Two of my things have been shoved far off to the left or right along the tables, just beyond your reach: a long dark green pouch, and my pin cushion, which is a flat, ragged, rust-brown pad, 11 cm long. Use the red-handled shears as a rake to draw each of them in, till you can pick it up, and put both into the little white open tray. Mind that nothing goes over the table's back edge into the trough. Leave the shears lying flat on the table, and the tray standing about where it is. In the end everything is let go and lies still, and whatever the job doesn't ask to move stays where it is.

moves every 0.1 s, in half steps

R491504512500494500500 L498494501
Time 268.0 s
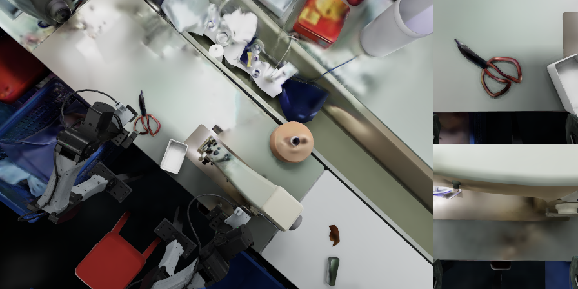C581 R539710202531587539578500437098 L443713283530589535575501434098

R481510523499490503500 L497490502502500499500
R456522551500476504493 L496474505505500497500
R437532574499466506493 L493460507509500495500
R408544592500456507490 L489442509514498492500
R393548601500452507493 L486432508515500491500
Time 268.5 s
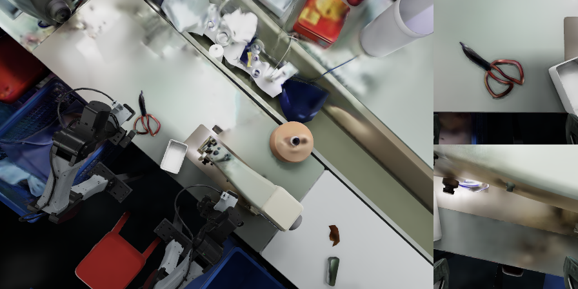C581 R527716216520587544590501457087 L441708284530587538576502435098

R379552601498452508490 L485428507517500490500
R376552600500454507493 L485430507517500490500
R376558595500458507490 L486432504518502491500
R377560590499460506492 L485432502518502491500
R378564587499464503490 L486438499516502492500
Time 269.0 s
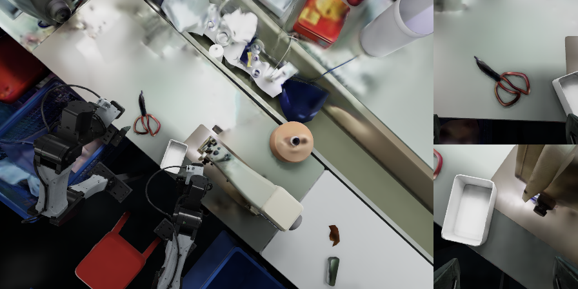C581 R500726239499587550600504494070 L438696285534581548577505437098

R378568587501466502493 L486444497515502493500
R383576588501470502490 L491456496511502495500
R387580588501474502493 L493464497509502495500
R397586592503480501492 L496476498507502496500
R402590593504484500494 L499484498505504497500
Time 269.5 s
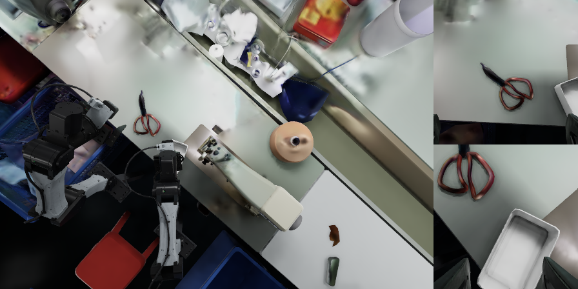C581 R474741261487583554598504518055 L436691285535578551578506438098

R411596595507490500495 L499486498505504497500
R413600596509492499500 L499486498
R415602595510494501500 L501486497
R416602596513494502500 L501486497
R422588588515496502500 L501486497
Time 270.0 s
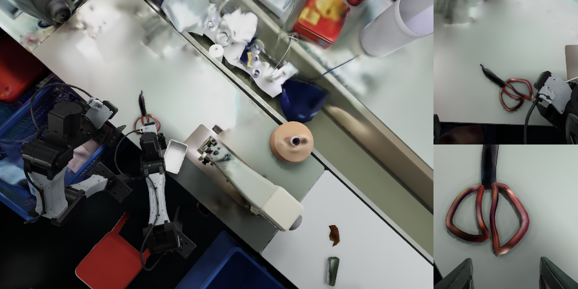C581 R456763283481578560596502527051 L436690285536578552577507437098

R428570582518498503500 L499490498
R446536564518500503500 L499496498
R459518548515500502500
R478498532511502503500
R486488523508502502500
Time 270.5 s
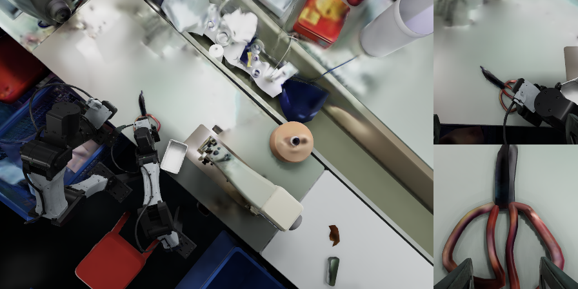C581 R448774291480573565596500529051 L436689285537577552577506436098

R490484518507502503500
R488482519507502503500
R489484516507502503500
R489484516507502503500
R492490510
R494496506
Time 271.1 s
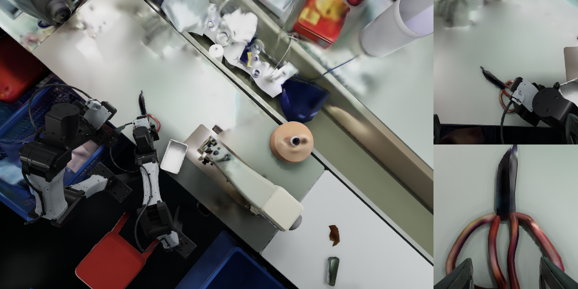C581 R447772293479571567596500529051 L436689285537577553577507436098

R498500504
hold
hold
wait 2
R498508504
R496518505500498500500
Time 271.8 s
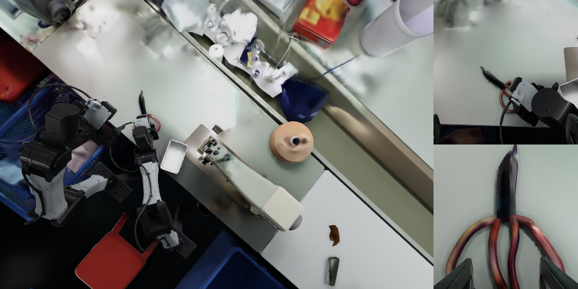C581 R446772294479570568596501528051 L436689285537577553577507436098

R493542511499494498500
R491558512497492499500
R493550507497492499500
R493544504497492499500
R494532506500492500500
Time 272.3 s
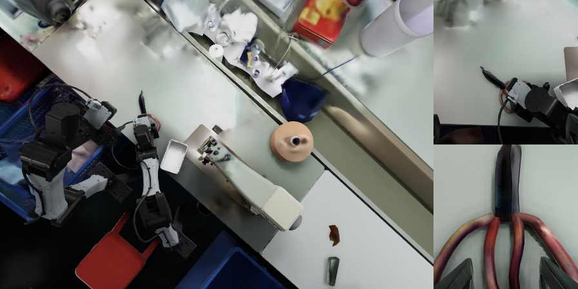C581 R446781296479571568596501529051 L436689285537577552577507436098

R493532504499492498500
R496526500499492498500
R496522500499494498500
R496516500500494500500
R496520500
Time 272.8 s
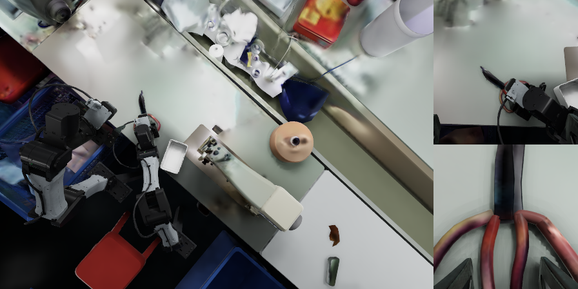C581 R445786298479570568596500529051 L436689285537577552577507436098

R497522499499494498500
R496520498497494499500
R498526497496494498500
R499532494496494498500
R499530491494494499500
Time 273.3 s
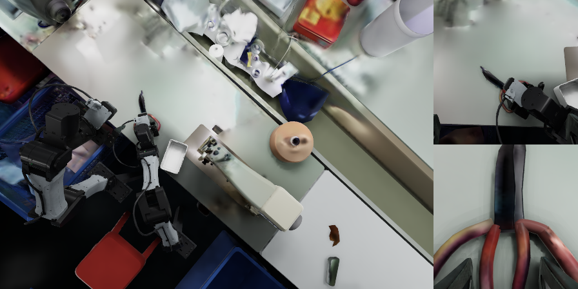C581 R444786300478568570596500530051 L436689285537577552577507436098

R502530487493494497500
R501530486493494497500
R501530486492494498500
R502530485492494498500
R502530485492494498500
R502530485492496498500
R503530486492496498500
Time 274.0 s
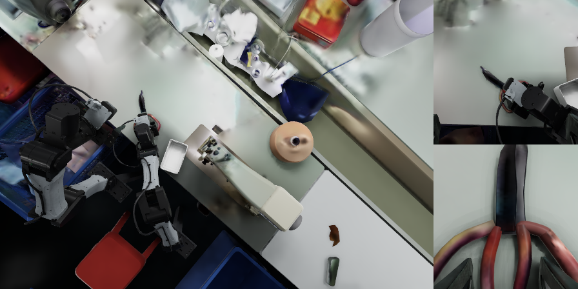C581 R444786300477568570595500531051 L436689285537577552577507436098

R503528486493498497500
R503528486493498497500
R503528486493498497500
R503528486492498498500
R503528486492500498460
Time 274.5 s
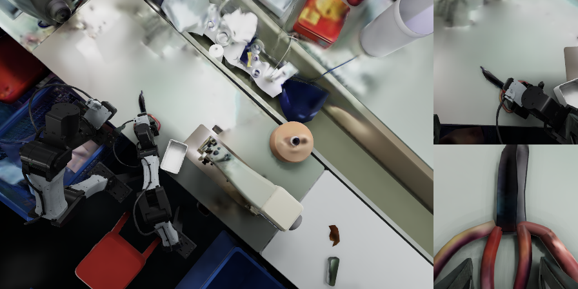C581 R444786300476568570595500532044 L436689285537577552577507436098

R503528486492500498460
R505528485493500497463
R506528487492502498463
R505528485492502498463
R506520487492502498490
R504512488492502498490
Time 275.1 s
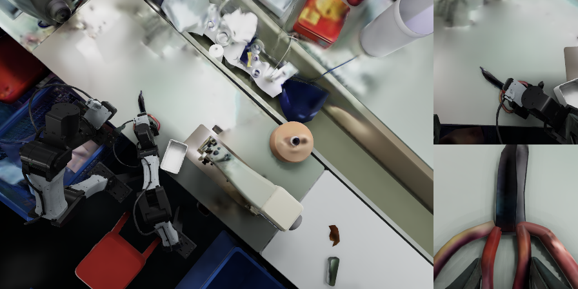C581 R444786300476568569595500532037 L436689285537577552577507436098

R504486488494502499490
R504462488
R507426484
R509390480
R519360474504510502490
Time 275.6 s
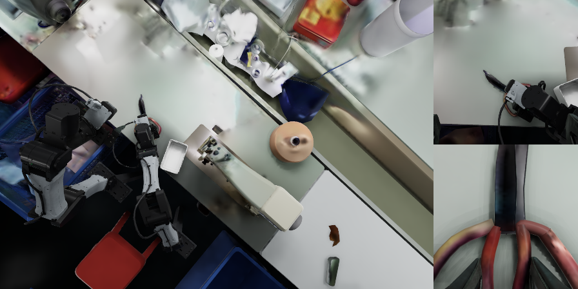C581 R445786294479577560594500533037 L436689285537577552577507436098

R527332472510518505490
R550320455518532506490
R570316443522546505490
R593330426524560504490
R606352416523570502490
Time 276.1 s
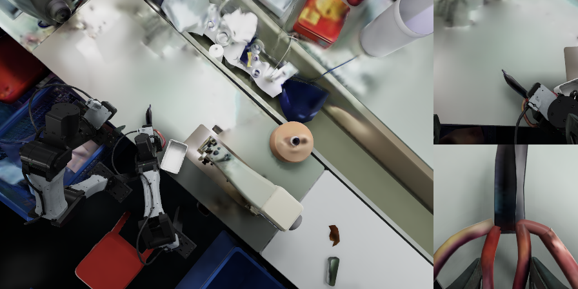C581 R455771277490581557599501516037 L436689285537577552577507436098

R613372409524574501490
R619382410529576501490
R618392428533572501490
R614400441535568500490
R595426463534554498490
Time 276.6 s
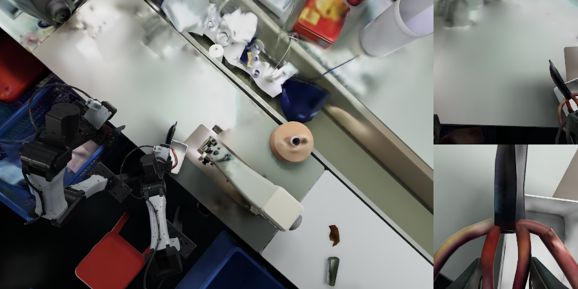C581 R473762258514579559598498480037 L436689285537577552577507436098

R577448476531544497490
R552474494529532498490
R539488502525524499490
R529492505523518500490
R526500508521516499490
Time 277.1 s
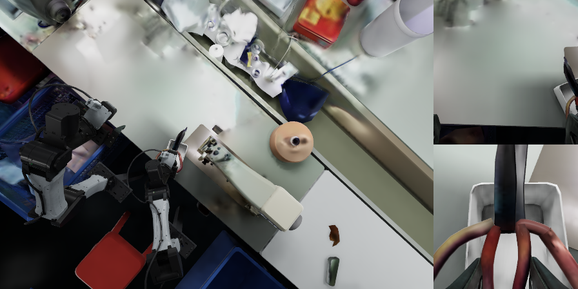C581 R479768255521576562595499469037 L436689285537577552577507436098

R523504507518514498490
R522502505515512498490
R519496505513512499490
R517504501509510499490
R515506498507510500490
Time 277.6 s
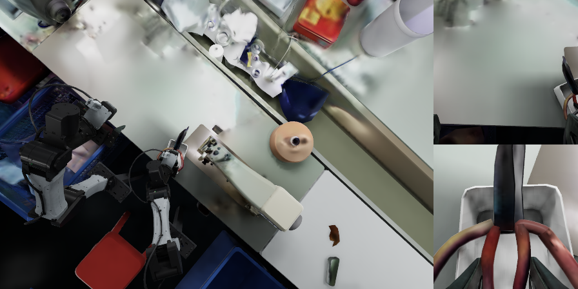C581 R480771257524572565594499466037 L436689285537577552577507436098

R513506494506508501490
R511506491504506502490
R508506490502506503490
R508506490502506503490
R508506490500506504490
R508506490500506504490
R508506490502506503490
R508506490502506503490
R508506490500506504490
R508506490500506504514
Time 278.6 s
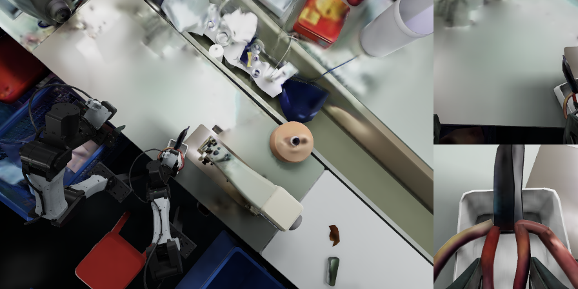C581 R481771258525570567594499466037 L436689285537577552577507436098

R508506490500506504510
R508506490501506502508
R509492492504506502500
R507492493504506502500
R507490493
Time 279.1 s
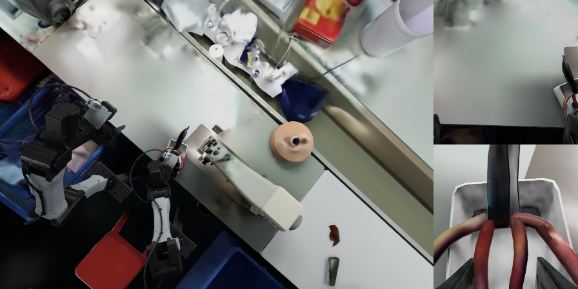C581 R481773257525572565593501464046 L436689285537577552577507436098

R504490495
R501488502
R499486506503498498500
R497484511
R495480515
R495486515
R496492517
R499494517
R499498517
R496498517
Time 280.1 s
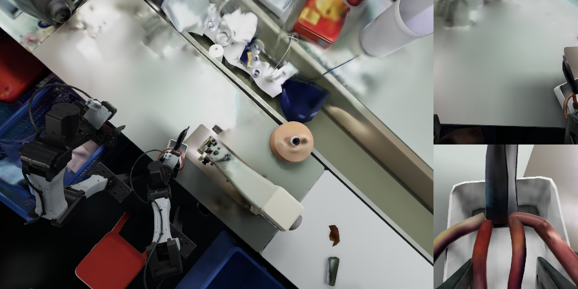C581 R481773256525571565593501463046 L436689285537577552577507436098

R497498514
R497498514
R497498514
R497498514502498499460
R498498513502498499460
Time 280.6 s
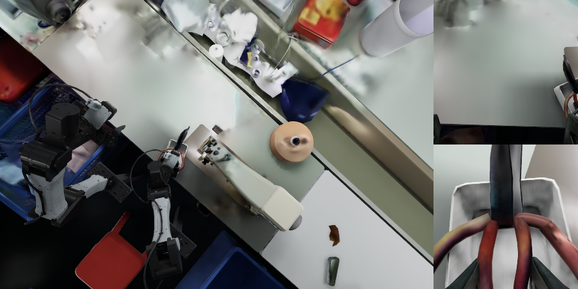C581 R481773257525571566593501463037 L436689285537577552577507436098

R500498512501498497463
R497498511501498497463
R499498510501500497463
R499498510
R501498509
R502498508
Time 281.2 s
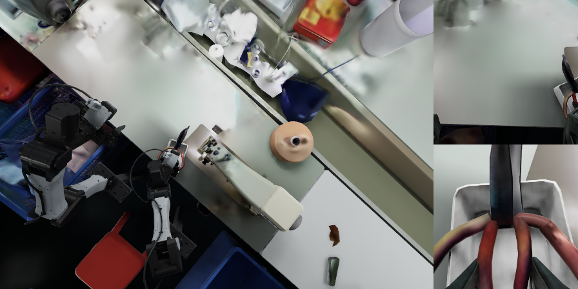C581 R481773258525571566593501464037 L436689285537577552577507436098

R501498506
R503498505
R502498503
R502498503
R502498503
R502490503
R502480503
R501454506
R499428510
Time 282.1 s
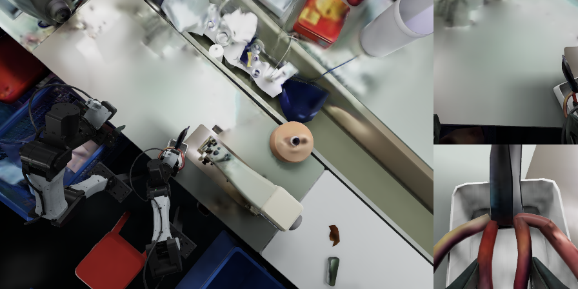C581 R481773257526574563593499464037 L436689285537577552577507436098

R491384512511500503490
R484342519523500507490
R473288521543500513490
R464254522558502521490
R476240503568506526490
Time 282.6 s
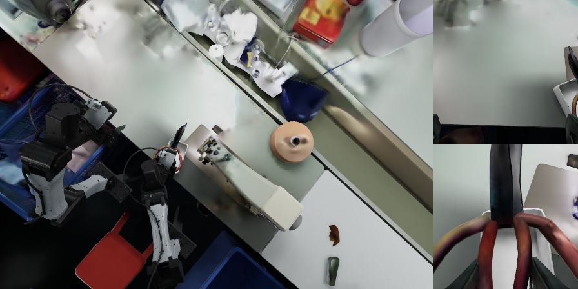C581 R478749258523570568594503465037 L436689285537577552577507436098

R490242487571510531490
R522254470571520536490
R546260460570526537490
R587282454567538536490
R621298449565548537490
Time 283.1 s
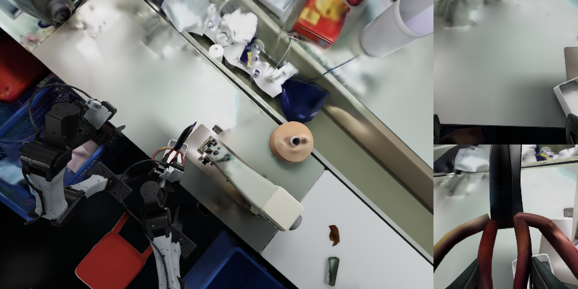C581 R486711254524544586585533459037 L436689285537577552577507436098

R653332443559558534490
R667354439555562532490
R676380434551566530490
R676394431551566525490
R675404425550564521490
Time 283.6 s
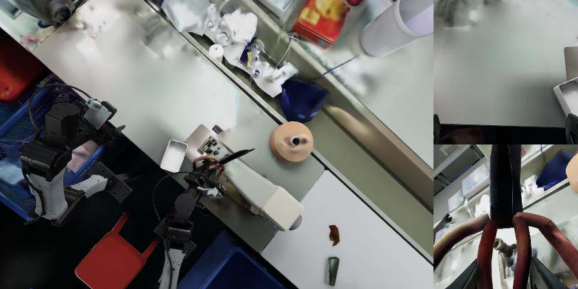C581 R524696244558531576553557437037 L436689285537577553577507436098

R674414424549562519490
R670430421545558517490
R664438423544554515490
R657440420547550511490
R653438417549546507490
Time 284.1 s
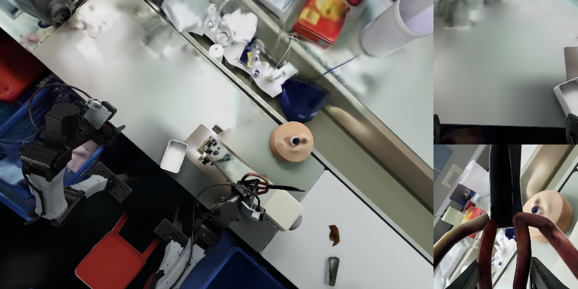C581 R565693227584527547514573433037 L436689285537577553577507436098

R650440412551542504490
R648442409552538501490
R644448406550534497490
R642450406549532496490
R636456404550526493490
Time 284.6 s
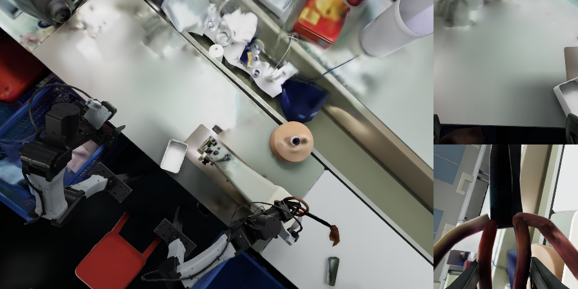C581 R602696205595524521489586450037 L436689285537577553577507436098

R634458401550524490490
R629466397551520487490
R626470396549518484490
R619480396549514484490
R618486397548510482490
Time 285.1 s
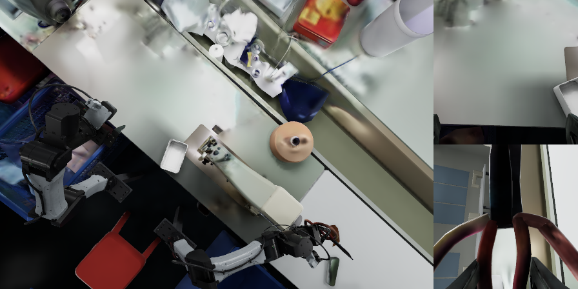C581 R633705180598520505481595476037 L436689285537577553577507436098

R612496396548508482490
R608504396547506481490
R600516399547502481490
R594522400547500481490
R584534404547496481490
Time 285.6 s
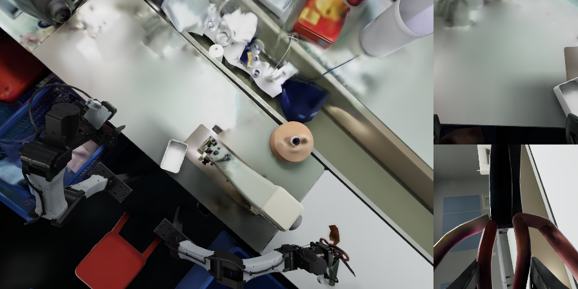C581 R658725153599517498483599503037 L436689285537577553577507436098

R580540404546496479490
R569548406545494477490
R561552408546492476490
R551550419542490477490
R543544429537490477490
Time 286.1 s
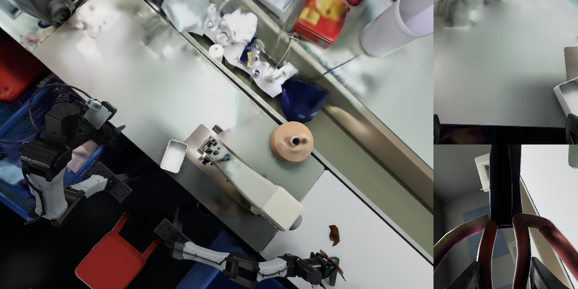C581 R672755129599512497489595529037 L436689285537577553577507436098

R534518456529490478490
R529494478521488477490
R522456498512488478490
R518438510508490479490
R511434514506490482490
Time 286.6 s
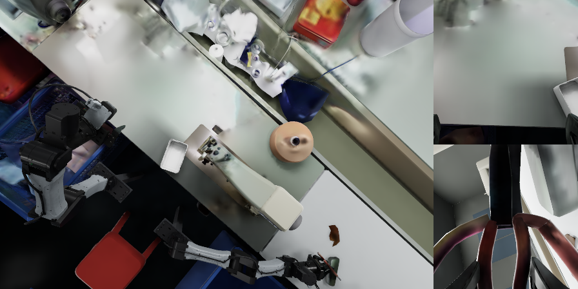C581 R676767121600508498493592538037 L436689285537577553577507436098

R506432513503492486490
R504430514503492486490
R504430514503492486490
R503430512502492487490
R504428514502492487490
R504432510502494487490
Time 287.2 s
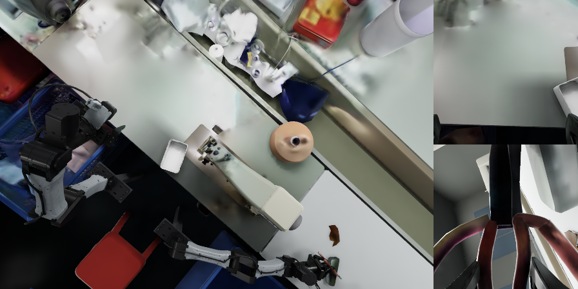C581 R676766122600507500494592540037 L436689285537577553577507436098

R502438508500496488490
R500452504499498491490
R499460503499498494490
R501462502499500494490
R500464500499500494490
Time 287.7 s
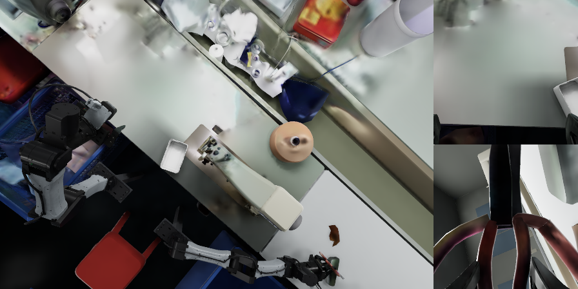C581 R677764123600506502494591540037 L436689285537577553577507436098

R500464500499500494490
R500464500499500494490
R500468500
R500480500
R500494500
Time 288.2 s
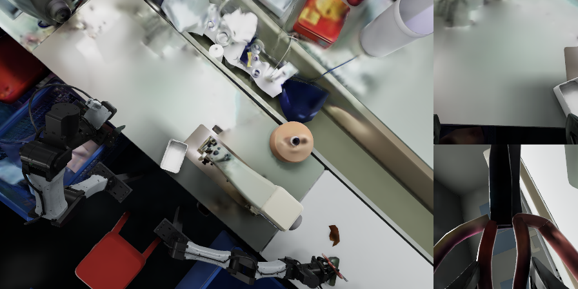C581 R677758123600502502497592540037 L436689285537577553577507436098

R500506500
R500510500
R500510500
R500510500
R500510500
R500510500
R500510500
R500510500
R502518499
R502526499
R503544498499498503490
R504568500500496504490
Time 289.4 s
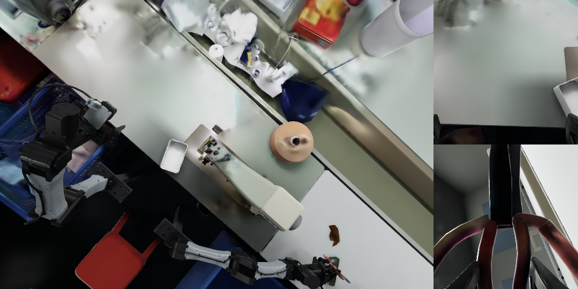C581 R677755123600499502500592539037 L436689285537577553577507436098

R503594498501494509490
R502630499502492515490
R498640497501492525490
R492630495501492532490
R481592488495490538490
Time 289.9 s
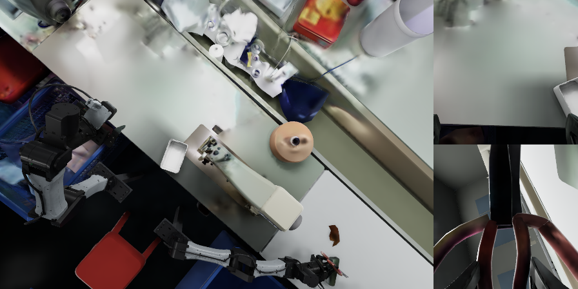C581 R677763125600505508492591540037 L436689285537577553577507436098

R470568481488488542490
R452538480482484547490
R441506480478480544490
R428514483472476543490
R424524488468472539490
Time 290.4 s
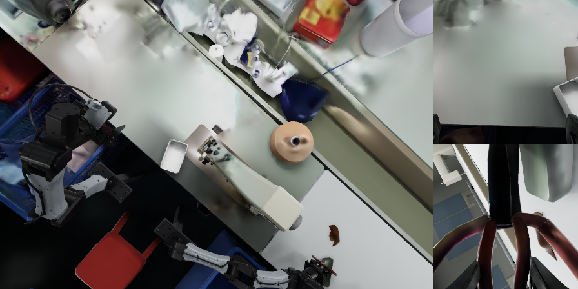C581 R668764122592536516461588528037 L436689285537577553577507436098

R429526495466470533490
R433526499466468525490
R454506498473476514490
R472486496480482505490
R498468504488492496490
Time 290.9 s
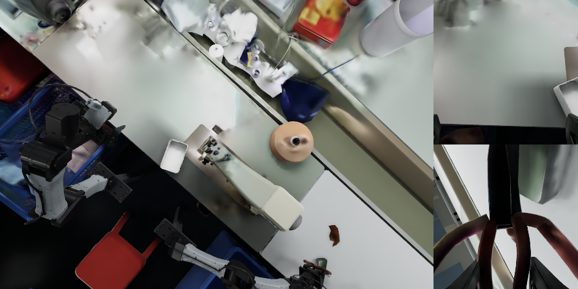C581 R659763122584550521448585509037 L436689285537577553577507436098

R519452512494498487490
R546456540502502477490
R565480568509502473490
R571530607520500479490
R570584629528498485490
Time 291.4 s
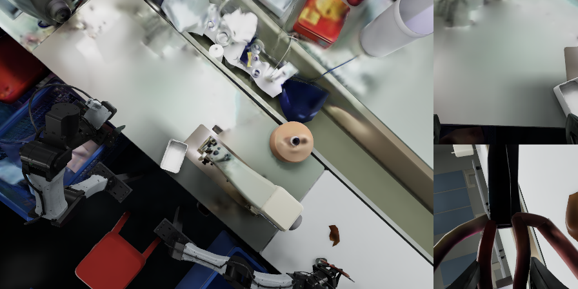C581 R670742132595523523475596508037 L436689285537577553577507436098

R560630632536498494490
R552642626538500498490
R537626613540500496490
R527600605538500493490
R516580579533500496490
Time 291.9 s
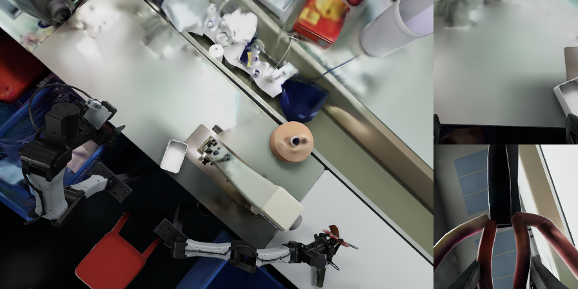C581 R679752161595502532489596527037 L436689285537577553577507436098

R509574556526502500490
R505574520517504508490
R507576496510506513490
R506578487506506513490
R507580484503508512490
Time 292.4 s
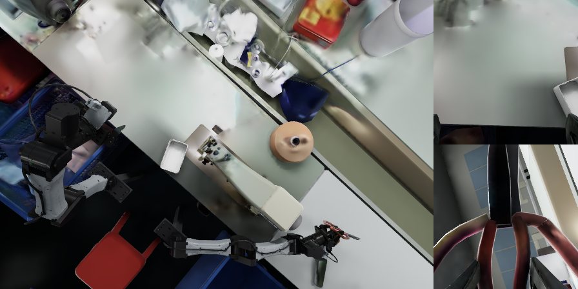C581 R679751169594495534492593535037 L436689285537577553577507436098

R507584484501506513490
R506582487501506513490
R504576488500504512490
R503554489501504509490
R502524492
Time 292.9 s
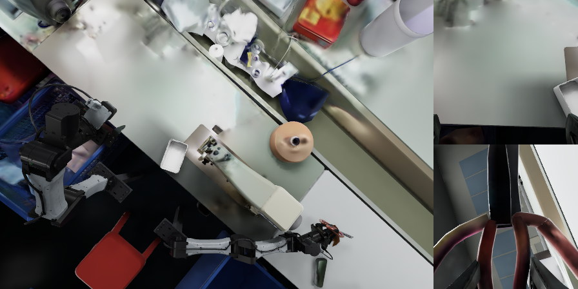C581 R679761168595500532488593536037 L436689285537577553577507436098

R501504494
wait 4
R499496503
R498496501
hold
R500506500501500502490
R501514497500500504490
R499530494500500507490
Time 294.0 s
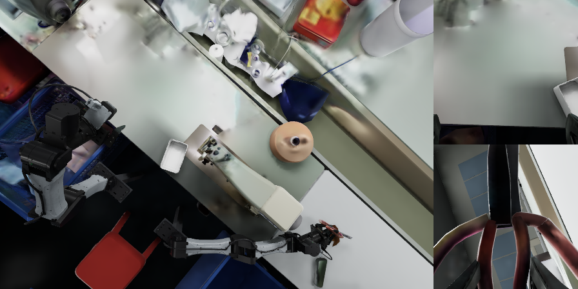C581 R680762167595501531487592536037 L436689285537577553577507436098

R498544489499500510490
R498554489498500513490
R495566491498500515490
R490558495496496521490
R485544498494494525490
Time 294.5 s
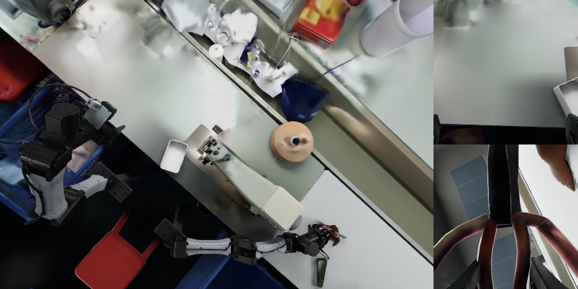C581 R679769165595508530481592535037 L436689285537577553577507436098

R475510497491492527490
R466484495490490530490
R451486493487488532490
R438490494484484531490
R427496496478482530490
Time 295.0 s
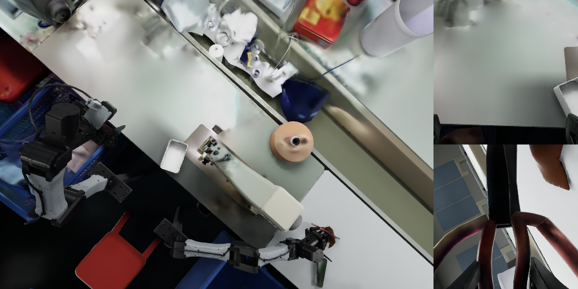C581 R672767163590529533462589525036 L436689285537577553577507436098

R420500500476480526490
R418506501476478522490
R419508503477478519490
R432500504481480514490
R444488504484482512490
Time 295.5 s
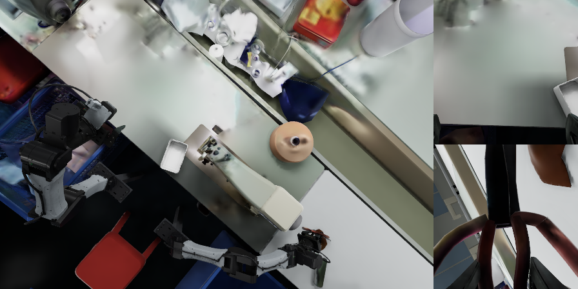C581 R660766162582544536450586507036 L436689285537577553577507436098

R464464503487484506490
R480442503488486503490
R496434493472482489490
R507430484456476475490
R513442471432466462490
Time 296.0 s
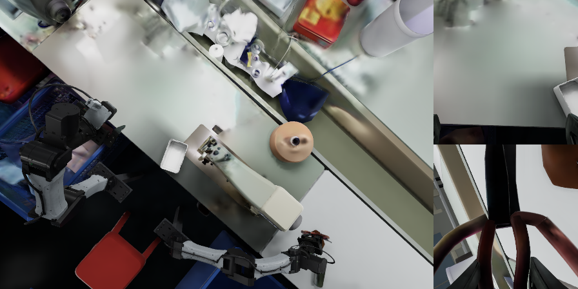C581 R658760161578550537450586489036 L436689285537577553577507436098

R515460460412460456490
R516480453400458456490
R513494449392456458490
R515502451389454460490
R515510451386454464490
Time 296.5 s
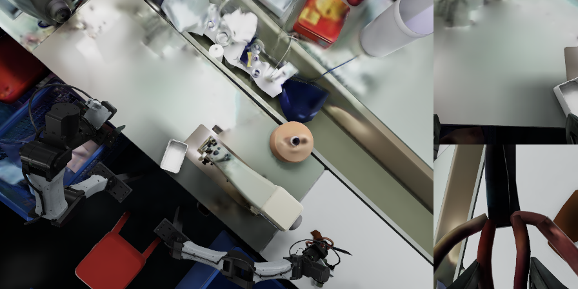C581 R661755151583548528481571433036 L436689285537577553577507436098

R516514453386454467490
R513514452385454470490
R515510451383454471490
R515504451382454472490
R515502451381456475490
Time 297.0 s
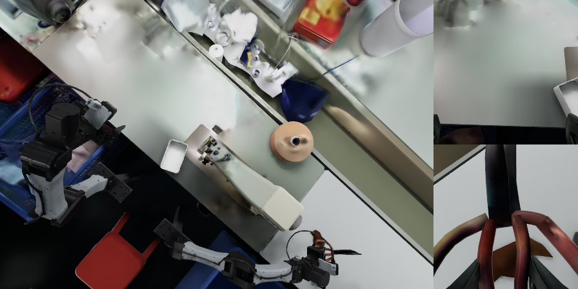C581 R663757142585549517513513402036 L436689285537577553577507436098

R515502451380456477490
R515502451380456480490
R515502451381456482490
R513502449380456485490
R512502450379458487490
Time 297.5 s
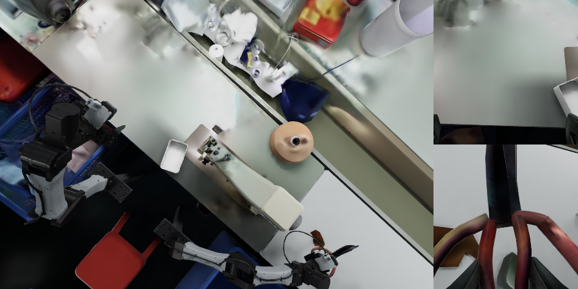C581 R665758133588548506535445424036 L436689285537577553577507436098

R512502450379458490490
R512504450378458493490
R511506453382460495490
R511510453386462498490
R509510464406470499490
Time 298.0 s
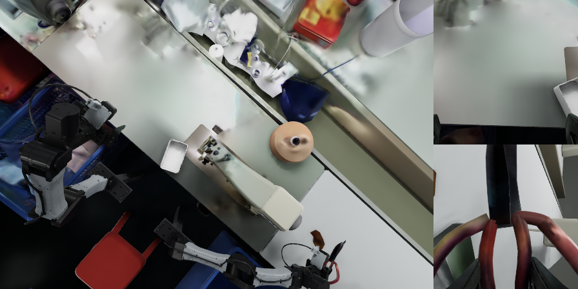C581 R667760124589545495544411487036 L436689285537577553577507436098

R507510472426476501490
R505504485453484501490
R504500495474490500490
R503496498487494498490
R504496500492496498490
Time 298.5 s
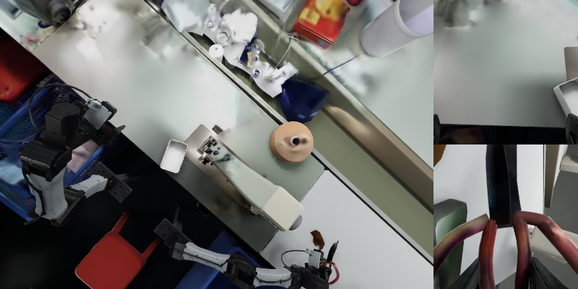C581 R667761121589544492545412512036 L436689285537577553577507436098

R504496500494498499490
hold
hold
R500504500
R498504501
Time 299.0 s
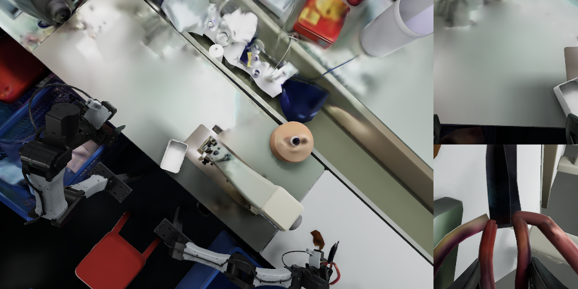C581 R668761121590544492544411514036 L436689285537577553577507436098

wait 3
R502504508
R505510516
R510520531501500497490
R516532544
R514550553501498502490
R509576553504498510490
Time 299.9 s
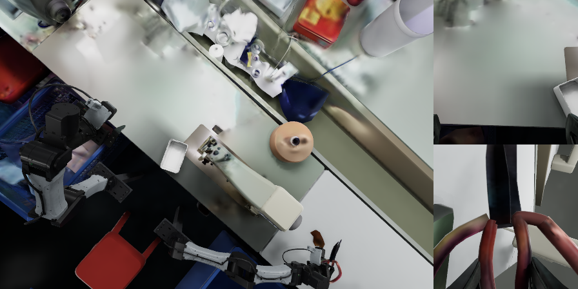C581 R670762125591540491541410516036 L436689285537577553577507436098

R503584536506496513490
R498578515506496513490
R492550495506490510490
R489526486505482509490
R476518472505470509490
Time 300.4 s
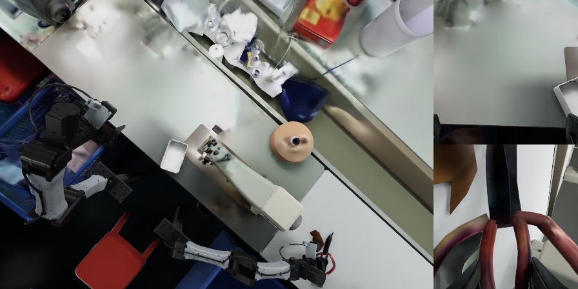C581 R669772127588547497546413516036 L436689285537577553577507436098

R466520464505462509490
R449520463506458513490
R436518472507456515490
R424516488507462519490
R417512502506468522490
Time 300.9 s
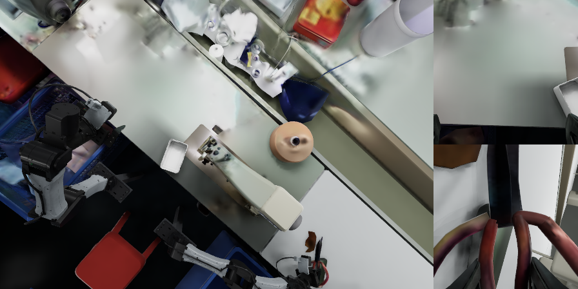C581 R659774116584552517550415517036 L436689285537577553577507436098

R412512514507480524490
R412510517507492524490
R409510521510504524490
R411510520510514524490
R411508520513524525490
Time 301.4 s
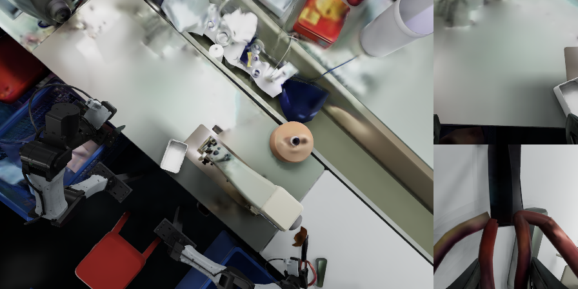C581 R643776117575562521562422510037 L436689285537577553577507436098

R411506515512532523490
R412502514513536520490
R416502516512538519490
R425500520509536515490
R432498523508532514490
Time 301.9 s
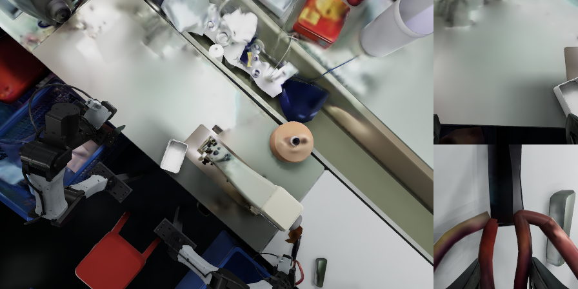C581 R628777119572569510570429491037 L436689285537577553577507436098

R439498523509528511490
R441498522507526507490
R447492521506524506490
R450486519504522507490
R467462511503516505490
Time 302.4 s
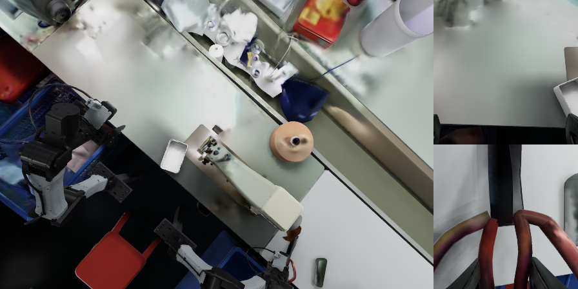C581 R620778121569572501571433478037 L436689285537577553577507436098

R482440504504512502490
R508418490499508494490
R539396476492504486490
R587390451480502472490
R617406435471500464490
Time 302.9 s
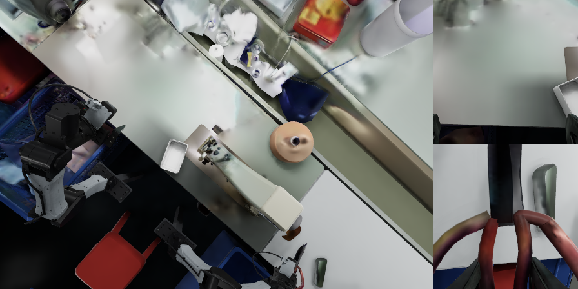C581 R628762116574567494565426479037 L436689285537577553577507436098

R630452418462500465490
R627496408457502472490
R623512398449506470490
R624504396441510466490
R603496401436514464490
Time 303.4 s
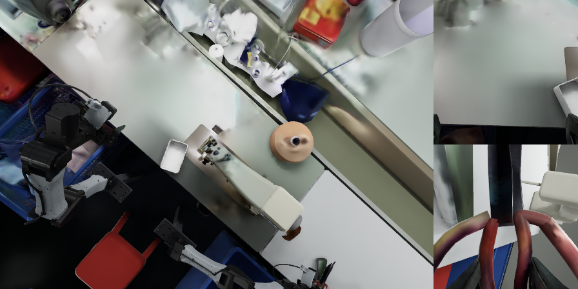C581 R658760097589538476540409505037 L436689285537577553577507436098

R586494407433518464490
R550500432447516474490
R524504448459516483490
R506498468476510491490
R501480483484508493490
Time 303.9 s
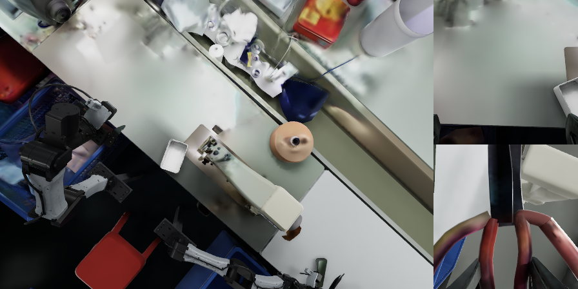C581 R667764086591516462528408529037 L436689285537577553577507436098

R499472491491504494490
R501470494494502494490
R501476497497502495490
R501478497
R501490497
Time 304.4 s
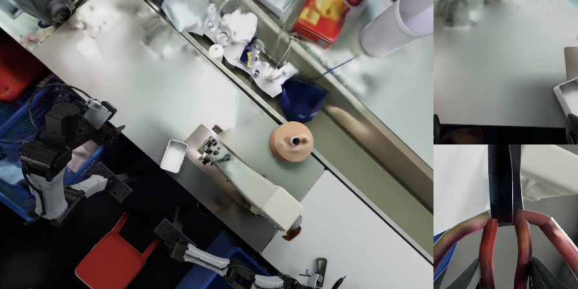C581 R667761086591513460526409531036 L436689285537577553577507436098

R499490498
R500494500
hold
hold
R500510500498500501490
R502518499498502504490
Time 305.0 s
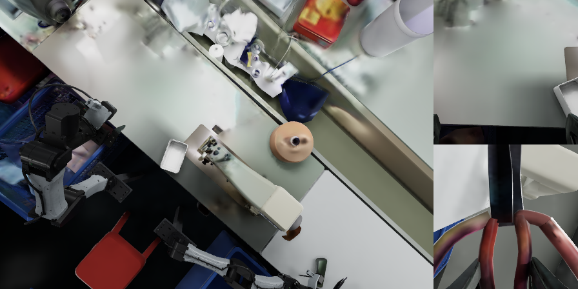C581 R667760085591511460526409532036 L436689285537577553577507436098

R502540499495502508490
R501560497493504511490
R499576503497500514490
R500576504499496514490
R500560512504484514490
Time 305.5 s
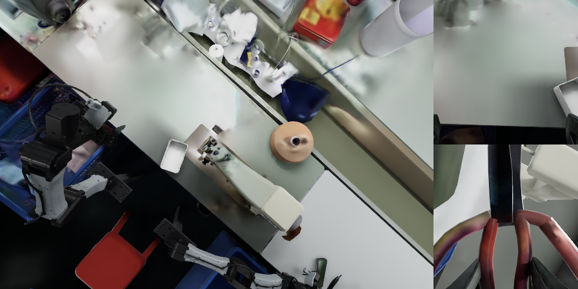C581 R667769085590516459531411534036 L436689285537577553577507436098

R500544519509472515490
R494528525515460517490
R488518531519452519490
R477514540523450526490
R468514550527448533490
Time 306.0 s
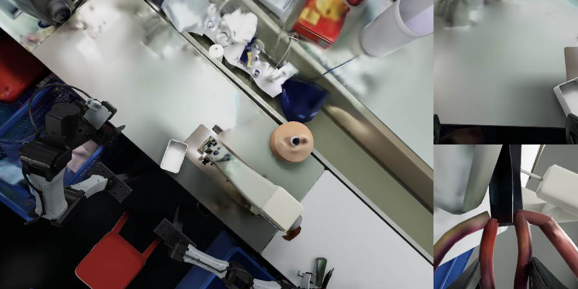C581 R664772085593529478535411529036 L436689285537577553577507436098

R447518556532452537490
R430520557536458539490
R411522555537470541490
R400522547537482541490
R394522537536498539490
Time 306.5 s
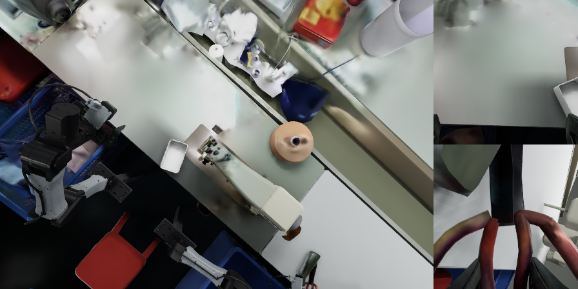C581 R651774090585552501551416516037 L436689285537577553577507436098

R390520530534512536490
R386518525534526533490
R384514522535536530490
R384512522536548527490
R386510521535556526490
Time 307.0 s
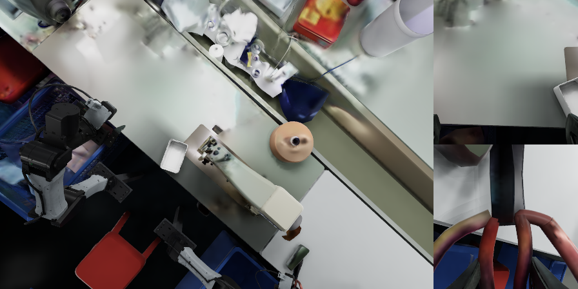C581 R630777095573569501568428490037 L436689285537577553577507436098

R394508526532558522490
R402504532530560519490
R410502537529560513490
R415502545527558509490
R425492546525552506490
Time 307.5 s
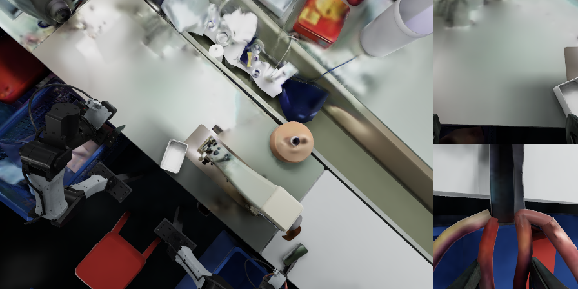C581 R610780099561578487564441451037 L436689285537577553577507436098

R433482539522548505490
R453452522517536501490
R470428509513526499490
R483416527519512493490
R497408544527502486490
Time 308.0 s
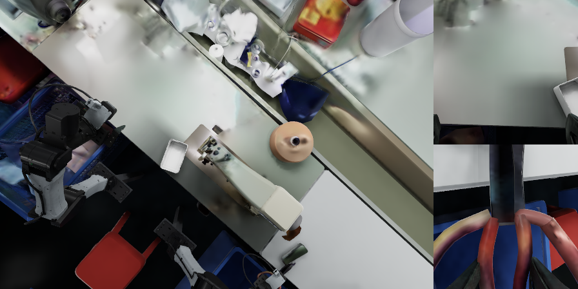C581 R602774103555582484556450434037 L436689285537577553577507436098

R499428590541492486490
R498452630552484489490
R489484664560476498490
R475510684565472507490
R454532688566470516490
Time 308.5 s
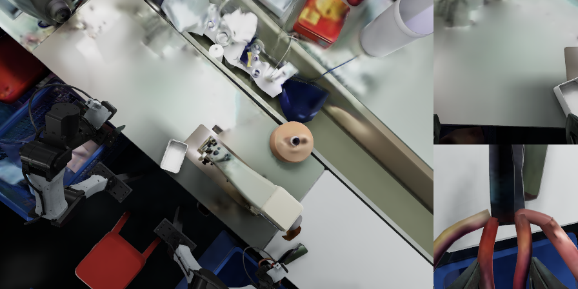C581 R601770125555583511562469428037 L436689285537577553577507436098

R443538686566472520490
R445538666559476520490
R450538651552480520490
R459546617541486517490
R466558589532492513490
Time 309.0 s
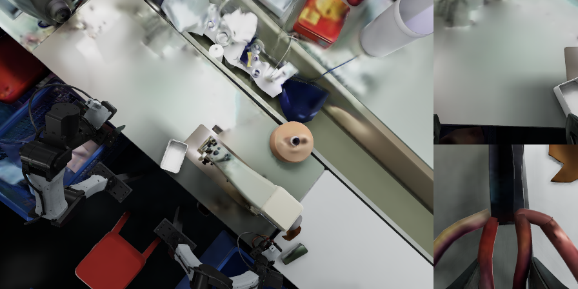C581 R597777149546580538573491432037 L436689285537577553577507436098

R469564561525496513490
R463570546520498518490
R463558539518496517490
R467544534517496513490
R469532533516496511490
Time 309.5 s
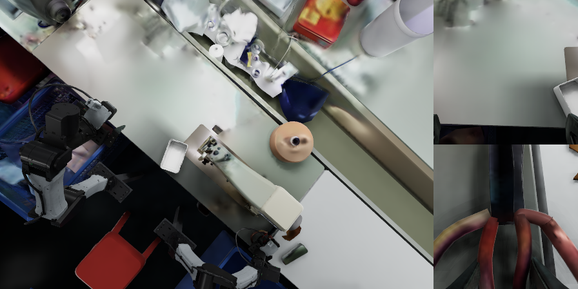C581 R596784152545580540573493432037 L436689285537577553577507436098

R467528534516496511490
R467528534516496514490
R467526534516494514490
R469526533515494512490
R469524533515494512490
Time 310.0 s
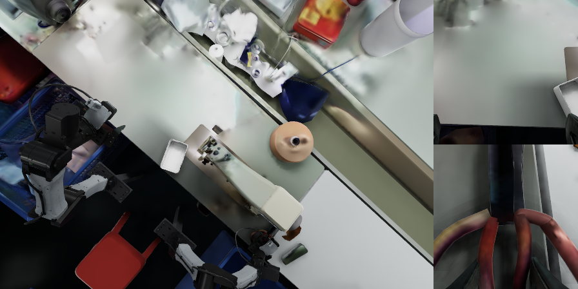C581 R596785153544580542573495432037 L436689285537577553577507436098

R471520529513496510490
R479512520510498508490
R487508510505498504490
R493508504
R494506501
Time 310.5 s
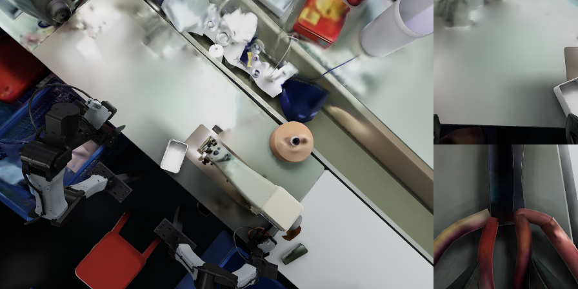C581 R593786156541578546574501433037 L436689285537577553577507436098

R496506500
R496506500
R496506500
R496506500
R496506500
R496506500
R496506500
R496506500
R496506500
R496506500
R496506500499500503515
R496506500499500503515
R497506499499500503513
R500506493
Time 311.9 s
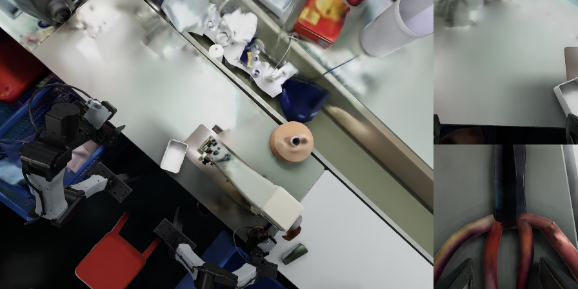C581 R593786157541578548575502434050 L436689285537577553577507436098

R500506493
R500504493
R500500493
R500494493
R499478491
R498462489
R509438485497504499500
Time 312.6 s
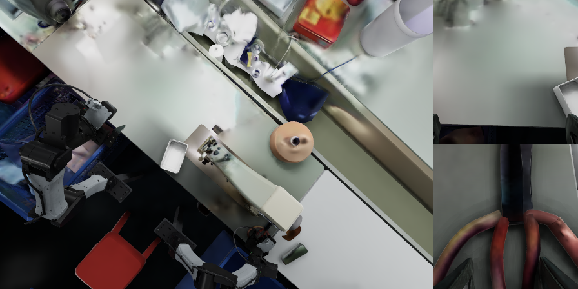C581 R591786157537580548575505434050 L436689285537577553577507436098

R525416480495506496500
R566398474493508493505
R604382471492508486505
R600402476493508481509
R590436487495508489507
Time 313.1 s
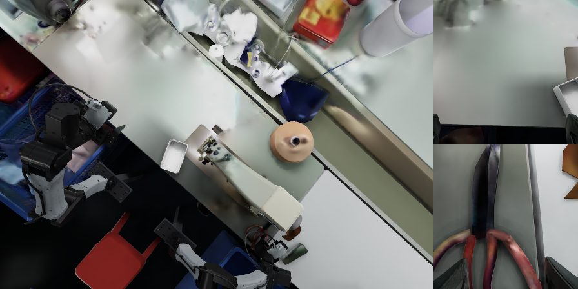C581 R599774154534583544573506432060 L436689285537577553577507436098

R585454493496508498500
R604448490494510494500
R586446491495510489500
R586442491494512487506
R586442491495512489506
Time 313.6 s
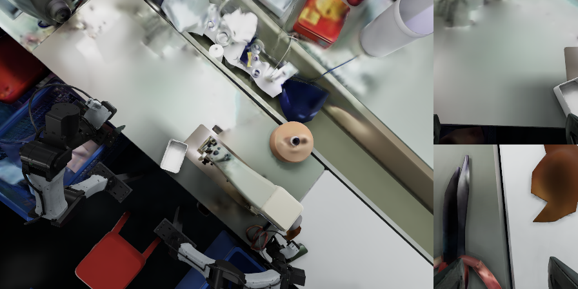C581 R612772153532586539570506429066 L436689285537577553577507436098

R591444491494512487500
R573448493497510488500
R561450493497510488500
R557450493496510486500
R553450495498510485500
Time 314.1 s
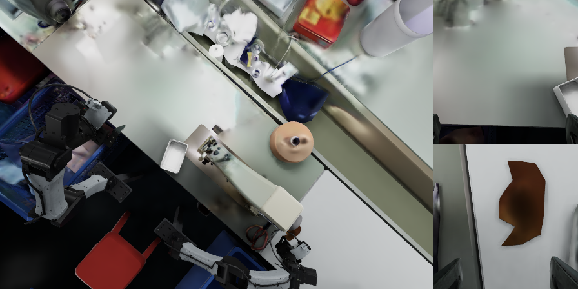C581 R623769152535587534567502426067 L436689285537577553577507436098

R547452497499508487500
R541454498499506487500
R537456496499506487500
R536456497499506487505
R536454497499506487505
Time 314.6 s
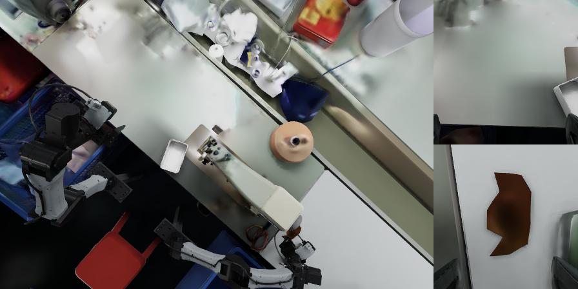C581 R628768151537587532565500424070 L436689285537577553577507436098

R535456500499506487500
R529458498502506487500
R523460500502504487500
R520460497503504489500
R518460498503504489500
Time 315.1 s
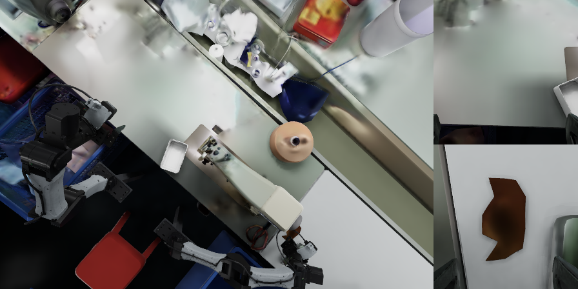C581 R629768151537588531564499423072 L436689285537577553577507436098

R518460498502504487500
R518460498502502487500
R516462499503502489500
R512466500501500490500
R506478501
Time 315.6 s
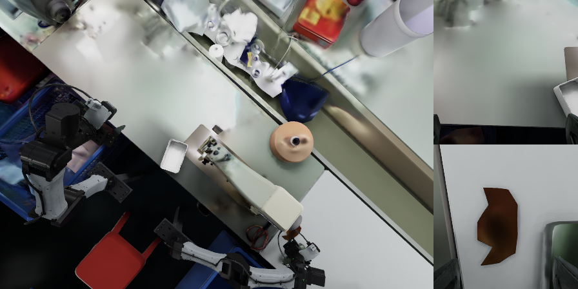C581 R632764151541586530563497423072 L436689285537577553577507436098

R501488502
R501488502
R501488502
R500488500
R500490500
R502490499
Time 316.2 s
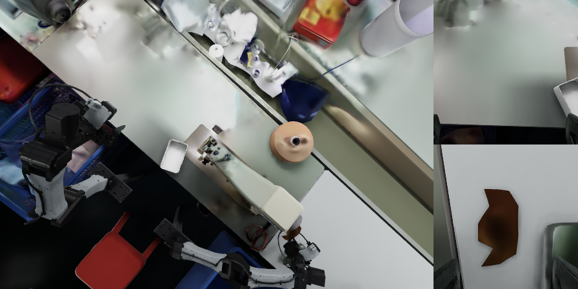C581 R632764152542586531563497423072 L436689285537577553577507436098

R500490500
R499492498
R499492498
R499492498
R499492498
R499494498
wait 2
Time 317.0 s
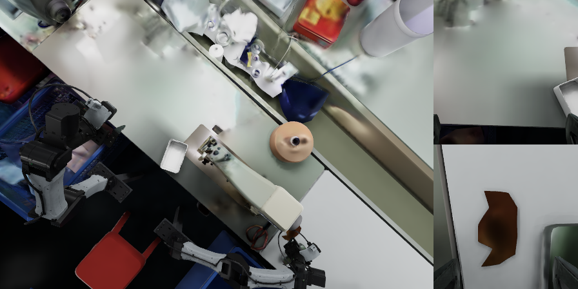C581 R632763152542585531563496423072 L436689285537577553577507436098

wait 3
R503514505499500503500
R507526507
R513554513499502506500
R518580522496504509500
R512590523497504514500
R507614519497504518500
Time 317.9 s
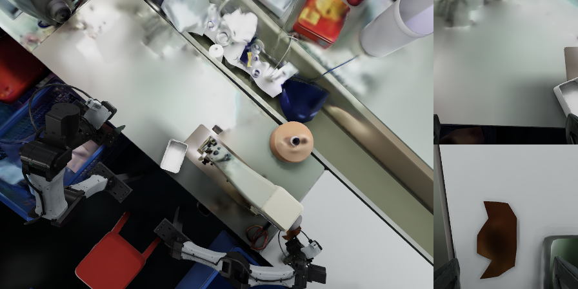C581 R635764155545584530564494423072 L436689285537577553577507436098

R505620511497504518500
R500618504495506519500
R493612504496506521500
R491612505496504521500
R489608505498504520500
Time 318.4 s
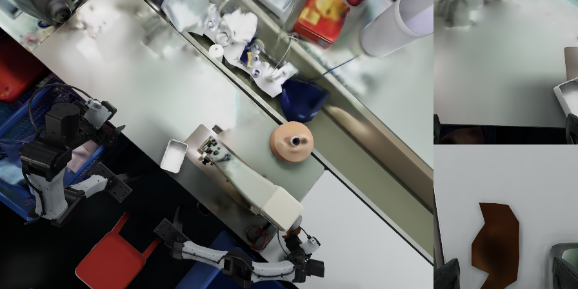C581 R637771155544585529563494423072 L436689285537577553577507436098

R488606503498502520500
R486602504498502520500
R488600503497502518500
R488594503499502517500
R485594502499502517500
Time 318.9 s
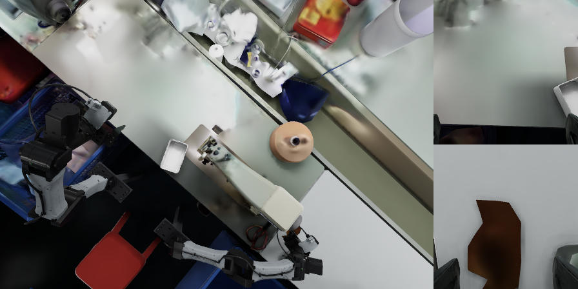C581 R637775155543585529563494423072 L436689285537577553577507436098

R485596502500502519500
R483592503498502520500
R485586502499502517500
R486578504498502515500
R485574502498502515500
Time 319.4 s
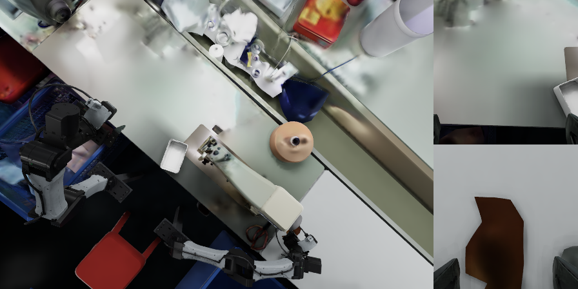C581 R637778155542586529563495423072 L436689285537577553577507436098

R485574502498502515500
R486572504498502515500
R486566504499502514500
R489550502500502512500
R496522500
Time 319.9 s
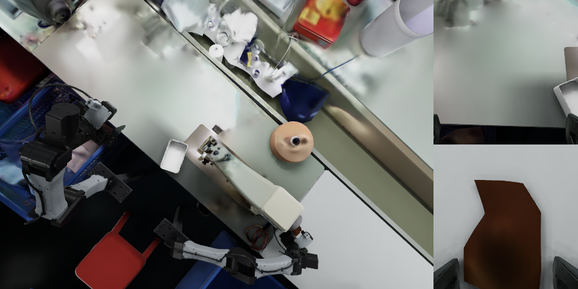C581 R635786156537588529563499422072 L436689285537577553577507436098

R499506498
R499504498
R499504498498500501460
R499506498498500501460
R501504497498500501460
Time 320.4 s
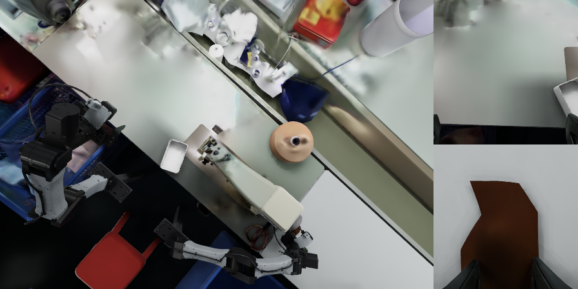C581 R635786156537588529563499422040 L436689285537577553577507436098

R501504497498500501461
R501504497498500501461
R501504497498500501461
R501494497
R501486497
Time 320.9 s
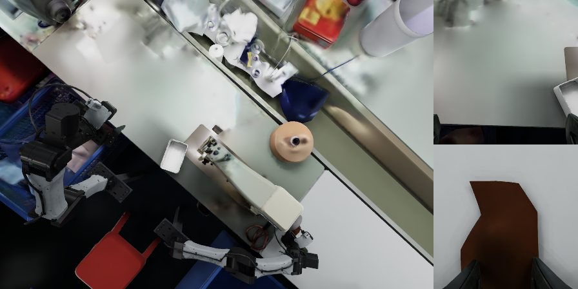C581 R635786156536589529563500422039 L436689285537577553577507436098

R499460494498500497490
R500434493500502493490
R487396487498504492490
R477358481496508490490
R457320472494516490490
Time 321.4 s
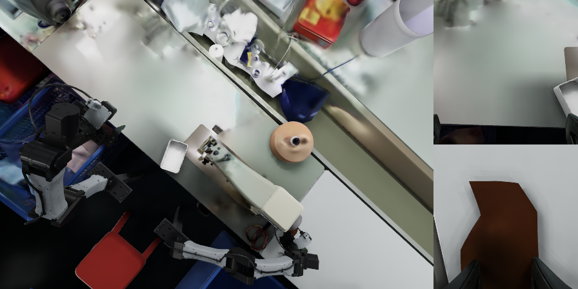C581 R630783155530592526561502421039 L436689285537577553577507436098

R442298470493524488490
R417294469490530492490
R397304467487534494490
R384326473485536495490
R375340481485534495490
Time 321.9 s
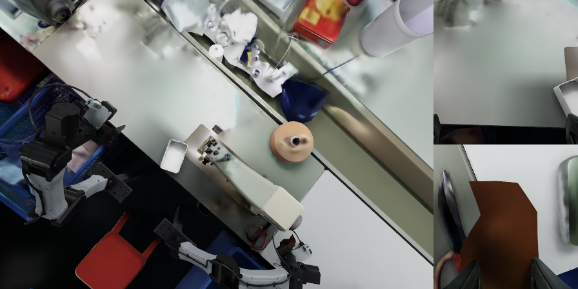C581 R611754151529595512547497412039 L436689285537577553577507436098

R369350496486530492490
R366358515487526490490
R362372538487516487490
R360384551489510486490
R359406565493502485490
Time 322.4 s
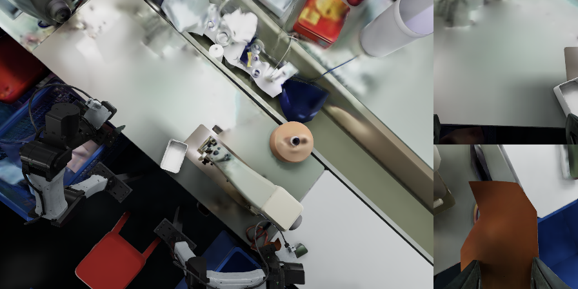C581 R583733158529596500539489409039 L436689285537577553577507436098

R360424574496496486490
R359446584498488489490
R362462589501482490490
R363478591503474493490
R363490591506468494490
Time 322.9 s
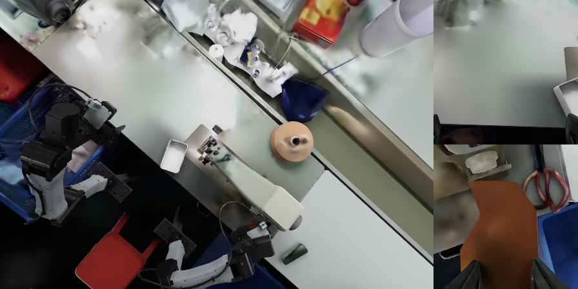C581 R556728179529596503555485418039 L436689285537577553577507436098

R366500592507462496490
R366508592510460496490
R369514588511456498490
R370518587513456499490
R375518591518454498490
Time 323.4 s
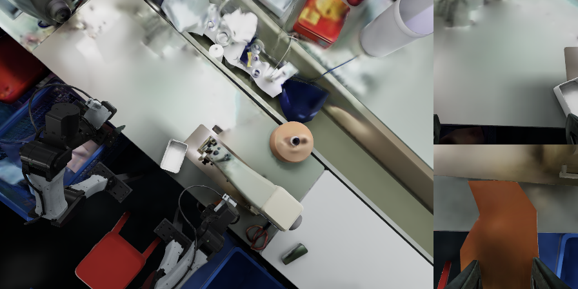C581 R528734202524596514582488444039 L436689285537577553577507436098

R375520591519456500490
R376524588520458502490
R376526588519462505490
R376532585519468507490
R380540588518474510490
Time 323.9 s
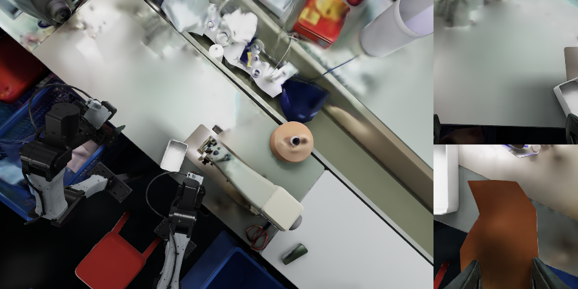C581 R504740223516594529596492473039 L436689285537577553577507436098

R389554587515486509490
R395558588513494510490
R415562587514508508490
R437564588518518506490
R469560571517526504490
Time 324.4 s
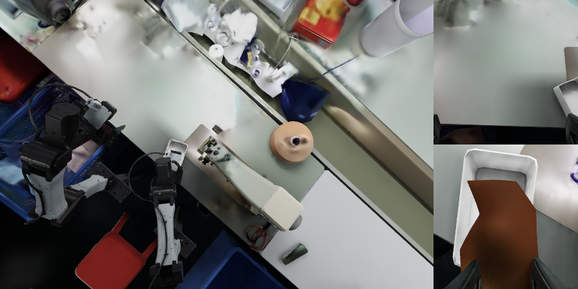C581 R482757248510591540598498481039 L436689285537577553577507436098

R489552554515528502490
R502532527511522503490
R504518510508516502490
R504500500508510502490
R502492499507506500490
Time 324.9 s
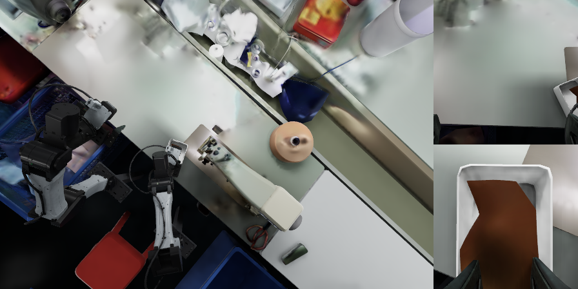C581 R481765253514590542595499470039 L436689285537577553577507436098

R501488497507502500490
R501486497506502501490
R501488497506502501490
R501486497506502501490
R501486497
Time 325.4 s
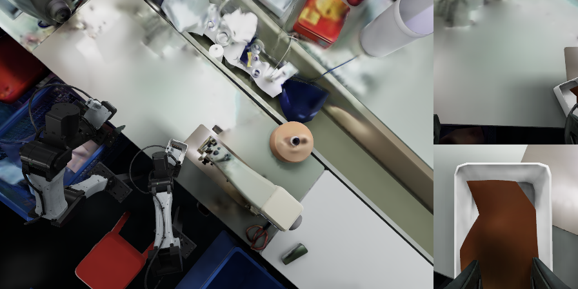C581 R481766253514590542595499469039 L436689285537577553577507436098

R500484500506500501490
R501482502506500501490
R499484503506500501490
R499488503
R500494500
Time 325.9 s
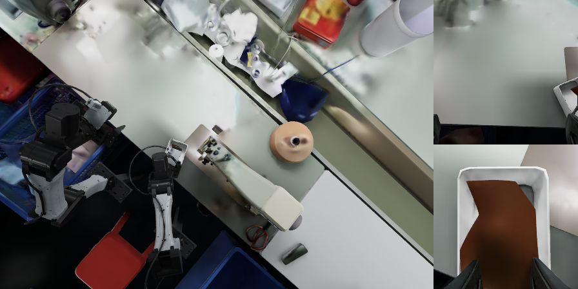C581 R481764253514589544595500469039 L436689285537577553577507436098

hold
hold
hold
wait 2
R500508500
R500514500
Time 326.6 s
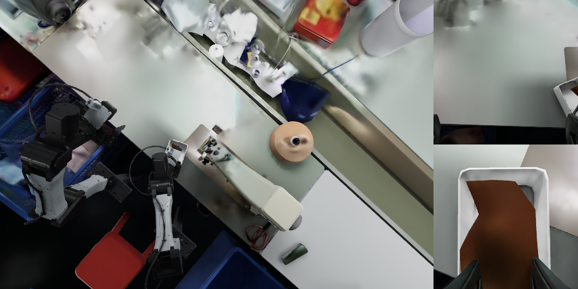C581 R481764253514589544595500469039 L436689285537577553577507436098

R498528501
R498542501
R499552498
R498558497
R500562496493500500490
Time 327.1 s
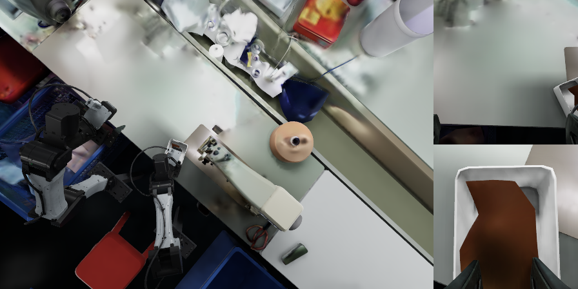C581 R481769254514587548595502469039 L436689285537577553577507436098

R500562496492500498490
R499550494490498499490
R499546494490500499490
R498544497493500500490
R500544496492500498490
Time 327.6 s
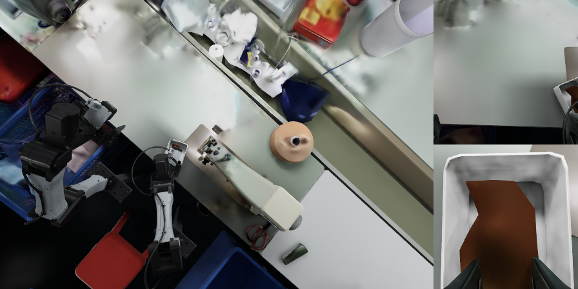C581 R481774254514587548595502469039 L436689285537577553577507436098

R500544493490498499490
R500542496492498498490
R500542496492498498490
R499542494492498498490
R499540494492498498490
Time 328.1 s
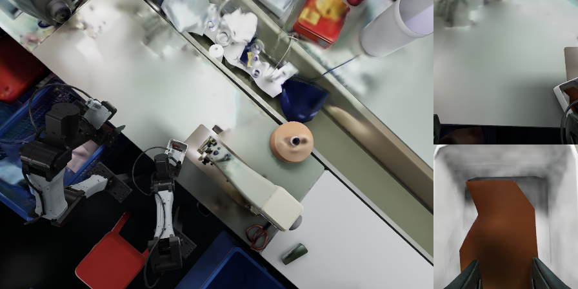C581 R481777254514587548595502469039 L436689285537577553577507436098

R499534494492498498490
R499528494492498498490
R499526494492498498490
R499526494492498498490
R500520496493498500490
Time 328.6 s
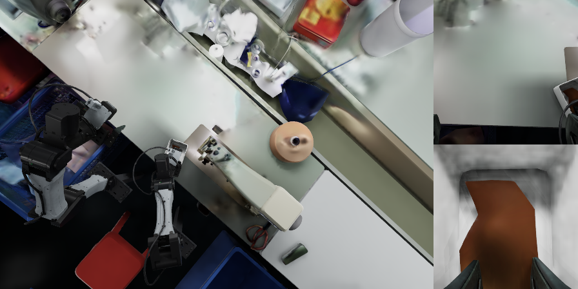C581 R481780253514588545595501469039 L436689285537577553577507436098

R499512498
R500504500
hold
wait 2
R498500501500500500514
R498500501500500500513
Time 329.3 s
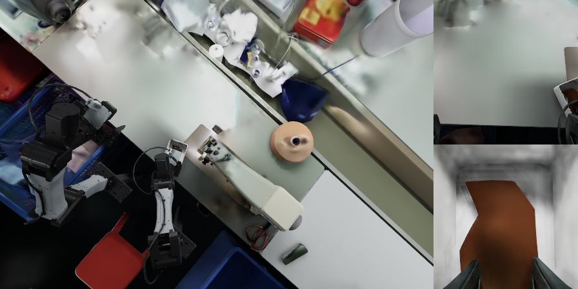C581 R481781253514589544595501469042 L436689285537577553577507436098

R500498500500500500511
R500500500500500500505
R500500500500500500505
R500500500500500500505
R500494500500500500505
R500488500500500500505
R498468501500500500505
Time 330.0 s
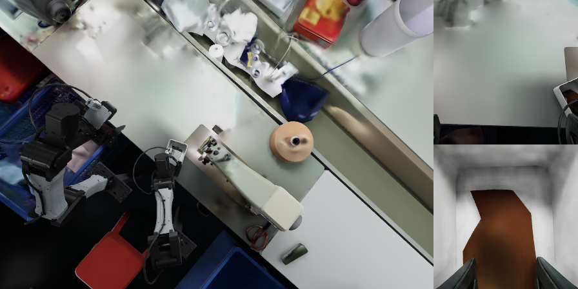C581 R481781253514589544595500469046 L436689285537577553577507436098

R498450501500500500505
R499418506
R498392513510502501500
R499362514515498502500
R506350506517496501500
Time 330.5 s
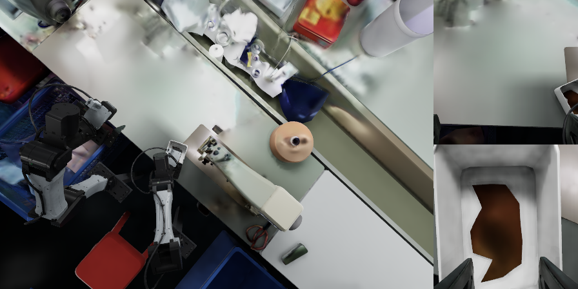C581 R481769249515592537595497470050 L436689285537577553577507436098

R520354476513492499500
R535360455511488495500
R561370432509488495507
R577376422509490492507
R591388418509498492507
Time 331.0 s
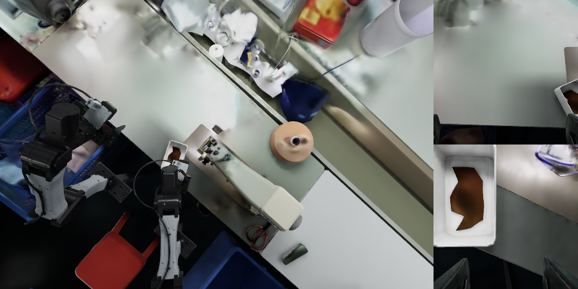C581 R492748234516592535596493474058 L436689285537577553577507436098

R601396419507504493500
R611412420506514494505
R616422421504520495500
R619434419501526494505
R622442420500530496500
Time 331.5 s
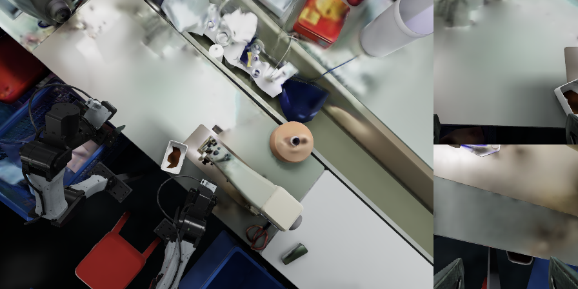C581 R518735214524594526589489456066 L436689285537577553577507436098

R623450417499534498505
R626460418497536499500
R625474416497534502505
R622484413496534505500
R619488408499530506505
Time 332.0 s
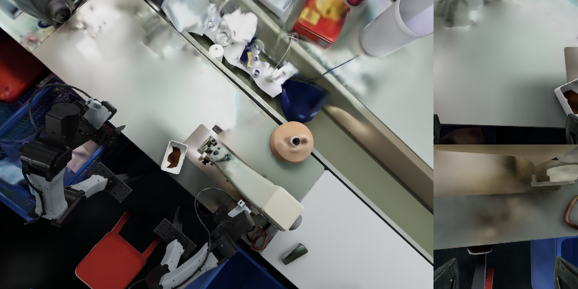C581 R546732194527595512571489430074 L436689285537577553577507436098

R618490406501528506500
R616496403503526505505
R614500404507522503500
R613506402509518499500
R614508404511516498500
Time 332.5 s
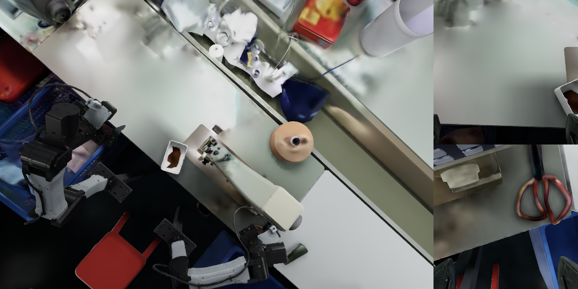C581 R571735170523597507553493415079 L436689285537577553577507436098

R618512406512512493500
R621516407514510492500
R621524411514506489500
R624528415516502483500
R626538422516498481500
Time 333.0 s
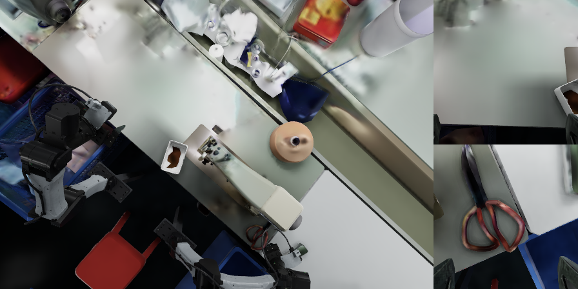C581 R597744149528595511543497410079 L436689285537577553577507436098

R625542425517496478500
R627548431516494476500
R624552435517492473500
R614548444515490472500
R599544451514490473500
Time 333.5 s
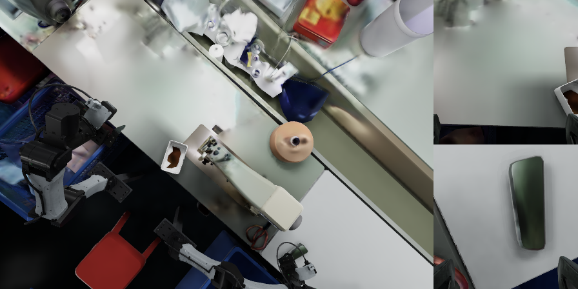C581 R622759133541589519544498410079 L436689285537577553577507436098

R573526467510490478500
R552510477507492481500
R531492490505494485500
R520482495504496488500
R512480497504496491500
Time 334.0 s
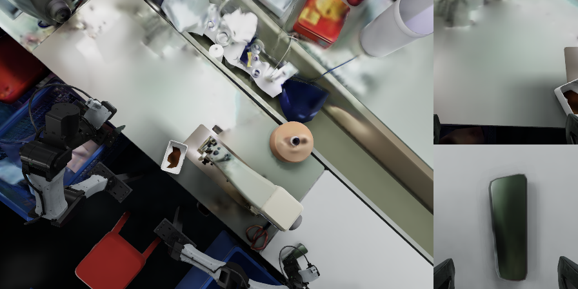C581 R630763129547586523547498412079 L436689285537577553577507436098

R511484495502498492500
R509490495503500493500
R507492493503500493500
R504494495
R501496497
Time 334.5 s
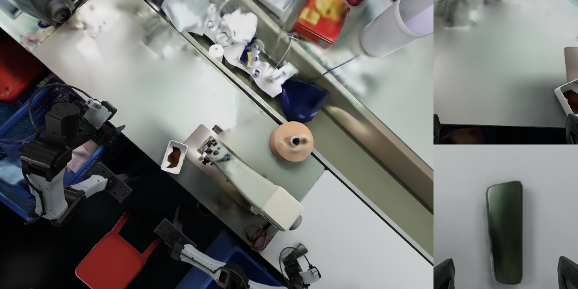C581 R631762129549584524547497412079 L436689285537577553577507436098

hold
hold
hold
hold
hold
R505512504
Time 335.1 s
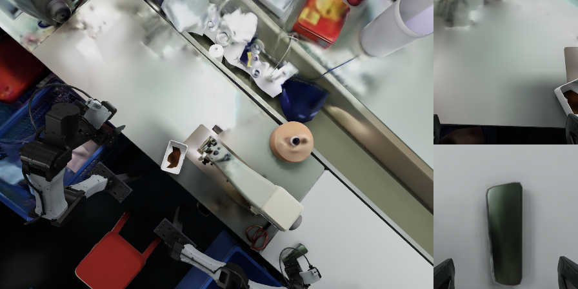C581 R631761129550583524547497412079 L436689285537577553577507436098

R510524505
R519552512
R522582517501498506500
R516588518502498511500
R512586523503498512500
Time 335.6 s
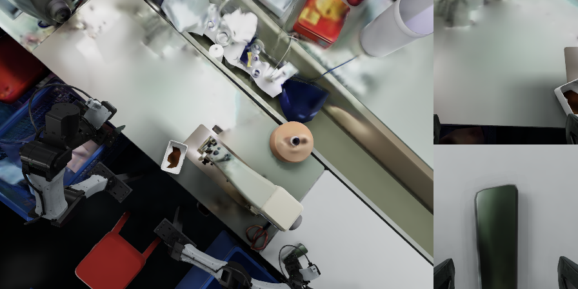C581 R635771129550583524548497412079 L436689285537577553577507436098

R514566522501498506500
R518550517
R512538516
R502542515501500506500
R495550515502502511500
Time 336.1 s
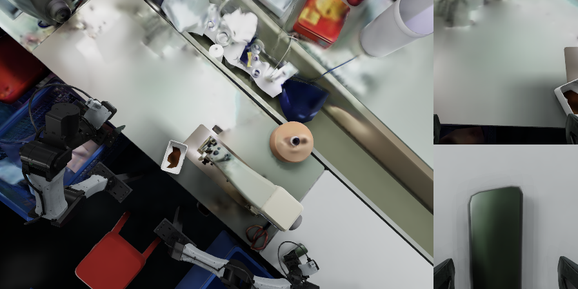C581 R638776130551582524549495413079 L436689285537577553577507436098

R494552513502502511500
R496546512501502509500
R494542513502502508500
R492542514501502509500
R490544513502500511500
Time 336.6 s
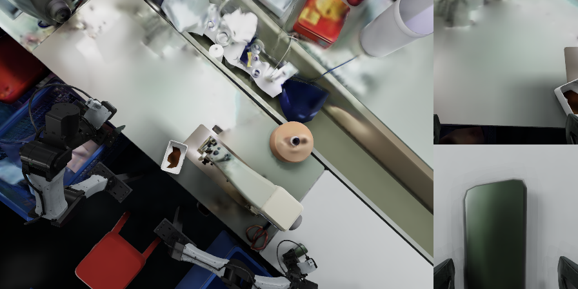C581 R638781130550583525549496413079 L436689285537577553577507436098

R491544512501500509500
R493540511501500509500
R491532512501502509500
R491528512501502506500
R493524511501500506500
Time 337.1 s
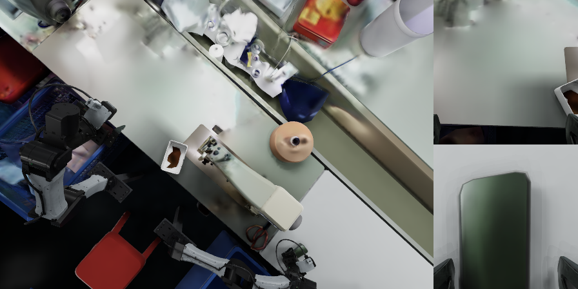C581 R638784130550583525549497413079 L436689285537577553577507436098

R491520512501500509500
R494512513501500506500
R501506509
R503502505
hold
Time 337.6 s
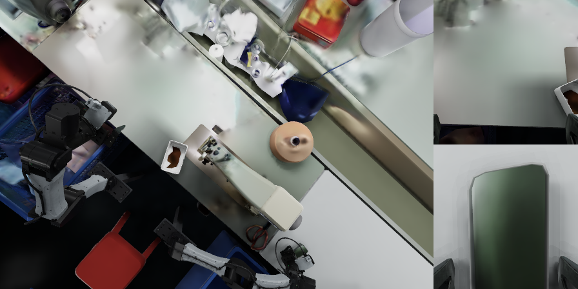C581 R637786132547584526550499413079 L436689285537577553577507436098

hold
hold
hold
hold
hold
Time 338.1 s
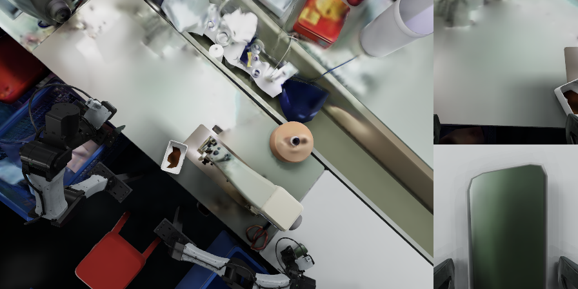C581 R637786132547584526550499413079 L436689285537577553577507436098

hold
R499500498498502501460
R499500498498502501460
R500500500500500500460
R500500500500500500460
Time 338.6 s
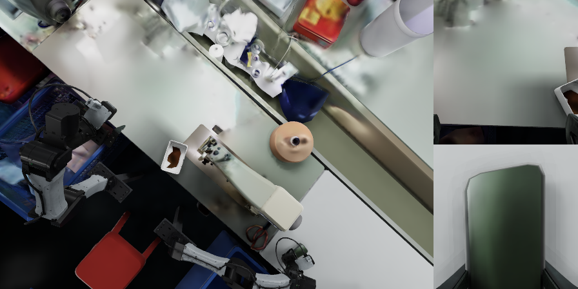C581 R638786131547584525549499413046 L436689285537577553577507436098

R500502500500500500460
R500500500500500500460
R500492500
R500482500
R500454500500502496490
R503428501499502491490
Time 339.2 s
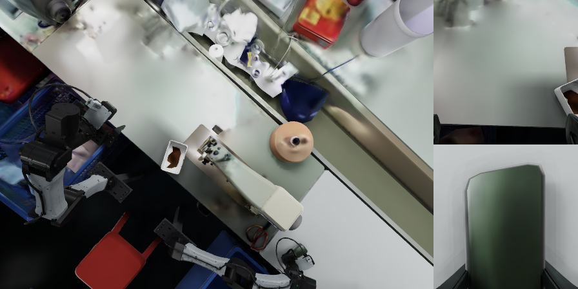C581 R637786131546585525549499413046 L436689285537577553577507436098

R489390509499504494490
R477352516498506492490
R458318528493510493490
R440304539492512495490
R407316550490514504490
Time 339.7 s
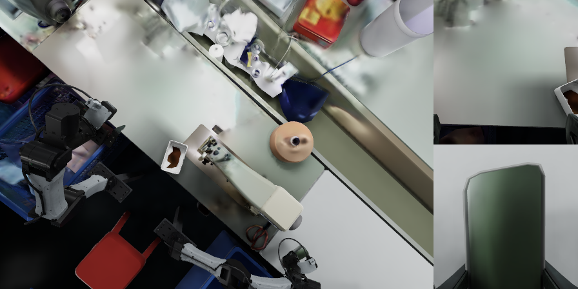C581 R628766136542588521544500410046 L436689285537577553577507436098

R390342554489516509490
R375366553487518510490
R373376553488518507490
R368380553488516503490
R366382554486514499490
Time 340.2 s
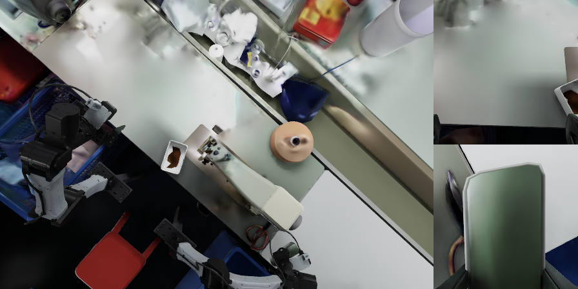C581 R604743150534593511538497408046 L436689285537577553577507436098

R362392559486510497490
R360404563488506496490
R357422569490502495490
R357436574491498494490
R356454579494490494490
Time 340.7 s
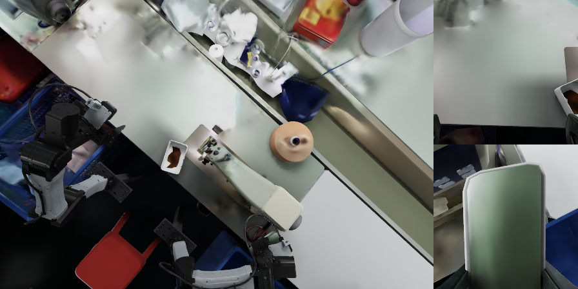C581 R576728168534594506542491410046 L436689285537577553577507436098

R360468582497486495490
R361486583498478497490
R363498587500474500490
R363512587501468502490
R367522585501464502490
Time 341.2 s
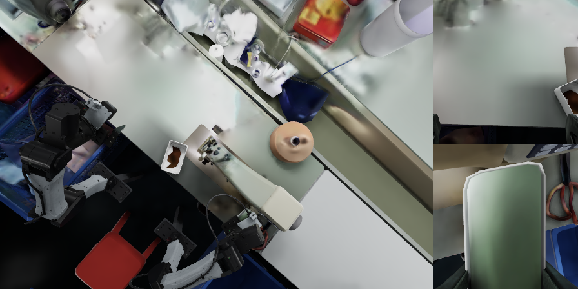C581 R548727190531594513563490423046 L436689285537577553577507436098

R368534583502460503490
R373540583502460503490
R380544583504460502490
R382548582504460502490
R382552580507462503490
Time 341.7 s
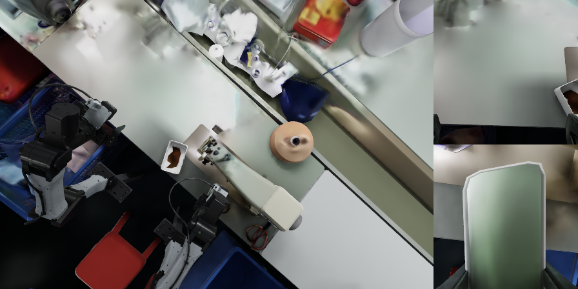C581 R521736213521595523587493450046 L436689285537577553577507436098

R381554578507464503490
R383556577508468502490
R384558579508470502490
R390564582510478501490
R397564585513484502490
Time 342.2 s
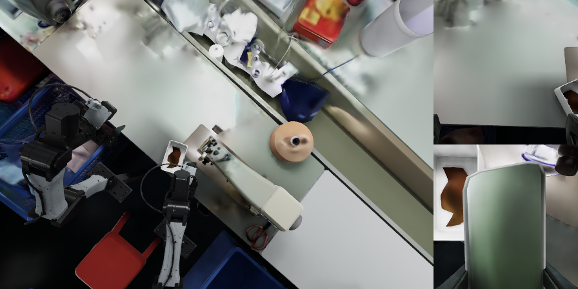C581 R495747235511592538597498477046 L436689285537577553577507436098

R414562586514496501490
R429562586516506499490
R455558568512514500490
R474554546504516500490
R495542519498516501490
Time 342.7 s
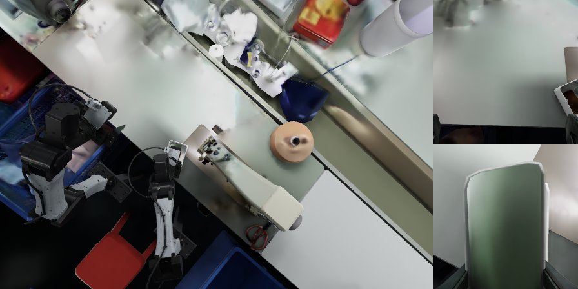C581 R481759253510588546597501477046 L436689285537577553577507436098

R502528503496512500490
R506508499500508500490
R504498500
R504494500
R503494498
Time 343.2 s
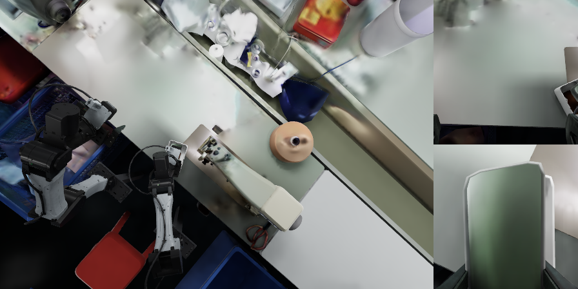C581 R481762254511589543596501473046 L436689285537577553577507436098

R503494498
R503494498
R505496497
R502496496
R501496494
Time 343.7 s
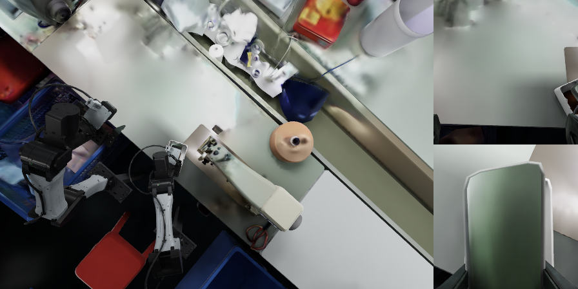C581 R481762254512589544596501473046 L436689285537577553577507436098

R501498494
R501496497
R501492497
R500492500
R500494500
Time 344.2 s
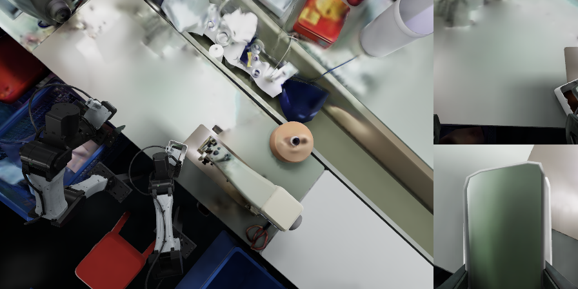C581 R481762253512589544596501473046 L436689285537577553577507436098

hold
hold
hold
R500504500
R501508502
R501514502
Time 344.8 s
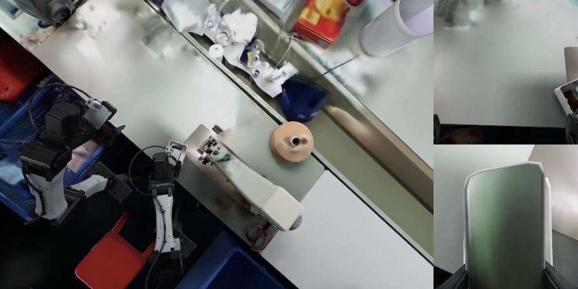C581 R481762254512588545596501473046 L436689285537577553577507436098

R501518502
R500522500
R502522499
R502524499
R502528499
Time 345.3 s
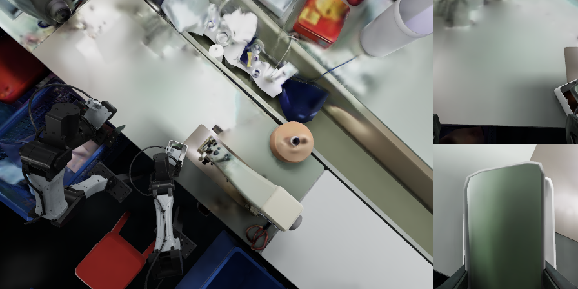C581 R481764254512588547596502473046 L436689285537577553577507436098

R502530499
R502532499493498500490
R502534499493498500490
R502538499493498500490
R502542499492498498490
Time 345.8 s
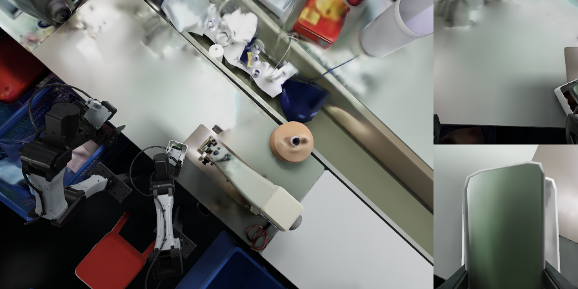C581 R481766254512587548596502473046 L436689285537577553577507436098

R502546496490500499490
R502544496490500499490
R502544496490498499490
R503542498492498498490
R503544498492498498490
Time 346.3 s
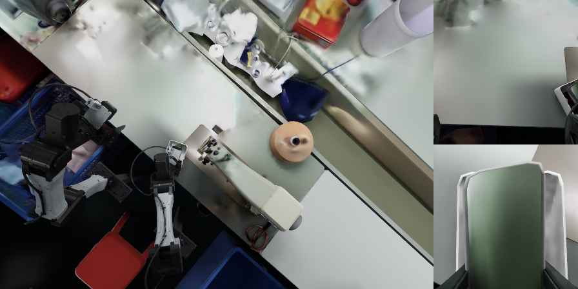C581 R481769255512587548596502473046 L436689285537577553577507436098

R502544496492500498490
R502544496494500499490
R504544495
R504542495493498497490
R504542495495498496490
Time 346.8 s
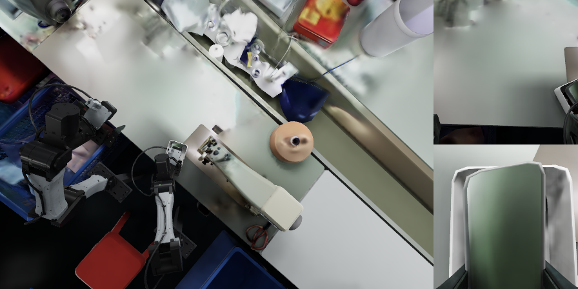C581 R481773255512586550596503473046 L436689285537577553577507436098

R504542495495500496490
R504540495495500496490
R504536495493498497490
R501534494492498495490
R501530494492498495490
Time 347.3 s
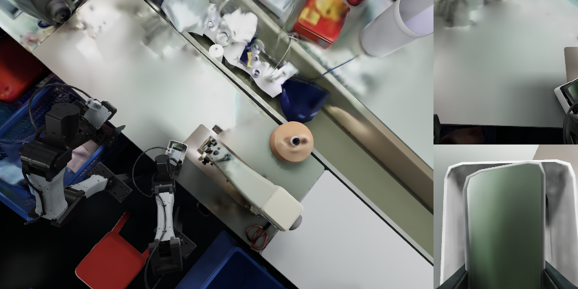C581 R481775255512585552596503472046 L436689285537577553577507436098

R501530494491498496490
R501528494492498498490
R501526494492498498490
R501526494492498498490
R501526494492498498490
R501520497493498497490
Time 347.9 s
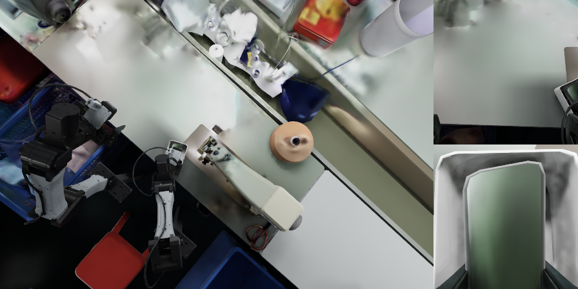C581 R481778255513586550596501472046 L436689285537577553577507436098

R501512497
hold
hold
hold
R500500500500500500514
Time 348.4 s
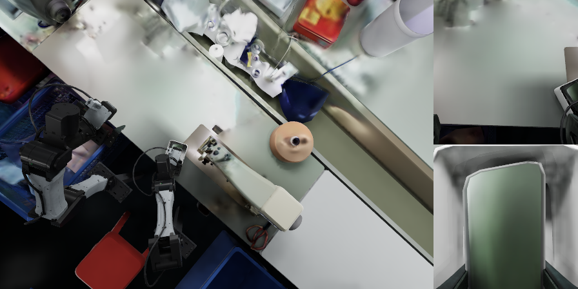C581 R481779255513586549596500473046 L436689285537577553577507436098

R500500500500500500507
R500500500500500500506
hold
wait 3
R500494500
R498488501
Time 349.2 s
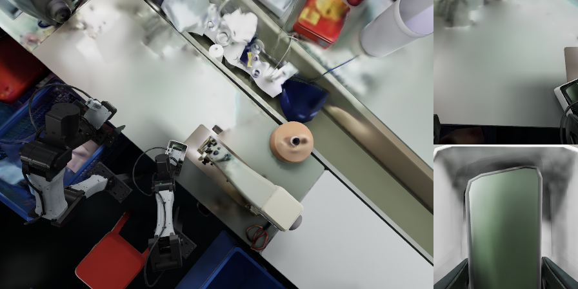C581 R482779255514586549596500473053 L436689285537577553577507436098

R498466501
R498444504
R493406511
R487368525514500503500
R471338537519500505515
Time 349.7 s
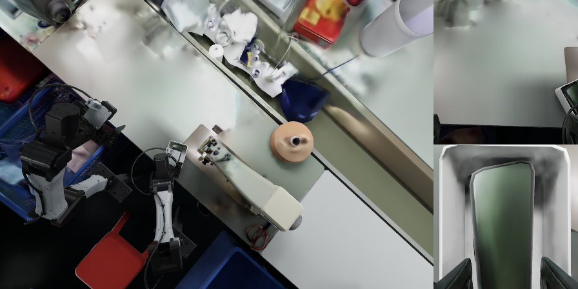C581 R481771252514590541597497474057 L436689285537577553577507436098

R458330538519502505515
R446346534519504505522
R442364531519506505515
R455394523517508504513
R469420519512508504506
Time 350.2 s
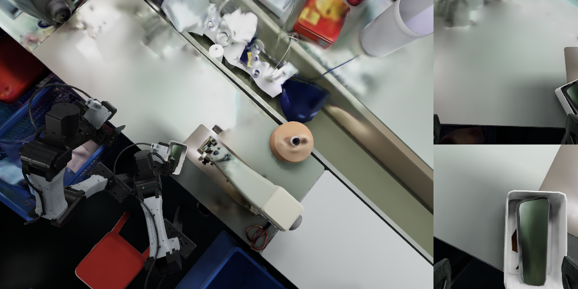C581 R470747256512588547597499477086 L436689285537577553577507436098

R487454513508510502500
R495474510507508503500
R498482508504506502500
R500482507504506502500
R501482509504506502500
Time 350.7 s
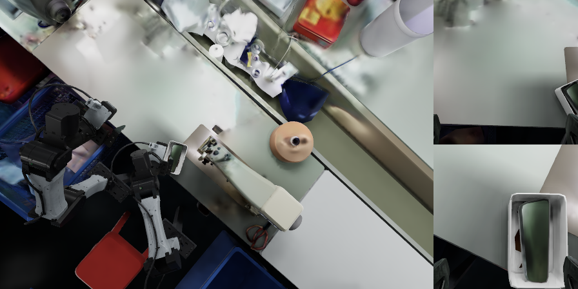C581 R469745257513587547597499475088 L436689285537577553577507436098

R501480509507506503500
R500482507506504501500
R499490503
R499492503
hold
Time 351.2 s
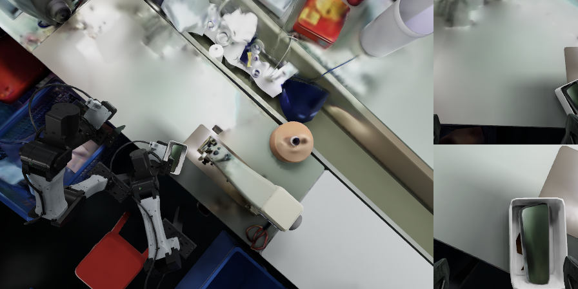C581 R469743258514586549596500473088 L436689285537577553577507436098

hold
hold
hold
hold
hold
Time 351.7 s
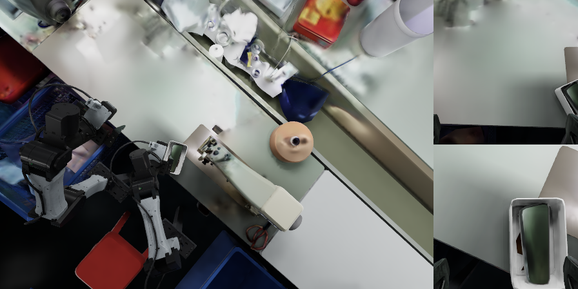C581 R469742258514586549596500473088 L436689285537577553577507436098

hold
hold
hold
hold
hold
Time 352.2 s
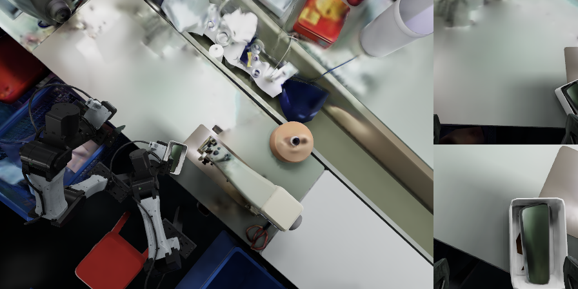C581 R469743258514586549596500473088 L436689285537577553577507436098

hold
hold
hold
hold
hold
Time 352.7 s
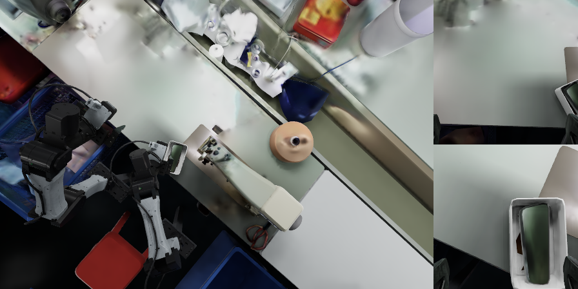C581 R469743258514586549596500473088 L436689285537577553577507436098

done
